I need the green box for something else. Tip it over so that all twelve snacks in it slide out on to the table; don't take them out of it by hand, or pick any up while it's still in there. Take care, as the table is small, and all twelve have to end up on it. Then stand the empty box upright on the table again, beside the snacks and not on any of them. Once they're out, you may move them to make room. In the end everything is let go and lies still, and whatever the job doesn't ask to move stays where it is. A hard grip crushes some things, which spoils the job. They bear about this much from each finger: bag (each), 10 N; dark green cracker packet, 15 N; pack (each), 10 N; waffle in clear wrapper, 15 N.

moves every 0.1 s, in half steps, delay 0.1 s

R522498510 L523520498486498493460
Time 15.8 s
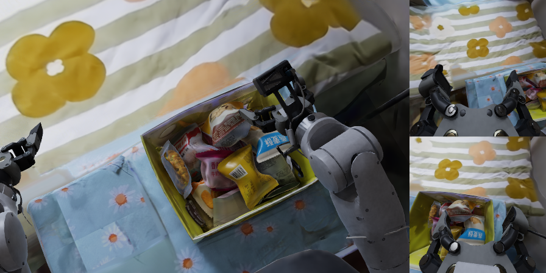C576 R529745337454557568584502554121e594741232 L417709303478561576595496531121e438725198

R545494522 L547540494472498484460
R538498518 L537522502483500490460e459472502
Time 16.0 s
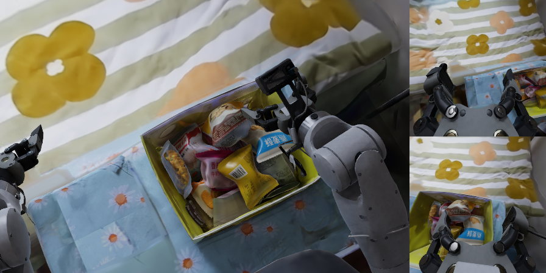C576 R532744338453557568584503555121e595741232 L420712303480567571594494533099e437723199

R536498517 L529524499483500494460
R543496521 L545538495472498489460
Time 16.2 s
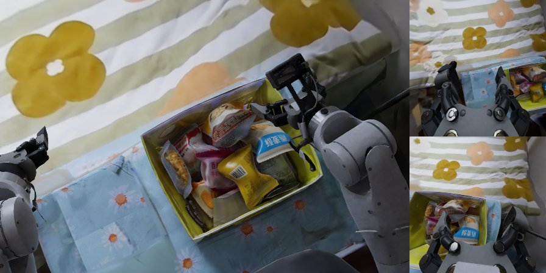C576 R535744340454557568584503555121e596740233 L424714303483572567594492534070e432719199

R537498520 L529528496478500494475e423426494
R537498520 L520524494479500497490
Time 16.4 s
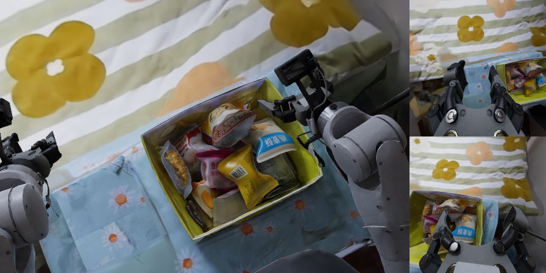C576 R539743342454557568584503555121e598740234 L429718303486579560593490535044e424712199

R544496523 L543538494472498489500
R536496517 L530526497481500493500
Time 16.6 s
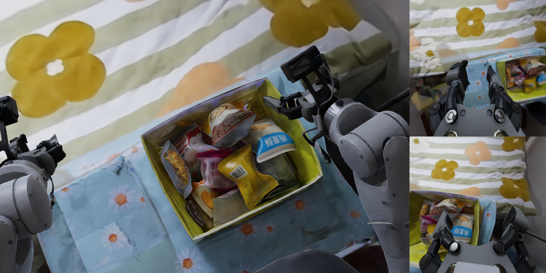C576 R543743343453557568584503555121e599740235 L433721303489584553593490536038e419706200

R536496517 L524524496481500493500
R545494522 L543538494471498486500e481440535
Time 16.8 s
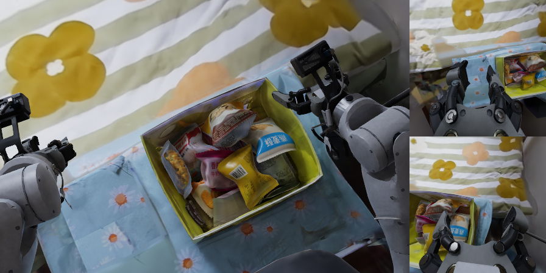C576 R546743345454557568584503555121e601739236 L436723303492588547592489537038e417701203

R537496520 L528524498481498493500
R537496520 L522522500483498494500
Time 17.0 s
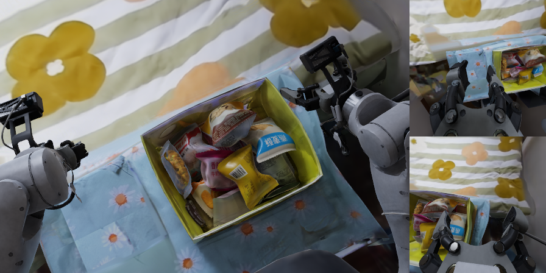C576 R550742347454557568584503555121e602739237 L440727302496592538592488538038e416696206

R544496523 L545538495473498487500
R538496518 L532528498482500491500
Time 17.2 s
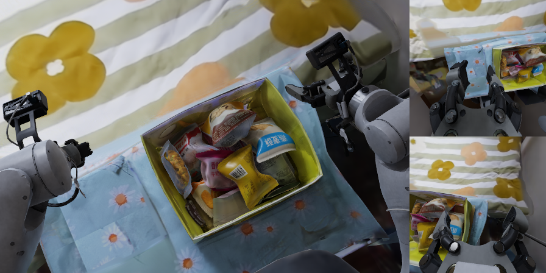C576 R554742349453557568584503555121e603738238 L443730302499595531591488540038e416694209

R536496517 L529524499481498493500
R545494522 L545536495471496486500e515464547
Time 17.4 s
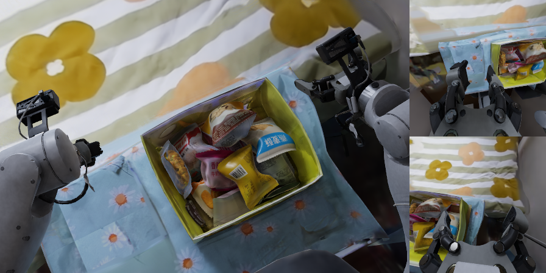C576 R557741351454557568584503555121e605738239 L447733302502597524590488541038e417691213

R536496517 L532526498482500491500
R535496519 L527524500483498494500
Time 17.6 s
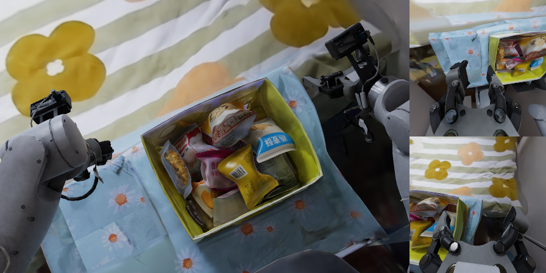C576 R562741353454557568584503555121e606737241 L451737302507599515589487543038e418688217

R544494523 L546536496471498486500
R538496518 L533526496480498490500
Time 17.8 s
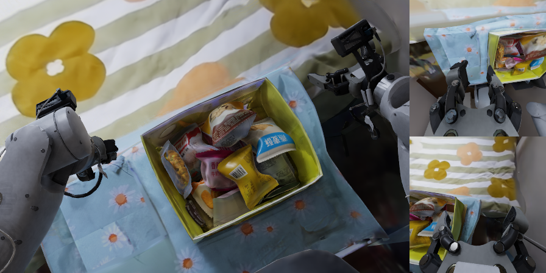C576 R565740354453557568584503555121e607737242 L455739302511599508588487545038e420687220

R514498507 L528526498481498493500
L546536496473498487500e539480548
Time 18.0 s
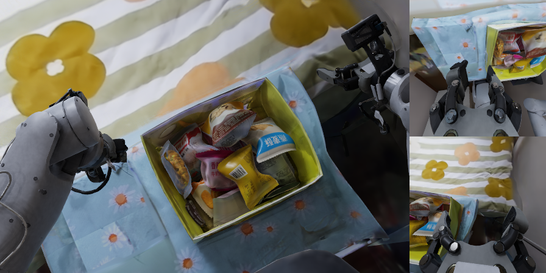C576 R568740356454557568584503554121e608736243 L458742302514599500588487546038e423685224

L532528498482498491500
L521522501485498495500
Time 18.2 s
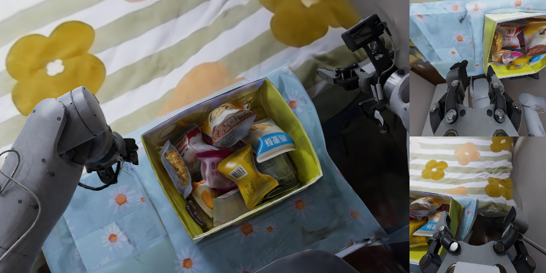C576 R568740356454557568584503554121e608736243 L463746302519598491587487548038e426684228

L529526499480498490500
L535528497480498490500
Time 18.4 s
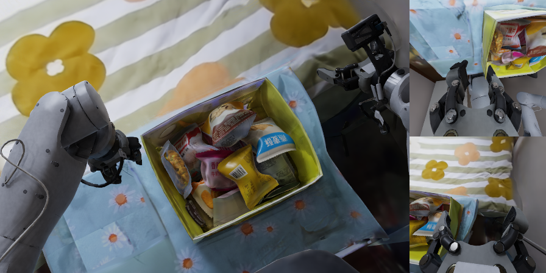C576 R568740356454557568584503554121e608736243 L465748302522596486586487549038e429683231

L514516498488498497500
L512512499490500497500
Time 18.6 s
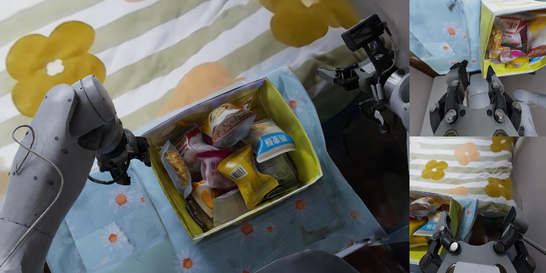C576 R568740356454557568584503554121e608736243 L468751302525595480585488550038e433682235

Re511496501 L516512499489500495500
Re511496501 L516514499491498496500
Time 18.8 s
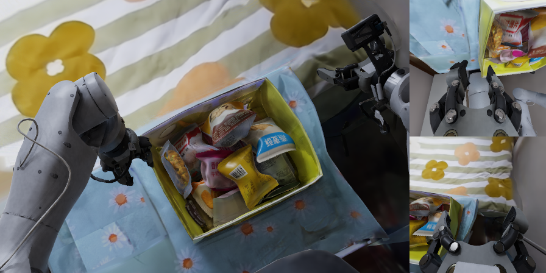C576 R568740356454557568584503554121e609736243 L470752302527593477585488551038e436682237

L510512498493498497500
L510508498493500497500
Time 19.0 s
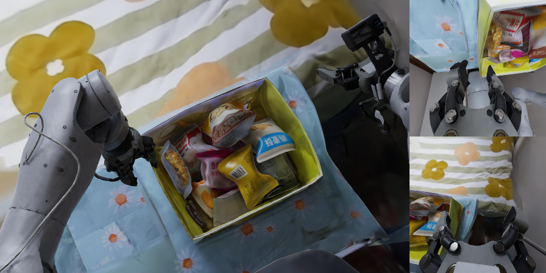C576 R568740356454557568584502555121e610735243 L471754302529592474585488552038e438681238

L509508500494500499500
L506508501494500499500
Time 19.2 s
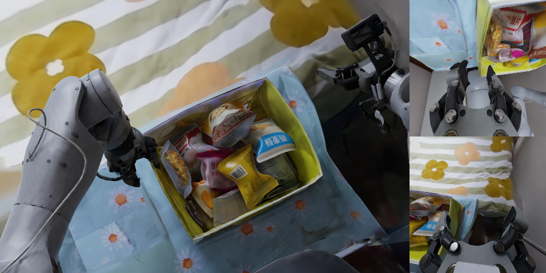C576 R568740356454557568584502554121e610735243 L472755301530591472584488552038e441681240

L507508499495500497500
L504506500496498500500
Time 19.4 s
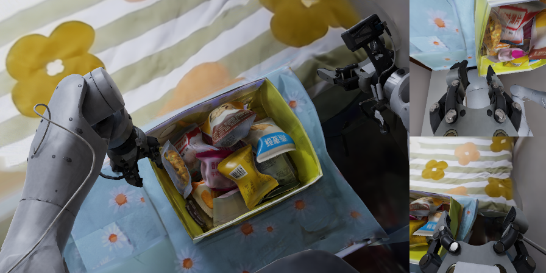C576 R568740356454557568584503554121e610735243 L474756301531590470584488552038e443680241

hold
hold
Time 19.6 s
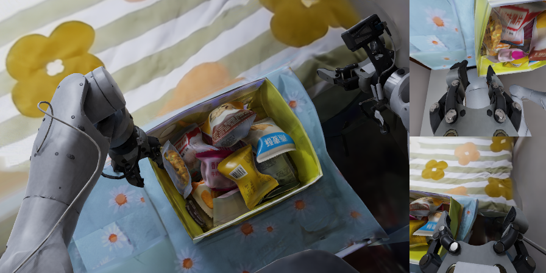C576 R568740356454557568584502554121e610735243 L474756301532589469584489553038e445680242

hold
hold
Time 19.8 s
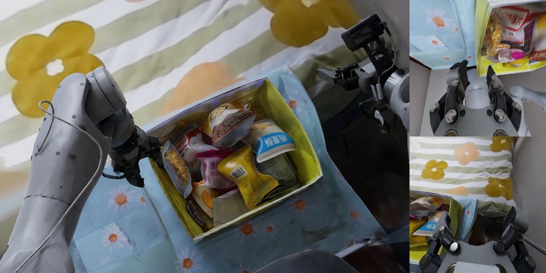C576 R568740356454557568584502554121e610735243 L474757301532590469584489553038e445680242

hold
L500506500
L500512500504500502500
L503516499
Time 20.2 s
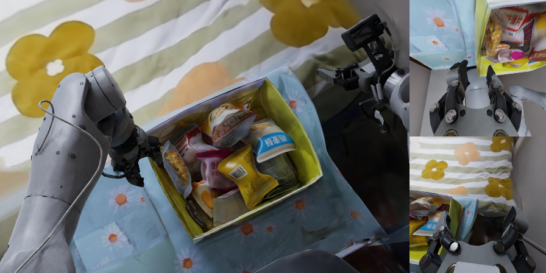C576 R568740356454557568584502554121e610735243 L474757302531590469584489553038e445680242

L504516497502498501500
L503516499504498502500
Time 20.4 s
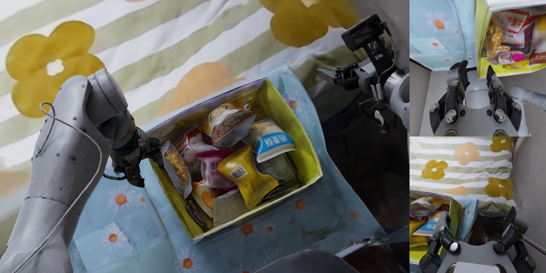C576 R568740356454557568584502554121e610735243 L474758302531590470584489553038e444680242

L503516499e497490501
L503512499e503488504
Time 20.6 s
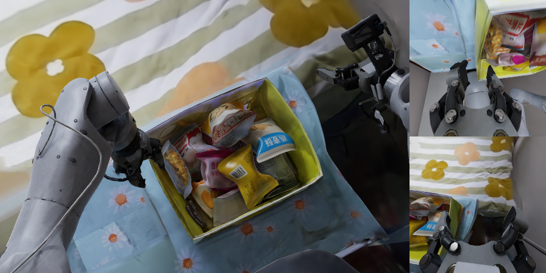C576 R568740356454557568584502554121e610735243 L475760302531591472584488554038e444680242

L494512499
L500512500
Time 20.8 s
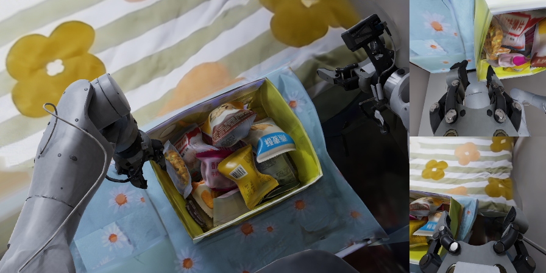C576 R568740356454557568584502554121e610735243 L475761302531591472584488553038e445679242

L504516497
L504518495
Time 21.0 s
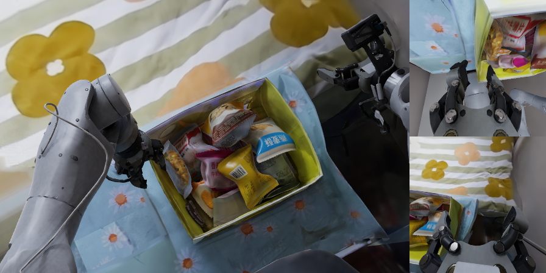C576 R568740356454557568584502554121e610735243 L475762302530591472584488553038e445680242

L504518495
L504516497
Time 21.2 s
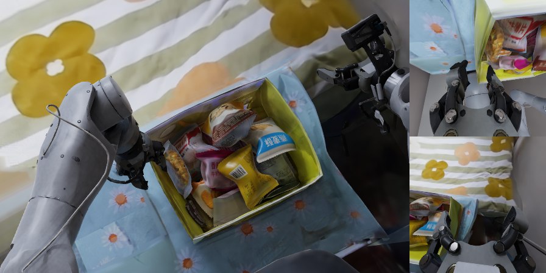C576 R568740356454557568584502554121e610735243 L475763301530591472584489553038e445681242

L504516497498500499500e516500508
L504516497e518500509
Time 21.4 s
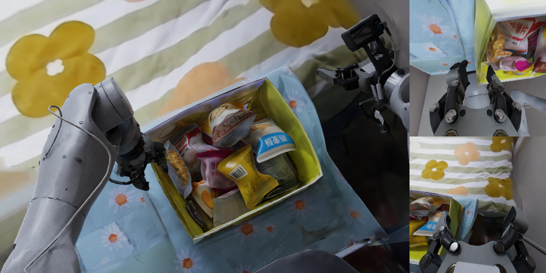C576 R568740356454557568584502554121e610735243 L476765301531591472584488554038e446681242

L496516498
L501514498
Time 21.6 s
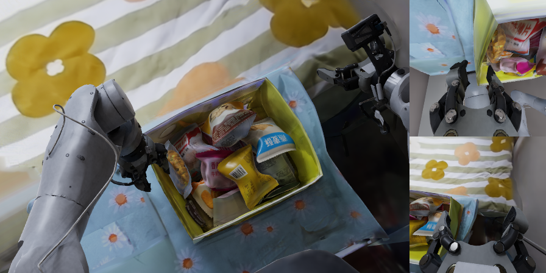C576 R568740356454557568584502554121e610735243 L476766301531591471584488553038e448681243

L504514497498500499500
L504514497
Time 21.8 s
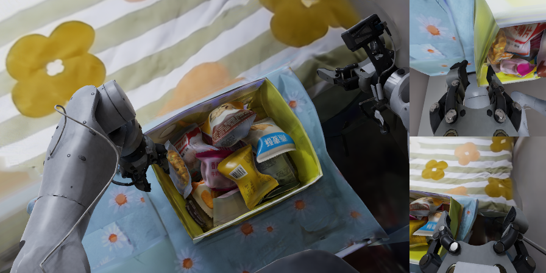C576 R568740356454557568584502554121e610735243 L476767301531591471584488553038e448682243

L502516496
L503516495
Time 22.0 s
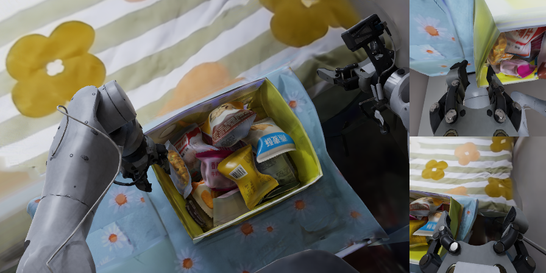C576 R568740356454557568584502554121e610735243 L477768301531590471584488554038e449683243

L503516495498500499500
L504516495e522510506
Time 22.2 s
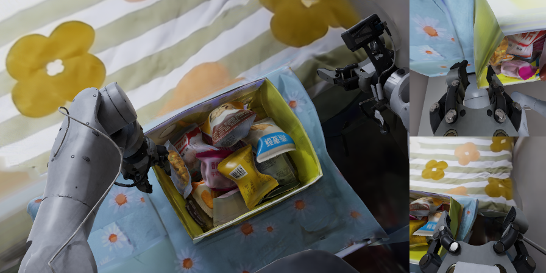C576 R568740356454557568584502554121e610735243 L477770300532590470584488554038e450684243

L504518495
L499518497
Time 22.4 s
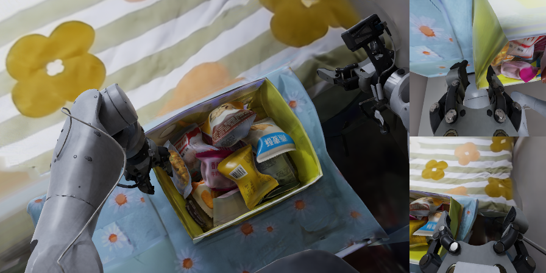C576 R568740356454557568584502554121e610735243 L478771300532590470583488554038e451684244

L501516498497500501500
L502514496e521514503
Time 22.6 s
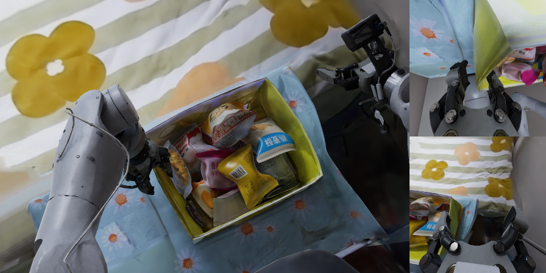C576 R568740356454557568584502554121e610735243 L478772300532590470584488554038e453685244

L502508496
L499504497
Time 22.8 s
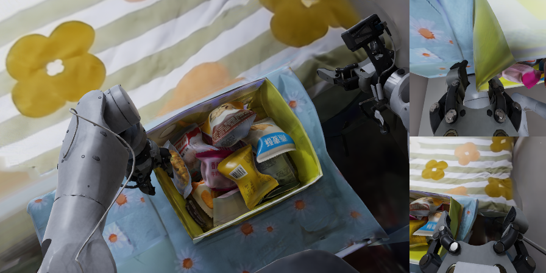C576 R568740356454557568584502554121e610735243 L478774300532590469584489554038e455686244

hold
hold
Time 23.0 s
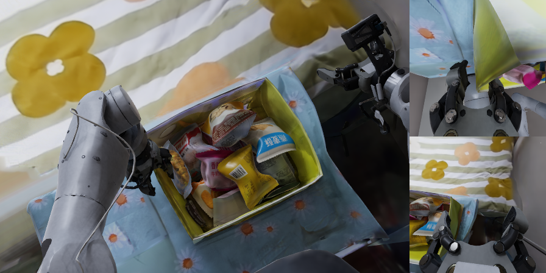C576 R568740356454557568584502554121e610735243 L478774300532590469584489554038e455687244

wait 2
L500502500500500500462
L500502500500500500462
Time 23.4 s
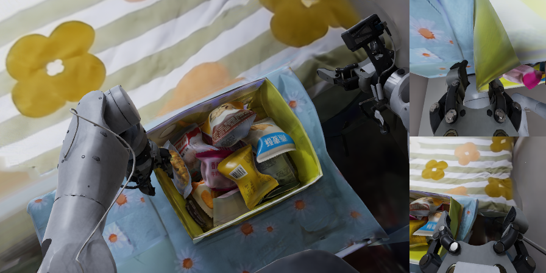C576 R568740356454557568584502554121e610735243 L478774300532590469584489554031e455687244

L500500500500500500476
L500500500500500500488
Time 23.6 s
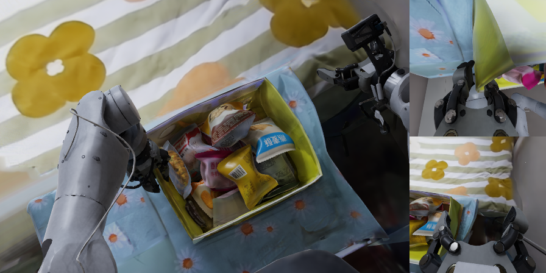C576 R568740356454557568584502554121e610735243 L478774300532590469584489554013e455687244

L500500500500500500488
L500500500500500500488
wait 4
L498480504506500492490
L498460508512502484490
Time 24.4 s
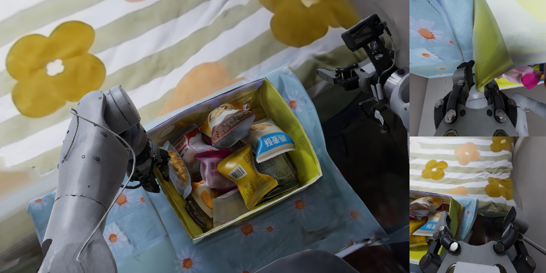C576 R568740356454557568584502554121e610735243 L478774300532590470584488553013e453686244

L493436532520504490490
L493422556527504500490
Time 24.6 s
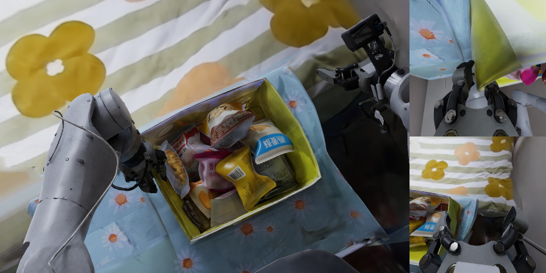C576 R568740356454557568584502554121e610735243 L476770300535590474584482552015e447682242

L492420572531506506490
L491426575533508509490
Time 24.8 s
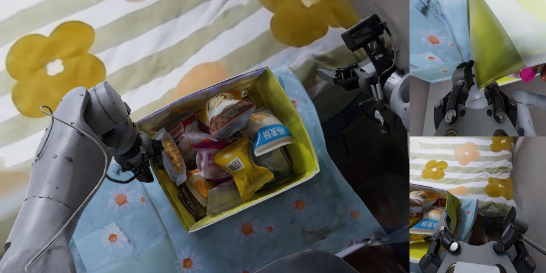C576 R568740356454557568584502554121e610735243 L475763306533593482585479549015e443677242

L491436569534508512490
L495440562535506510490
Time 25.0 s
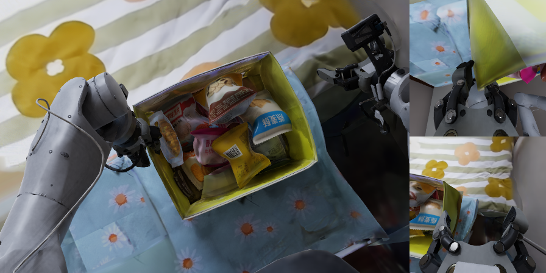C576 R568740356454557568584502554121e610735243 L474757313529596492587477543015e442672242

L499450548537504511490
L500456538537504511490
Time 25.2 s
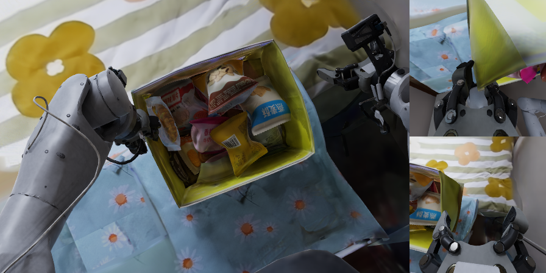C576 R568740356454557568584502554121e610735243 L473752318524597505589476539015e439668240

L504464524535504510490
L506470520538502509490
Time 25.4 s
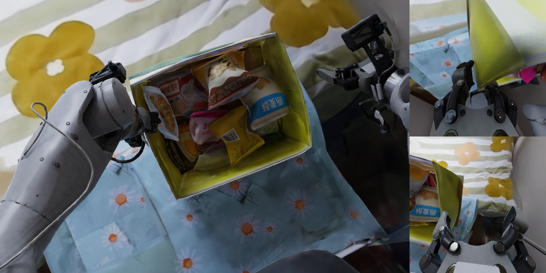C576 R568740356454557568584502554121e610735243 L473749320519597517591476535015e434666238

L506476514538502509490e453510464
L509480509536504508490e457518464
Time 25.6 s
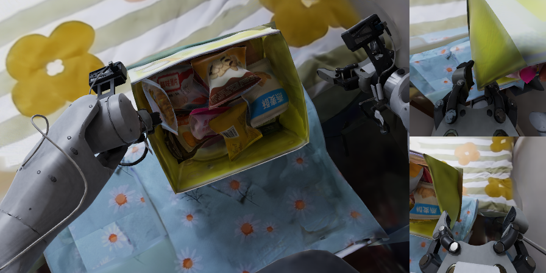C576 R568740356454557568584502554121e610735243 L473747322514594530592476531015e429665234

L514486502535502506490
L512490497534502507490
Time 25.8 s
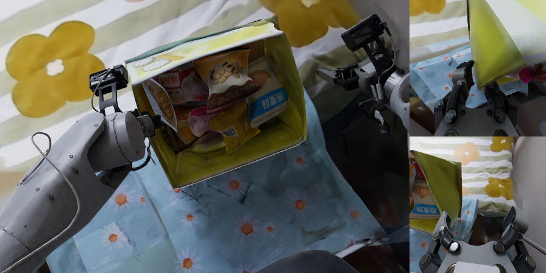C576 R568740356454557568584502554121e610735243 L473746322511590542593476527015e425667231

L511496492534502507490
L512500488534500507490
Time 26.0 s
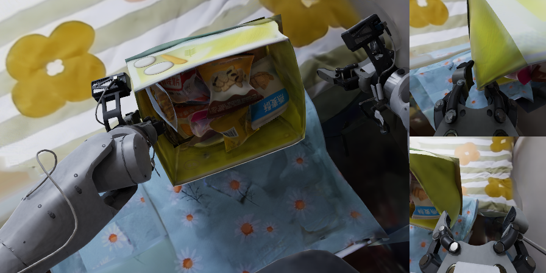C576 R568740356454557568584502554121e610735243 L474746321508584553594476524015e422670227

L514502485534500507490
L516504481532502507490
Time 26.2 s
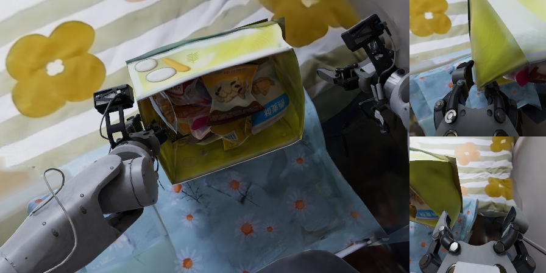C576 R568740356454557568584502554121e610735243 L474747319504577563595477522015e420674224

L515508478531500506490
L513512477528500507490
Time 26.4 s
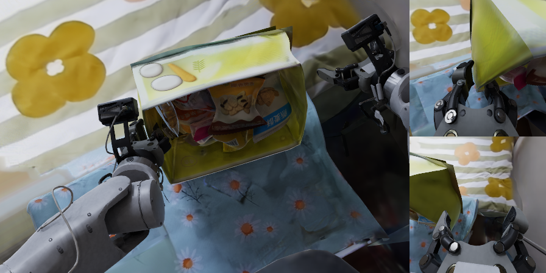C576 R568740356454557568584502554121e610735243 L475748317502569572596478519015e418678221

L515514478524500505490
L513512482524500505490
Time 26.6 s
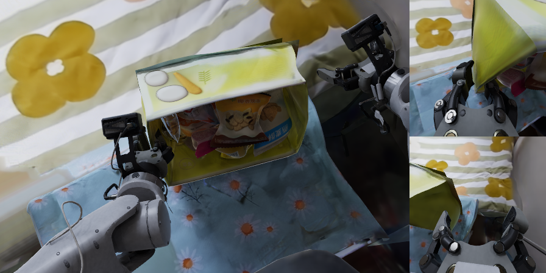C576 R568740356454557568584502554121e610735243 L476750314500562578596479517015e418683219

L511510481522500504490
L511510481518500504490
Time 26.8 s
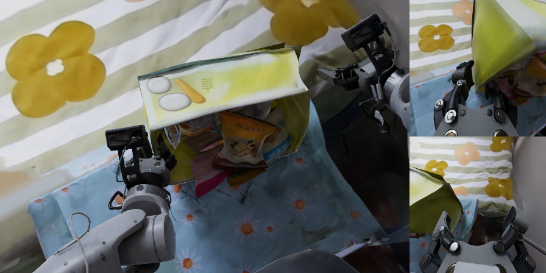C576 R568740356454557568584502554121e610735243 L477752311498555583597479515015e418687217

L510502485518500504490
L510498485519500502490
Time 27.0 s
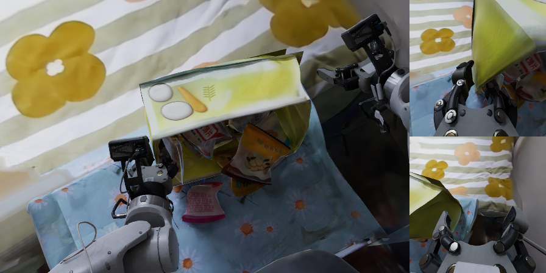C576 R568740356454557568584502554121e610735243 L478753309497550586597480515015e418690215

L510494485517500502490e504514495
L507494486516500503490e505510498
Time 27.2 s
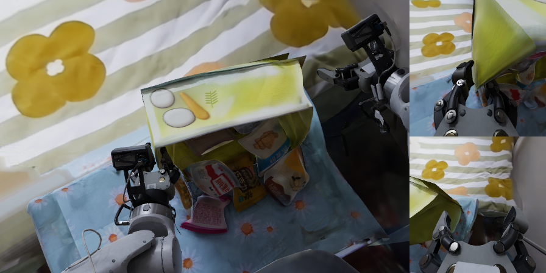C576 R568740356454557568584502554121e610735243 L478754307496545589597481514015e418693214

L511492487515500505490
L511490487513500504490
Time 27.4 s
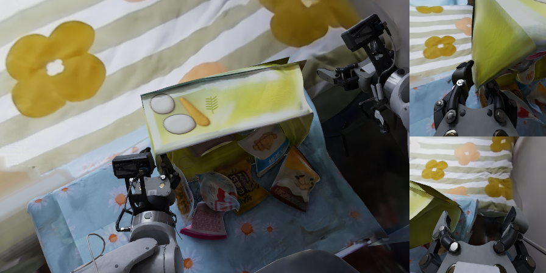C576 R568740356454557568584502554121e610735243 L479754305495540592597482513015e419694214

L511492487513500502490
L508490488514500502490
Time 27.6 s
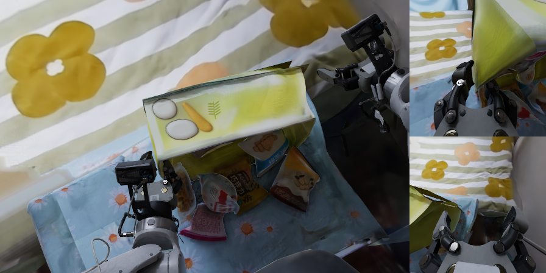C576 R568740356454557568584502554121e610735243 L479754304494536593598483513015e419696213

L506492487514500502490
L505492489513500504490
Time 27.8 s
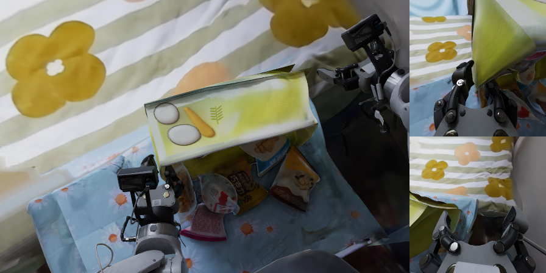C576 R568740356454557568584502554121e610735243 L480754302494532595598483512015e420698212

L505494489513498504490
L505492489514498502490
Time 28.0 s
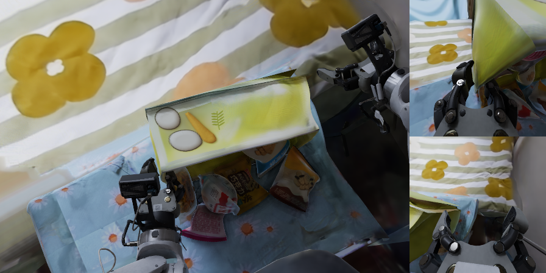C576 R568740356454557568584502554121e610735243 L480754300493528596598485512015e420700211

L507492490513500502490e508508502
L506490492512500503490e506506505
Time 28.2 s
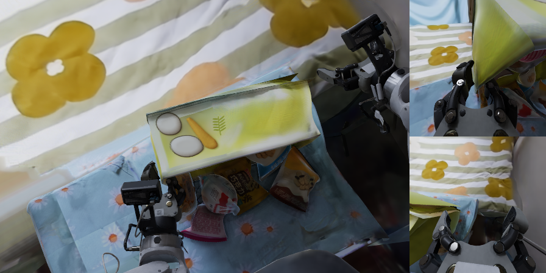C576 R568740356454557568584502554121e610735243 L481754299492524597598485512015e421702210

L507492490513500504490
L507492490513500504490
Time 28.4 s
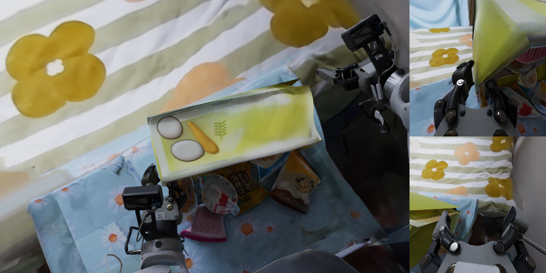C576 R568740356454557568584502554121e610735243 L481754297491520598598486512015e422703210

L508494488513500504490
L508492488514500502490
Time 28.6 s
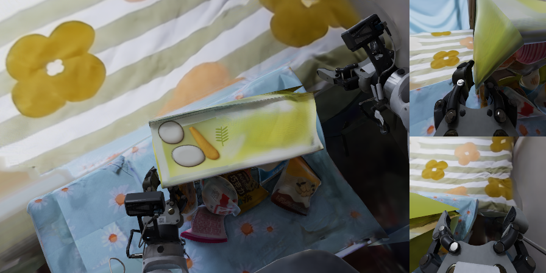C576 R568740356454557568584502554121e610735243 L482754296491515598599487511014e422705209

L506494487514500502490
L506496487513500504490
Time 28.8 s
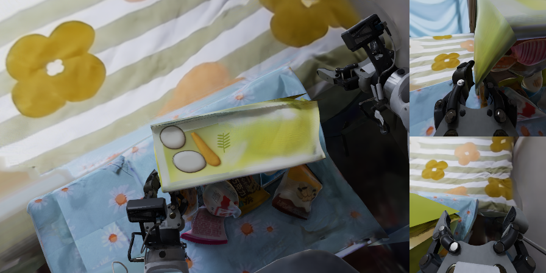C576 R568740356454557568584502554121e610735243 L482754294490511599599488511014e423707208

L506496487513500504490
L509496486515500505490
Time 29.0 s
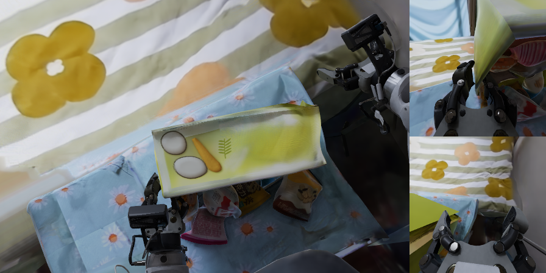C576 R568740356454557568584502554121e610735243 L482754293490506599599490511013e424708207

L506496487516500503490
L505496489516500503490
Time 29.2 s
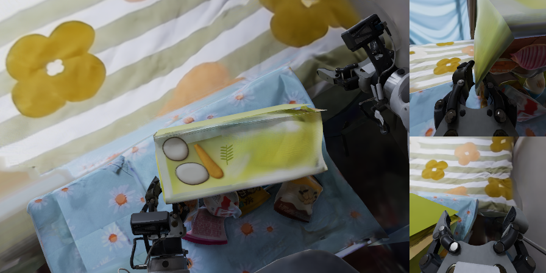C576 R568740356454557568584502554121e610735243 L483755291490501599599491510013e426711206

L503494493519500507490
L502494496521500508490
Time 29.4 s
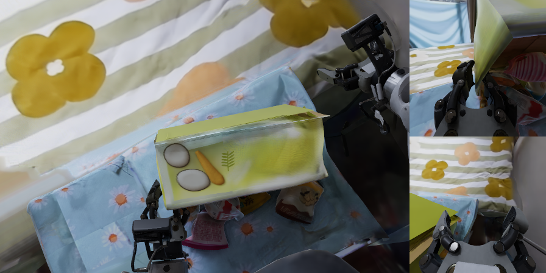C576 R568740356454557568584502554121e610735243 L483755290490496599599493510013e427713205

L494494508522500506490
L489494519522500506490e525530485
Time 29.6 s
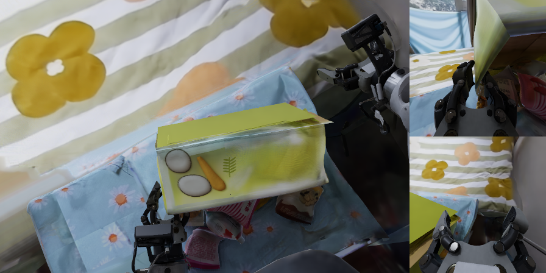C576 R568740356454557568584502554121e610735243 L483756289490488599599495509013e429715204

L483492536519498507490e523526489
L476498546513496504490
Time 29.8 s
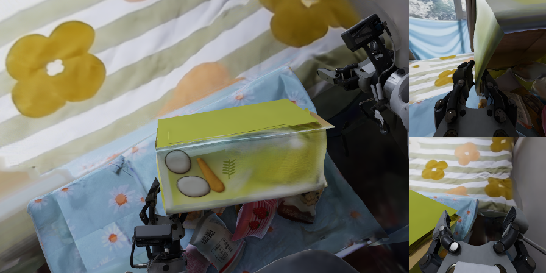C576 R568740356454557568584502554121e610735243 L482756292491481598600497508012e431717203

L484494534508498502490
L490490531
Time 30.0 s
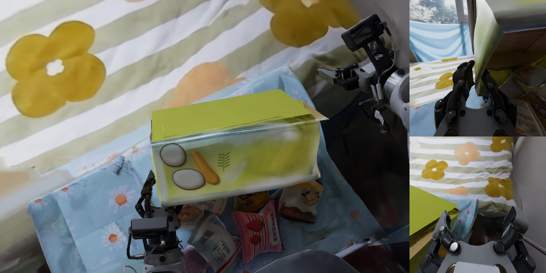C576 R568740356454557568584502554121e610735243 L479756296490478597599498510012e433719204

L488490534504502500490e506506501
L485488535e507506499
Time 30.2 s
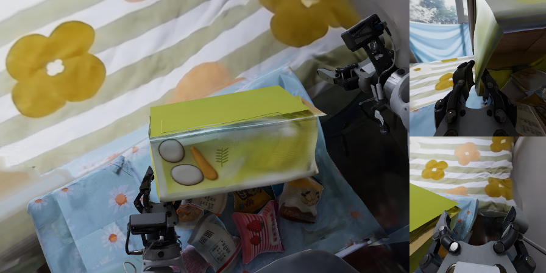C576 R568740356454557568584502554121e610735243 L479756298491477597600498509012e434719204

L488492521
L494494517
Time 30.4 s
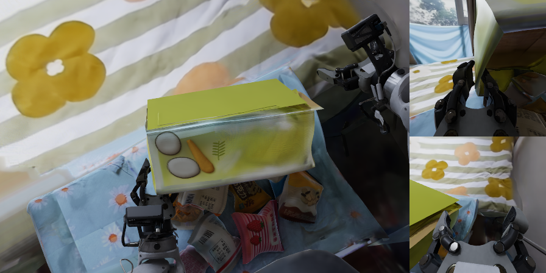C576 R568740356454557568584502554121e610735243 L477756301491476597600498509012e434719204

L496492518
L493490519
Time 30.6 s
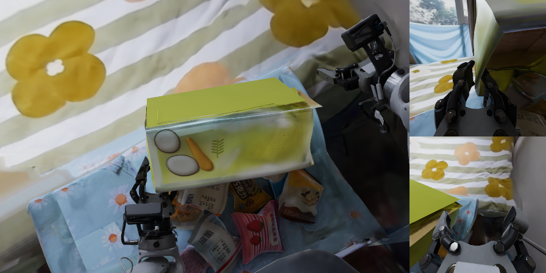C576 R568740356454557568584502554121e610735243 L476756302491476597600498509012e435719205

L495490520
L495490520e507506499
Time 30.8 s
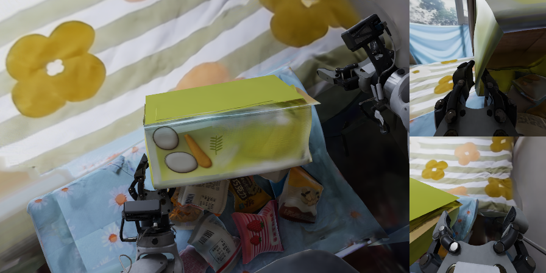C576 R568740356454557568584502554121e610735243 L476756304491476597600498509012e435719205

L493490519e508506497
L491494514
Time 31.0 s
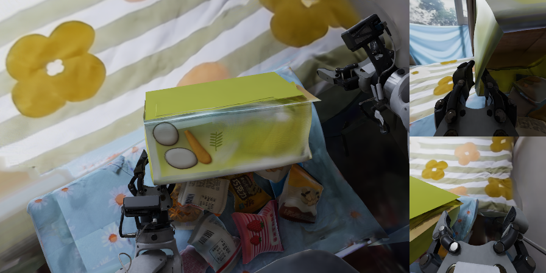C576 R568740356454557568584502554121e610735243 L475755305491476597600498509012e435719205

L497496507
L500494504
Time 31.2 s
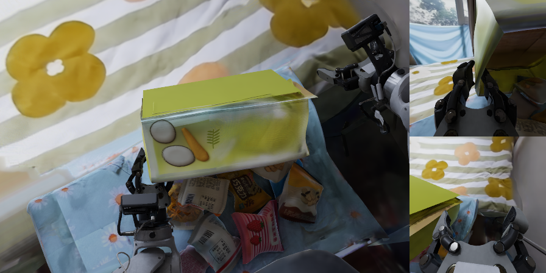C576 R568740356454557568584502554121e610735243 L474756306491476597600498509012e435720205

L501492503
L501492503
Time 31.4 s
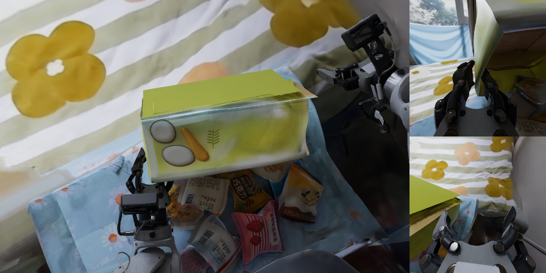C576 R568740356454557568584502554121e610735243 L475756306491476597600498509012e435720205

L501492503
L500494504
L501494503
L501494503
L501496503
hold
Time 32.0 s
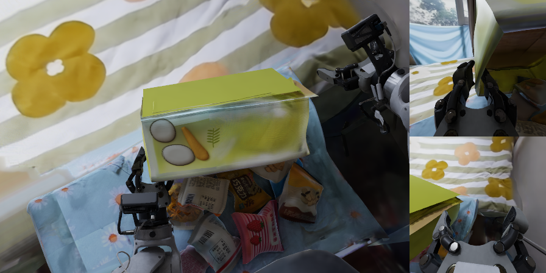C576 R568740356454557568584502554121e610735243 L475755307491476597600498509012e435720205

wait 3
L496500503505500503490
L495500506508500502490
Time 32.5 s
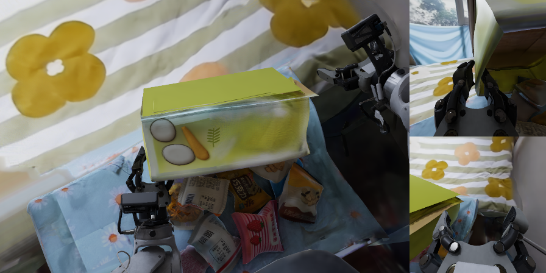C576 R568740356454557568584502554121e610735243 L475755307491474596600498509012e436720205

L492504512506498501490
L492504516505498503490
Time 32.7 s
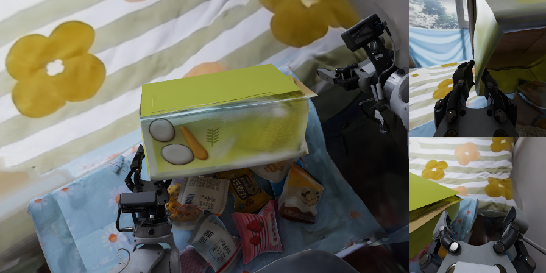C576 R568740356454557568584502554121e610735243 L474754308491471595600498509012e437720206

L490502520505500503490
L491502518
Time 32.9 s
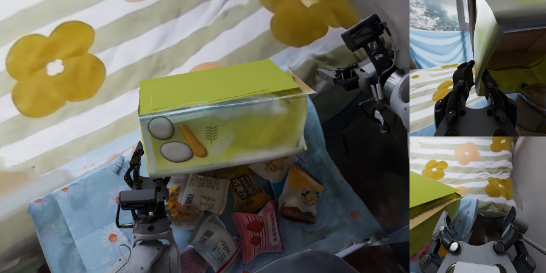C576 R568740356454557568584502554121e610735243 L473755310491469595600499509012e439721208

L490500515504500502490
L494500513e513508500
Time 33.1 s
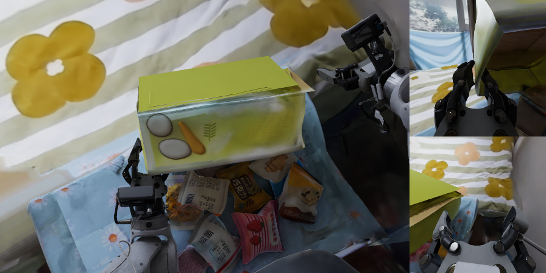C576 R568740356454557568584502554121e610735243 L472755312491468594600499509012e440721209

L494500513e512508497
L492504512
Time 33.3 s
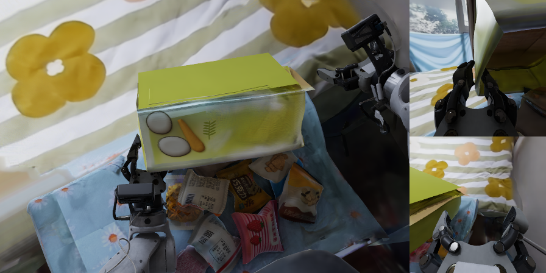C576 R568740356454557568584502554121e610735243 L472754313492467594600499508012e441721209

L492504512
L496504509
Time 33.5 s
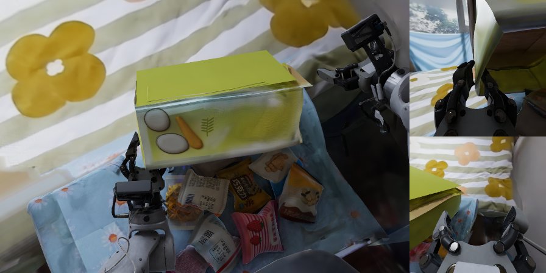C576 R568740356454557568584502554121e610735243 L471754314492467594600499509012e442722209

L497502505
hold
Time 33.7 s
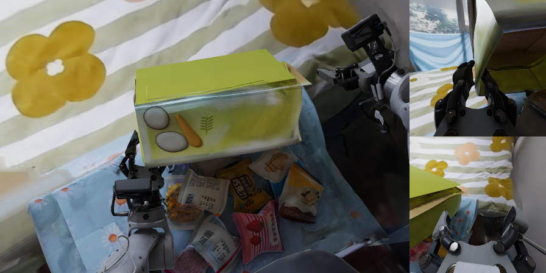C576 R568740356454557568584502554121e610735243 L471754315492467594600499509012e442722209

hold
hold
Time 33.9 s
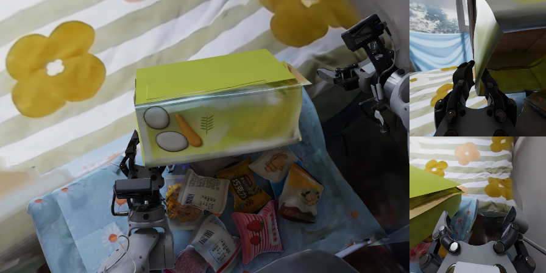C576 R568740356454557568584502554121e610735243 L471754315492467594600499509012e443722209

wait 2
L490490517501498498490
L482480533
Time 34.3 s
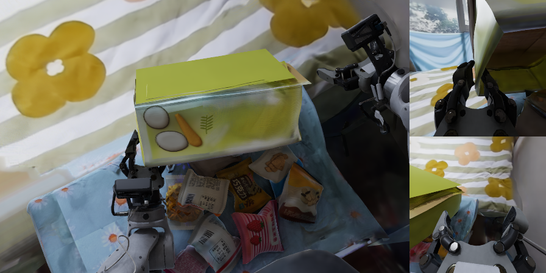C576 R568740356454557568584502554121e610735243 L471755316491467594600499509012e443722210

L483454536498500499490
L488436530494500499490
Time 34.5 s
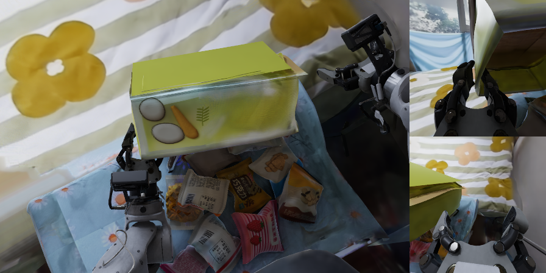C576 R568740356454557568584502554121e610735243 L469752319491468594600498509012e442720211

L488416530487502496490
L489410532479502492490
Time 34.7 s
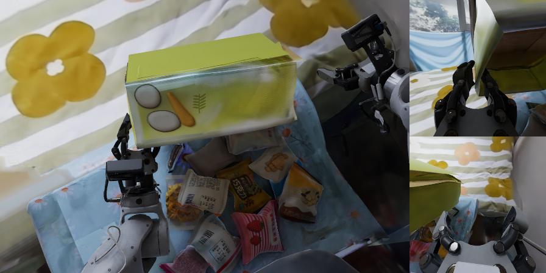C576 R568740356454557568584502554121e610735243 L467745323490472596600498510012e436716212

L482418509477510493490e416434475
L478434485474518494490e412428458
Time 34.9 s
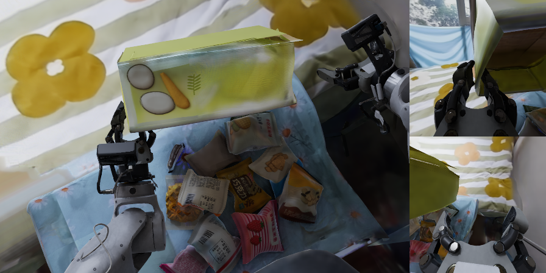C576 R568740356454557568584502554121e610735243 L466737325491481598600496508012e428709211

L467452467473520496490
L473458460473522496490
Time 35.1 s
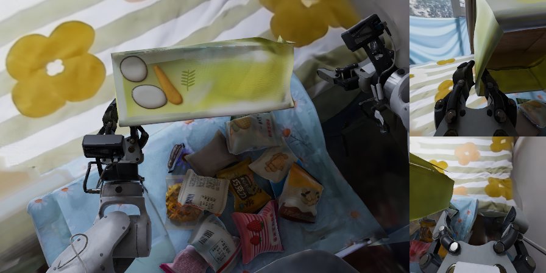C576 R568740356454557568584502554121e610735243 L463731323498492600600494502012e420702206

L473472458472522498490
L474478461473524500490
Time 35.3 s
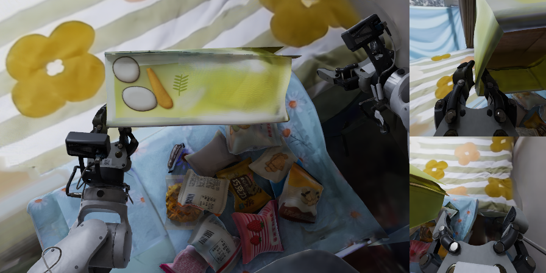C576 R568740356454557568584502554121e610735243 L461728319506503600600492494012e412694201

L473486469472522502490
L472492475472520502490
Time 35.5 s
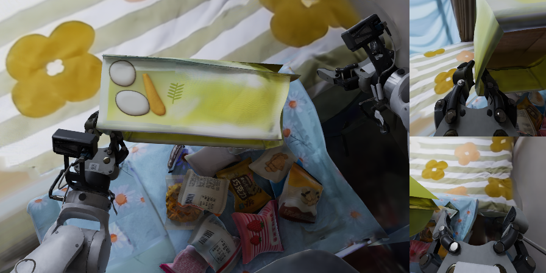C576 R568740356454557568584502554121e610735243 L458726315516514598599491485012e408687196

L474496481472518502490
L472500484471518504490
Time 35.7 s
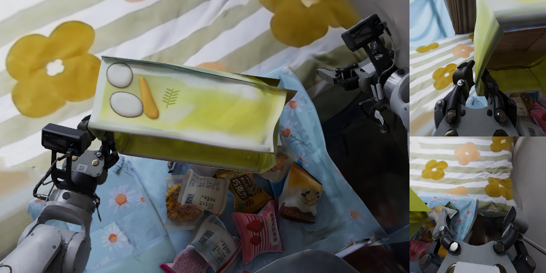C576 R568740356454557568584502554121e610735243 L456726313523525594597490479012e405681193

L472494484472518507490
L468488483472516509490
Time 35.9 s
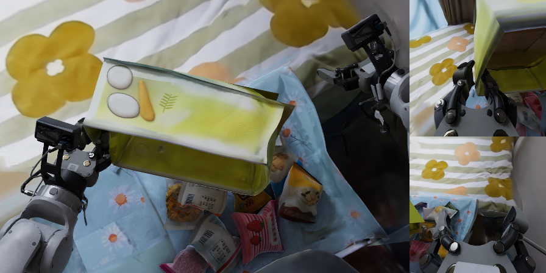C576 R568740356454557568584502554121e610735243 L454726311530536588595488472012e404677191

L471482482472518509490
L473480483473518509490e497476496
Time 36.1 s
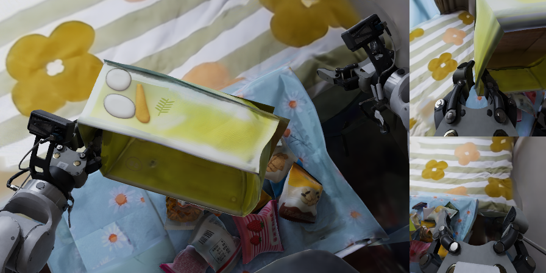C576 R568740356454557568584502554121e610735243 L452725308535547581593487467012e404673190

L472480484473516509490e499480502
L475482483473516509490
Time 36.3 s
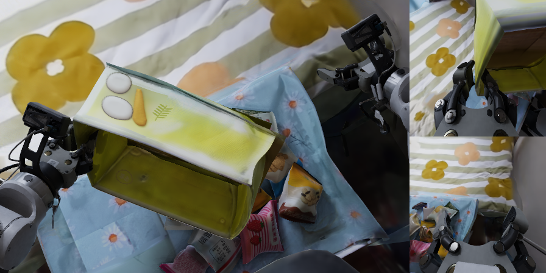C576 R568740356454557568584502554121e610735243 L449723306539556573591487461012e403670190

L478484485474516512490
L479488488474516512490
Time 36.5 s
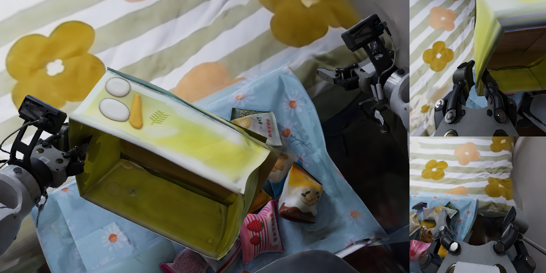C576 R568740356454557568584502554121e610735243 L447722304541565564589486457012e404668192

L479492492473518514490
L478498496473518516490
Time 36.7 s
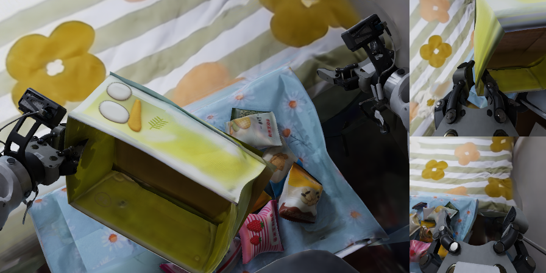C576 R568740356454557568584502554121e610735243 L445721302542573553586486452012e404666195

L479502501473516516490
L479504503474516517490
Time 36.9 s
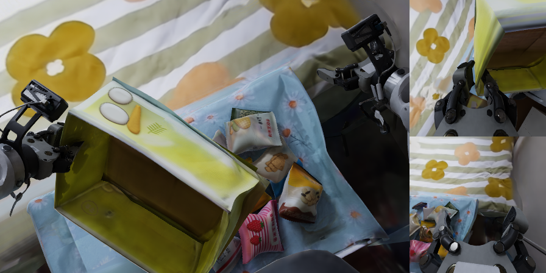C576 R568740356454557568584502554121e610735243 L443721302541581542584485447012e406663201

L479510499474518517490
L478516496474516517490
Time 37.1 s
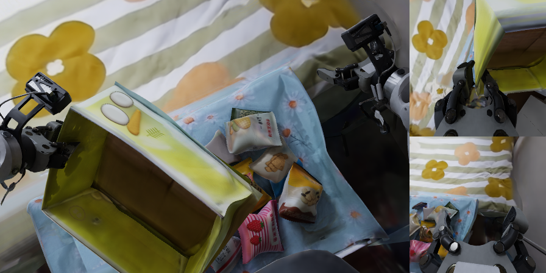C576 R568740356454557568584502554121e610735243 L441721302538587531581485443012e408662207

L479522492475516519490
L479524488477518520490
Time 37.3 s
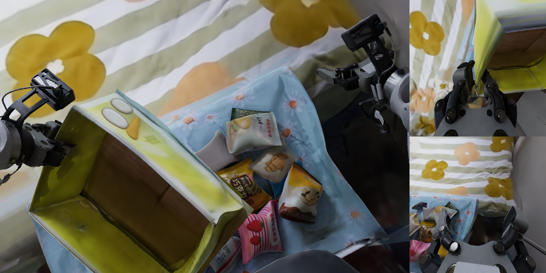C576 R568740356454557568584502554121e610735243 L439723302534592521578485439012e411661213

L482528482476518522490
L479532479476516522490
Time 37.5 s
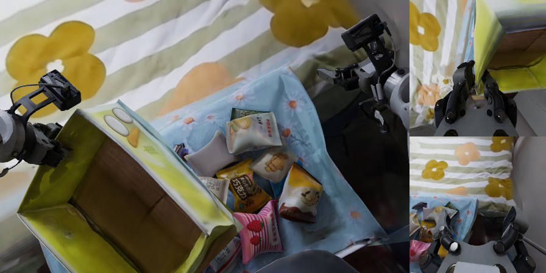C576 R568740356454557568584502554121e610735243 L438726300528595510574485435012e415660218

L482538478478518523490
L479542474478518523490
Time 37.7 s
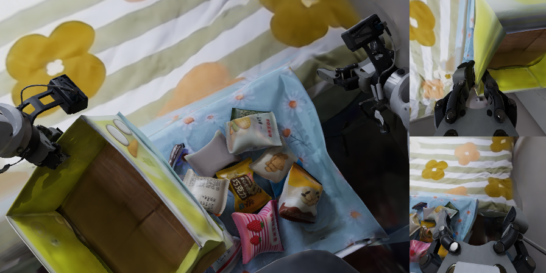C576 R568740356454557568584502554121e610735243 L436729298520598501571486431012e418660222

L481548471477518525490
L480552468479518525490e533488533
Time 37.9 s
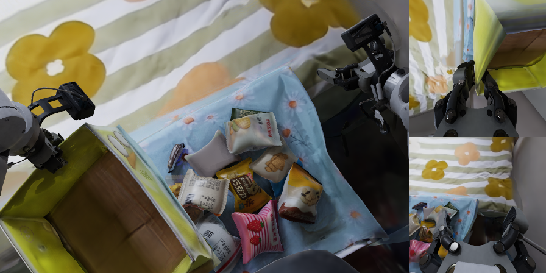C576 R568740356454557568584502554121e610735243 L434733296512599492567486427012e421660226

L481556471482518524490e534490532
L475552477483514525490
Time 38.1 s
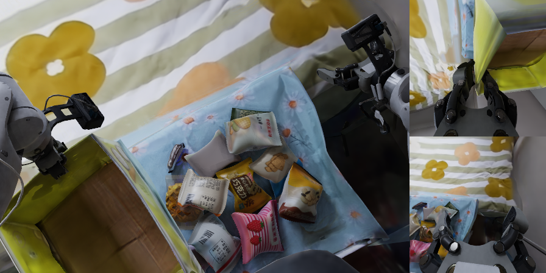C576 R568740356454557568584502554121e610735243 L434739294503599485563487423012e424660229

L482544482489510519490
L487540485491508514490
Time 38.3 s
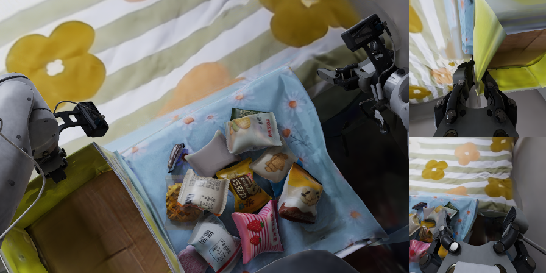C576 R568740356454557568584502554121e610735243 L432743292494598481560488421012e427660232

L488534488493506510490e523498518
L492530489494506508490e524494518
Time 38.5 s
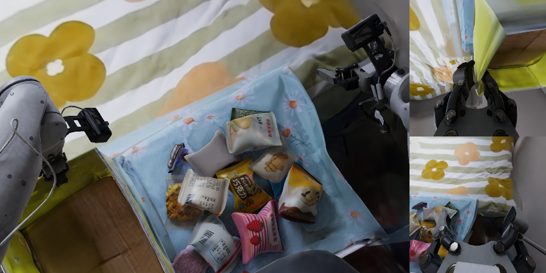C576 R568740356454557568584502554121e610735243 L431747291489597479558489420012e428661233

L486520493494506508490
L487516496497504507490
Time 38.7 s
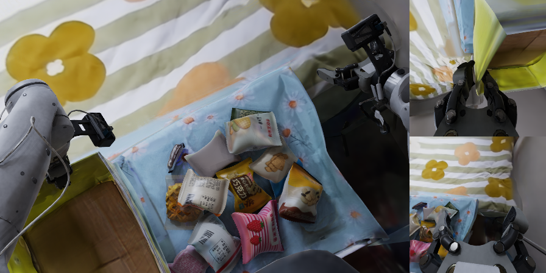C576 R568740356454557568584502554121e610735243 L431749290486596477557488418012e430661235

L492518494497502505490
L493518492496502505490
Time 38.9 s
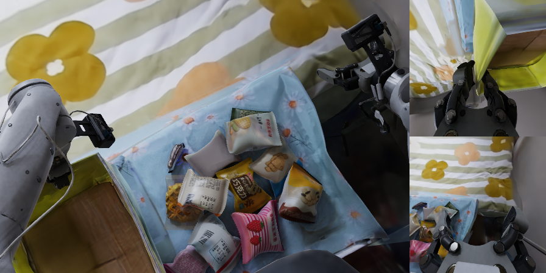C576 R568740356454557568584502554121e610735243 L430751290484596477556489418012e431661236

L493518492496502505490e518496513
L490516493497502507490e518494513
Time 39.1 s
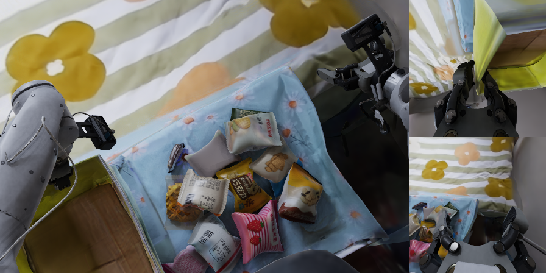C576 R568740356454557568584502554121e610735243 L430753290483596476555489417012e432662236

L489506495497502507490
L493502497
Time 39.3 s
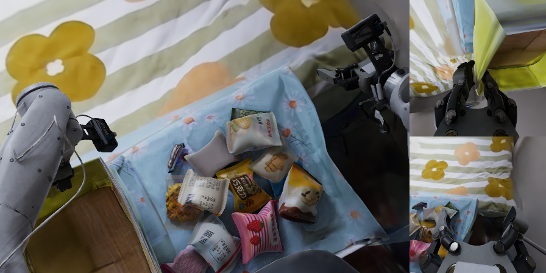C576 R568740356454557568584502554121e610735243 L430754290481595475555489417012e434661238

L495502497
L495502496
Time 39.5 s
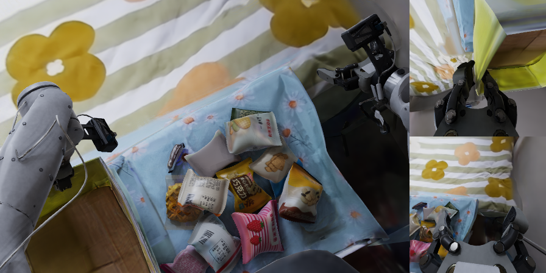C576 R568740356454557568584502554121e610735243 L430754290481595475555489417012e434661238

L495502496
L495504496
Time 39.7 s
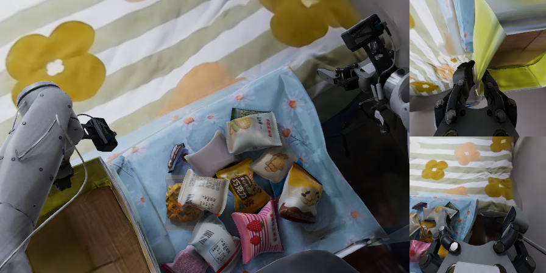C576 R568740356454557568584502554121e610735243 L430754290480595475555489417012e434661238

L495504496
L497502496
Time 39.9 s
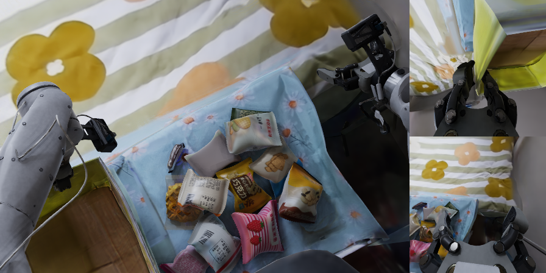C576 R568740356454557568584502554121e610735243 L429754290480595475555489417012e434662238

hold
hold
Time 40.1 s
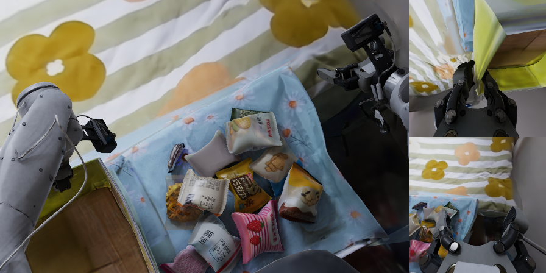C576 R568740356454557568584502554121e610735243 L429754289480595474555489417012e434662238

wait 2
L488526497498504504490
L477554491495506506490
L487544489496504505490
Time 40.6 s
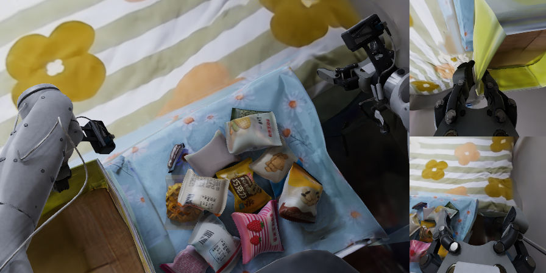C576 R568740356454557568584502554121e610735243 L427757289478594474553489416012e435664238

L496544494
L497556501
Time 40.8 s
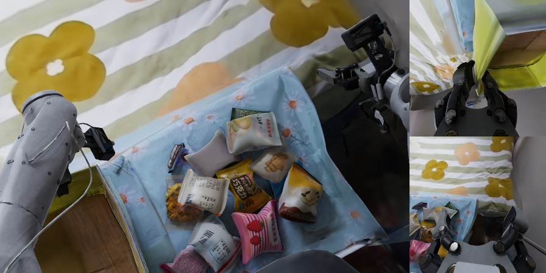C576 R568740356454557568584502554121e610735243 L426762288476593473553489416012e436668239

L502558496
L508544497
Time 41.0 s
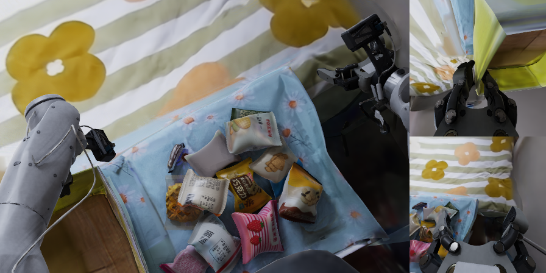C576 R568740356454557568584502554121e610735243 L426768288476593473553489416012e437671239

L523524502
L535514506
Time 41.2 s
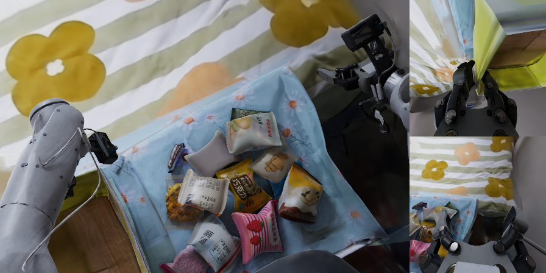C576 R568740356454557568584502554121e610735243 L427771288476593473553489416012e439674240

L548506507
L552502507
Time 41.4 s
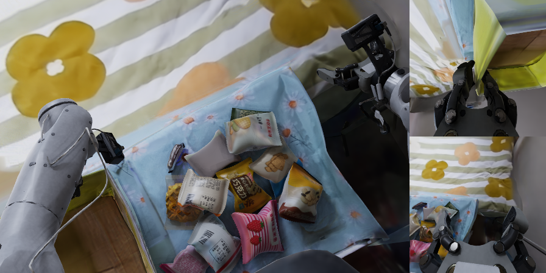C576 R568740356454557568584502554121e610735243 L430772288476593473553489416012e440675241

L555500506
L550498506
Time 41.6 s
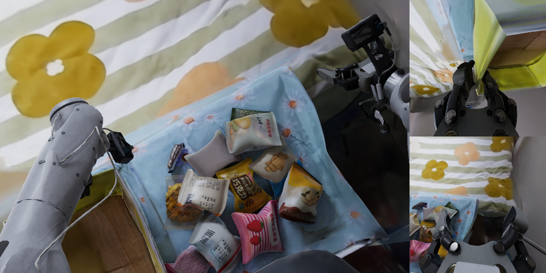C576 R568740356454557568584502554121e610735243 L435773289476593473553489416012e442675242

L535498506
L529498505
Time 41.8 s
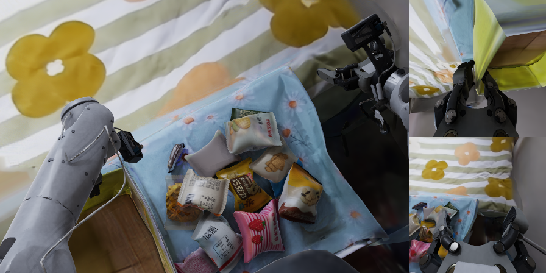C576 R568740356454557568584502554121e610735243 L439773289476593473553489416012e443675242

L526498506
L527498504
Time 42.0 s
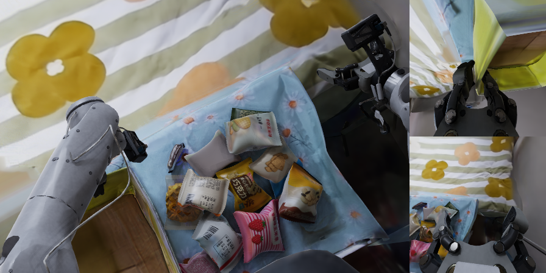C576 R568740356454557568584502554121e610735243 L442773289476593473553489416012e444675243

L522498504
L520498505
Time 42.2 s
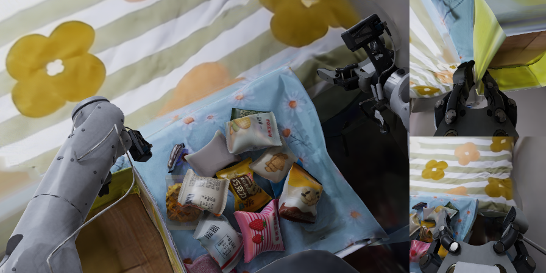C576 R568740356454557568584502554121e610735243 L444773290476593473553489416012e445675243

L513498504
L502500501
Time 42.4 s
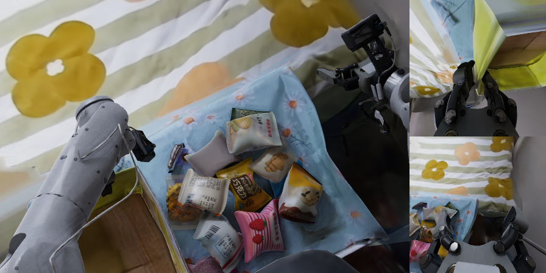C576 R568740356454557568584502554121e610735243 L445772290476593473553489416012e445675243

L493502497
L489502495
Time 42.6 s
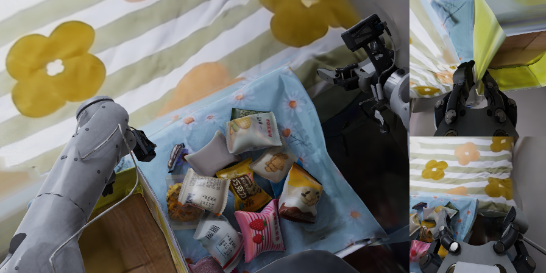C576 R568740356454557568584502554121e610735243 L445773290476593473553489416012e445675243

L492500498
hold
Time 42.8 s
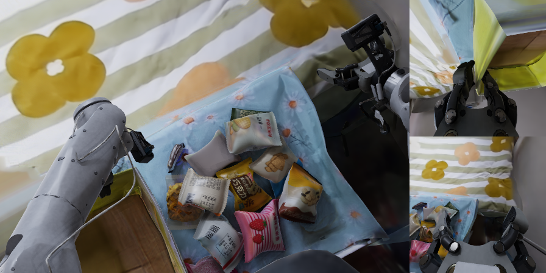C576 R568740356454557568584502554121e610735243 L444773289476593473553489416012e445674243

hold
hold
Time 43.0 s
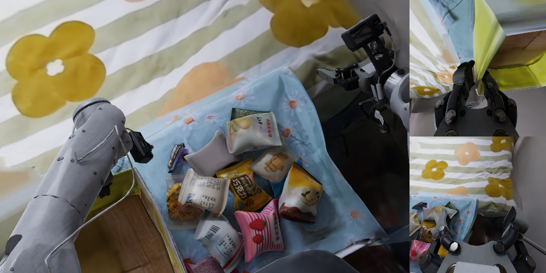C576 R568740356454557568584502554121e610735243 L444773289476593473553489416012e444674243

hold
L499500502501500498531
L500500500501500498531
L500500500500500500524
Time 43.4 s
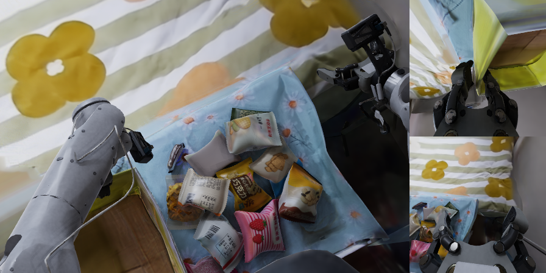C576 R568740356454557568584502554121e610735243 L444773289477594473552489416027e444674243

L502500501500500500506
hold
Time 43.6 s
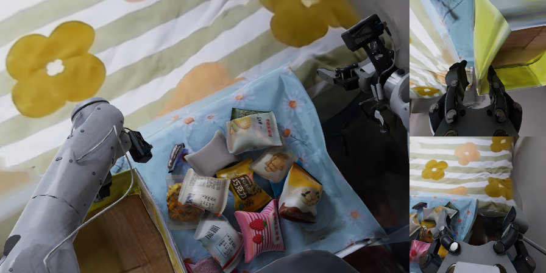C576 R568740356454557568584502554121e610735243 L444773289477594473553489416041e444674243

hold
hold
L504478502502500496518
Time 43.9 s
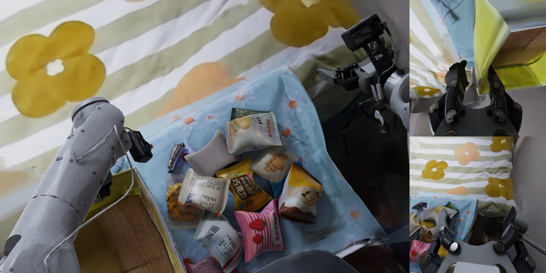C576 R568740356454557568584502554121e610735243 L444773289477594473553489416042e444674243

L508454506503498493518
L508424515507498490540
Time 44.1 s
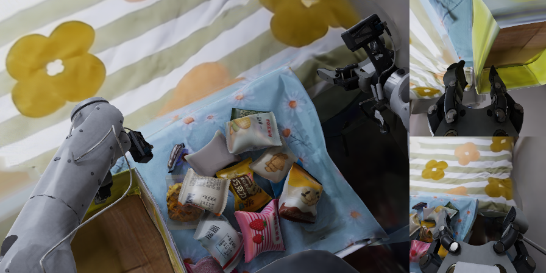C576 R568740356454557568584502554121e610735243 L444770289478594474552488416053e443672242

L509410518508498488539
L508406520508498488540
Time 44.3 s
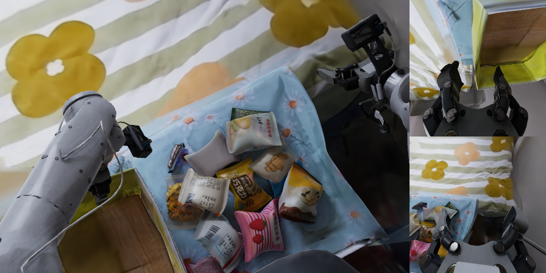C576 R568740356454557568584502554121e610735243 L445762290482595475553488416078e440666241

L511408519507498490533
L506444510505500494520
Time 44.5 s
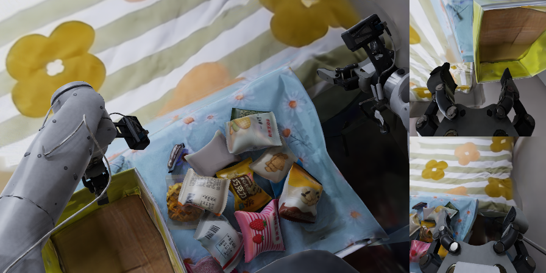C576 R568740356454557568584502554121e610735243 L446753292487596477553488416106e437660239

L502480505504502497508
hold
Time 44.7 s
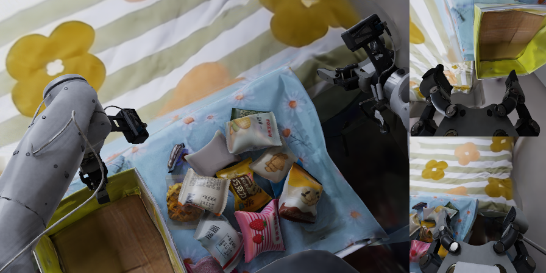C576 R568740356454557568584502554121e610735243 L446748293488597479553488416119e436657238

hold
hold
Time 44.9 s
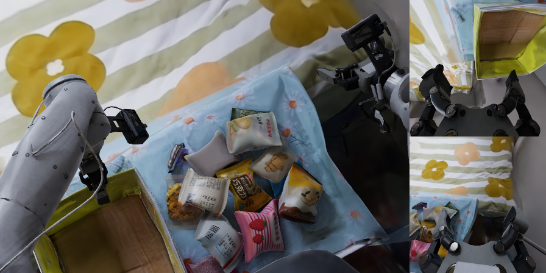C576 R568740356454557568584502554121e610735243 L446748293488597479553488416120e436657238

hold
hold
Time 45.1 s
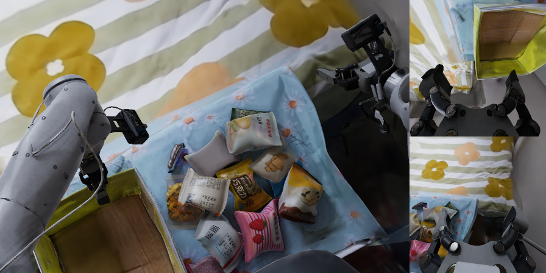C576 R568740356454557568584502554121e610735243 L446748293488597479553488416120e436657238

hold
hold
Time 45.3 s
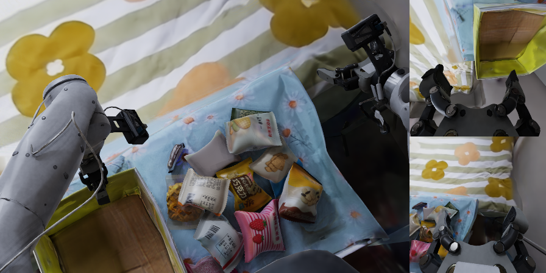C576 R568740356454557568584502554121e610735243 L446748293488597479553488416120e436657238

hold
hold
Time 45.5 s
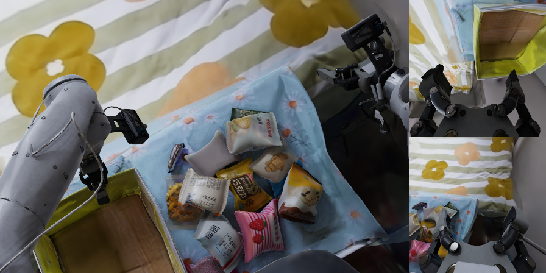C576 R568740356454557568584502554121e610735243 L446748293488597479552488416120e436657238

hold
hold
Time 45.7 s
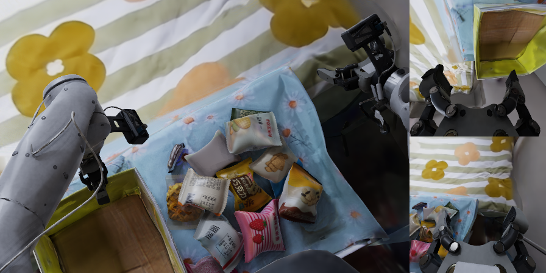C576 R568740356454557568584502554121e610735243 L446748293488597479552488416120e436657238

hold
hold
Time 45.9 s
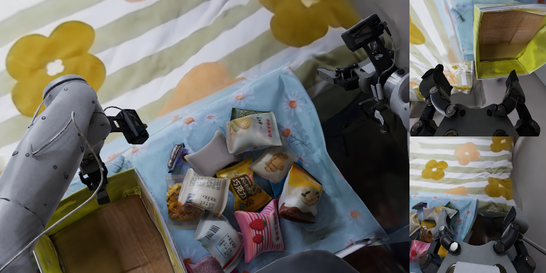C576 R568740356454557568584502554121e610735243 L446748293488597479552488416120e436657238

done
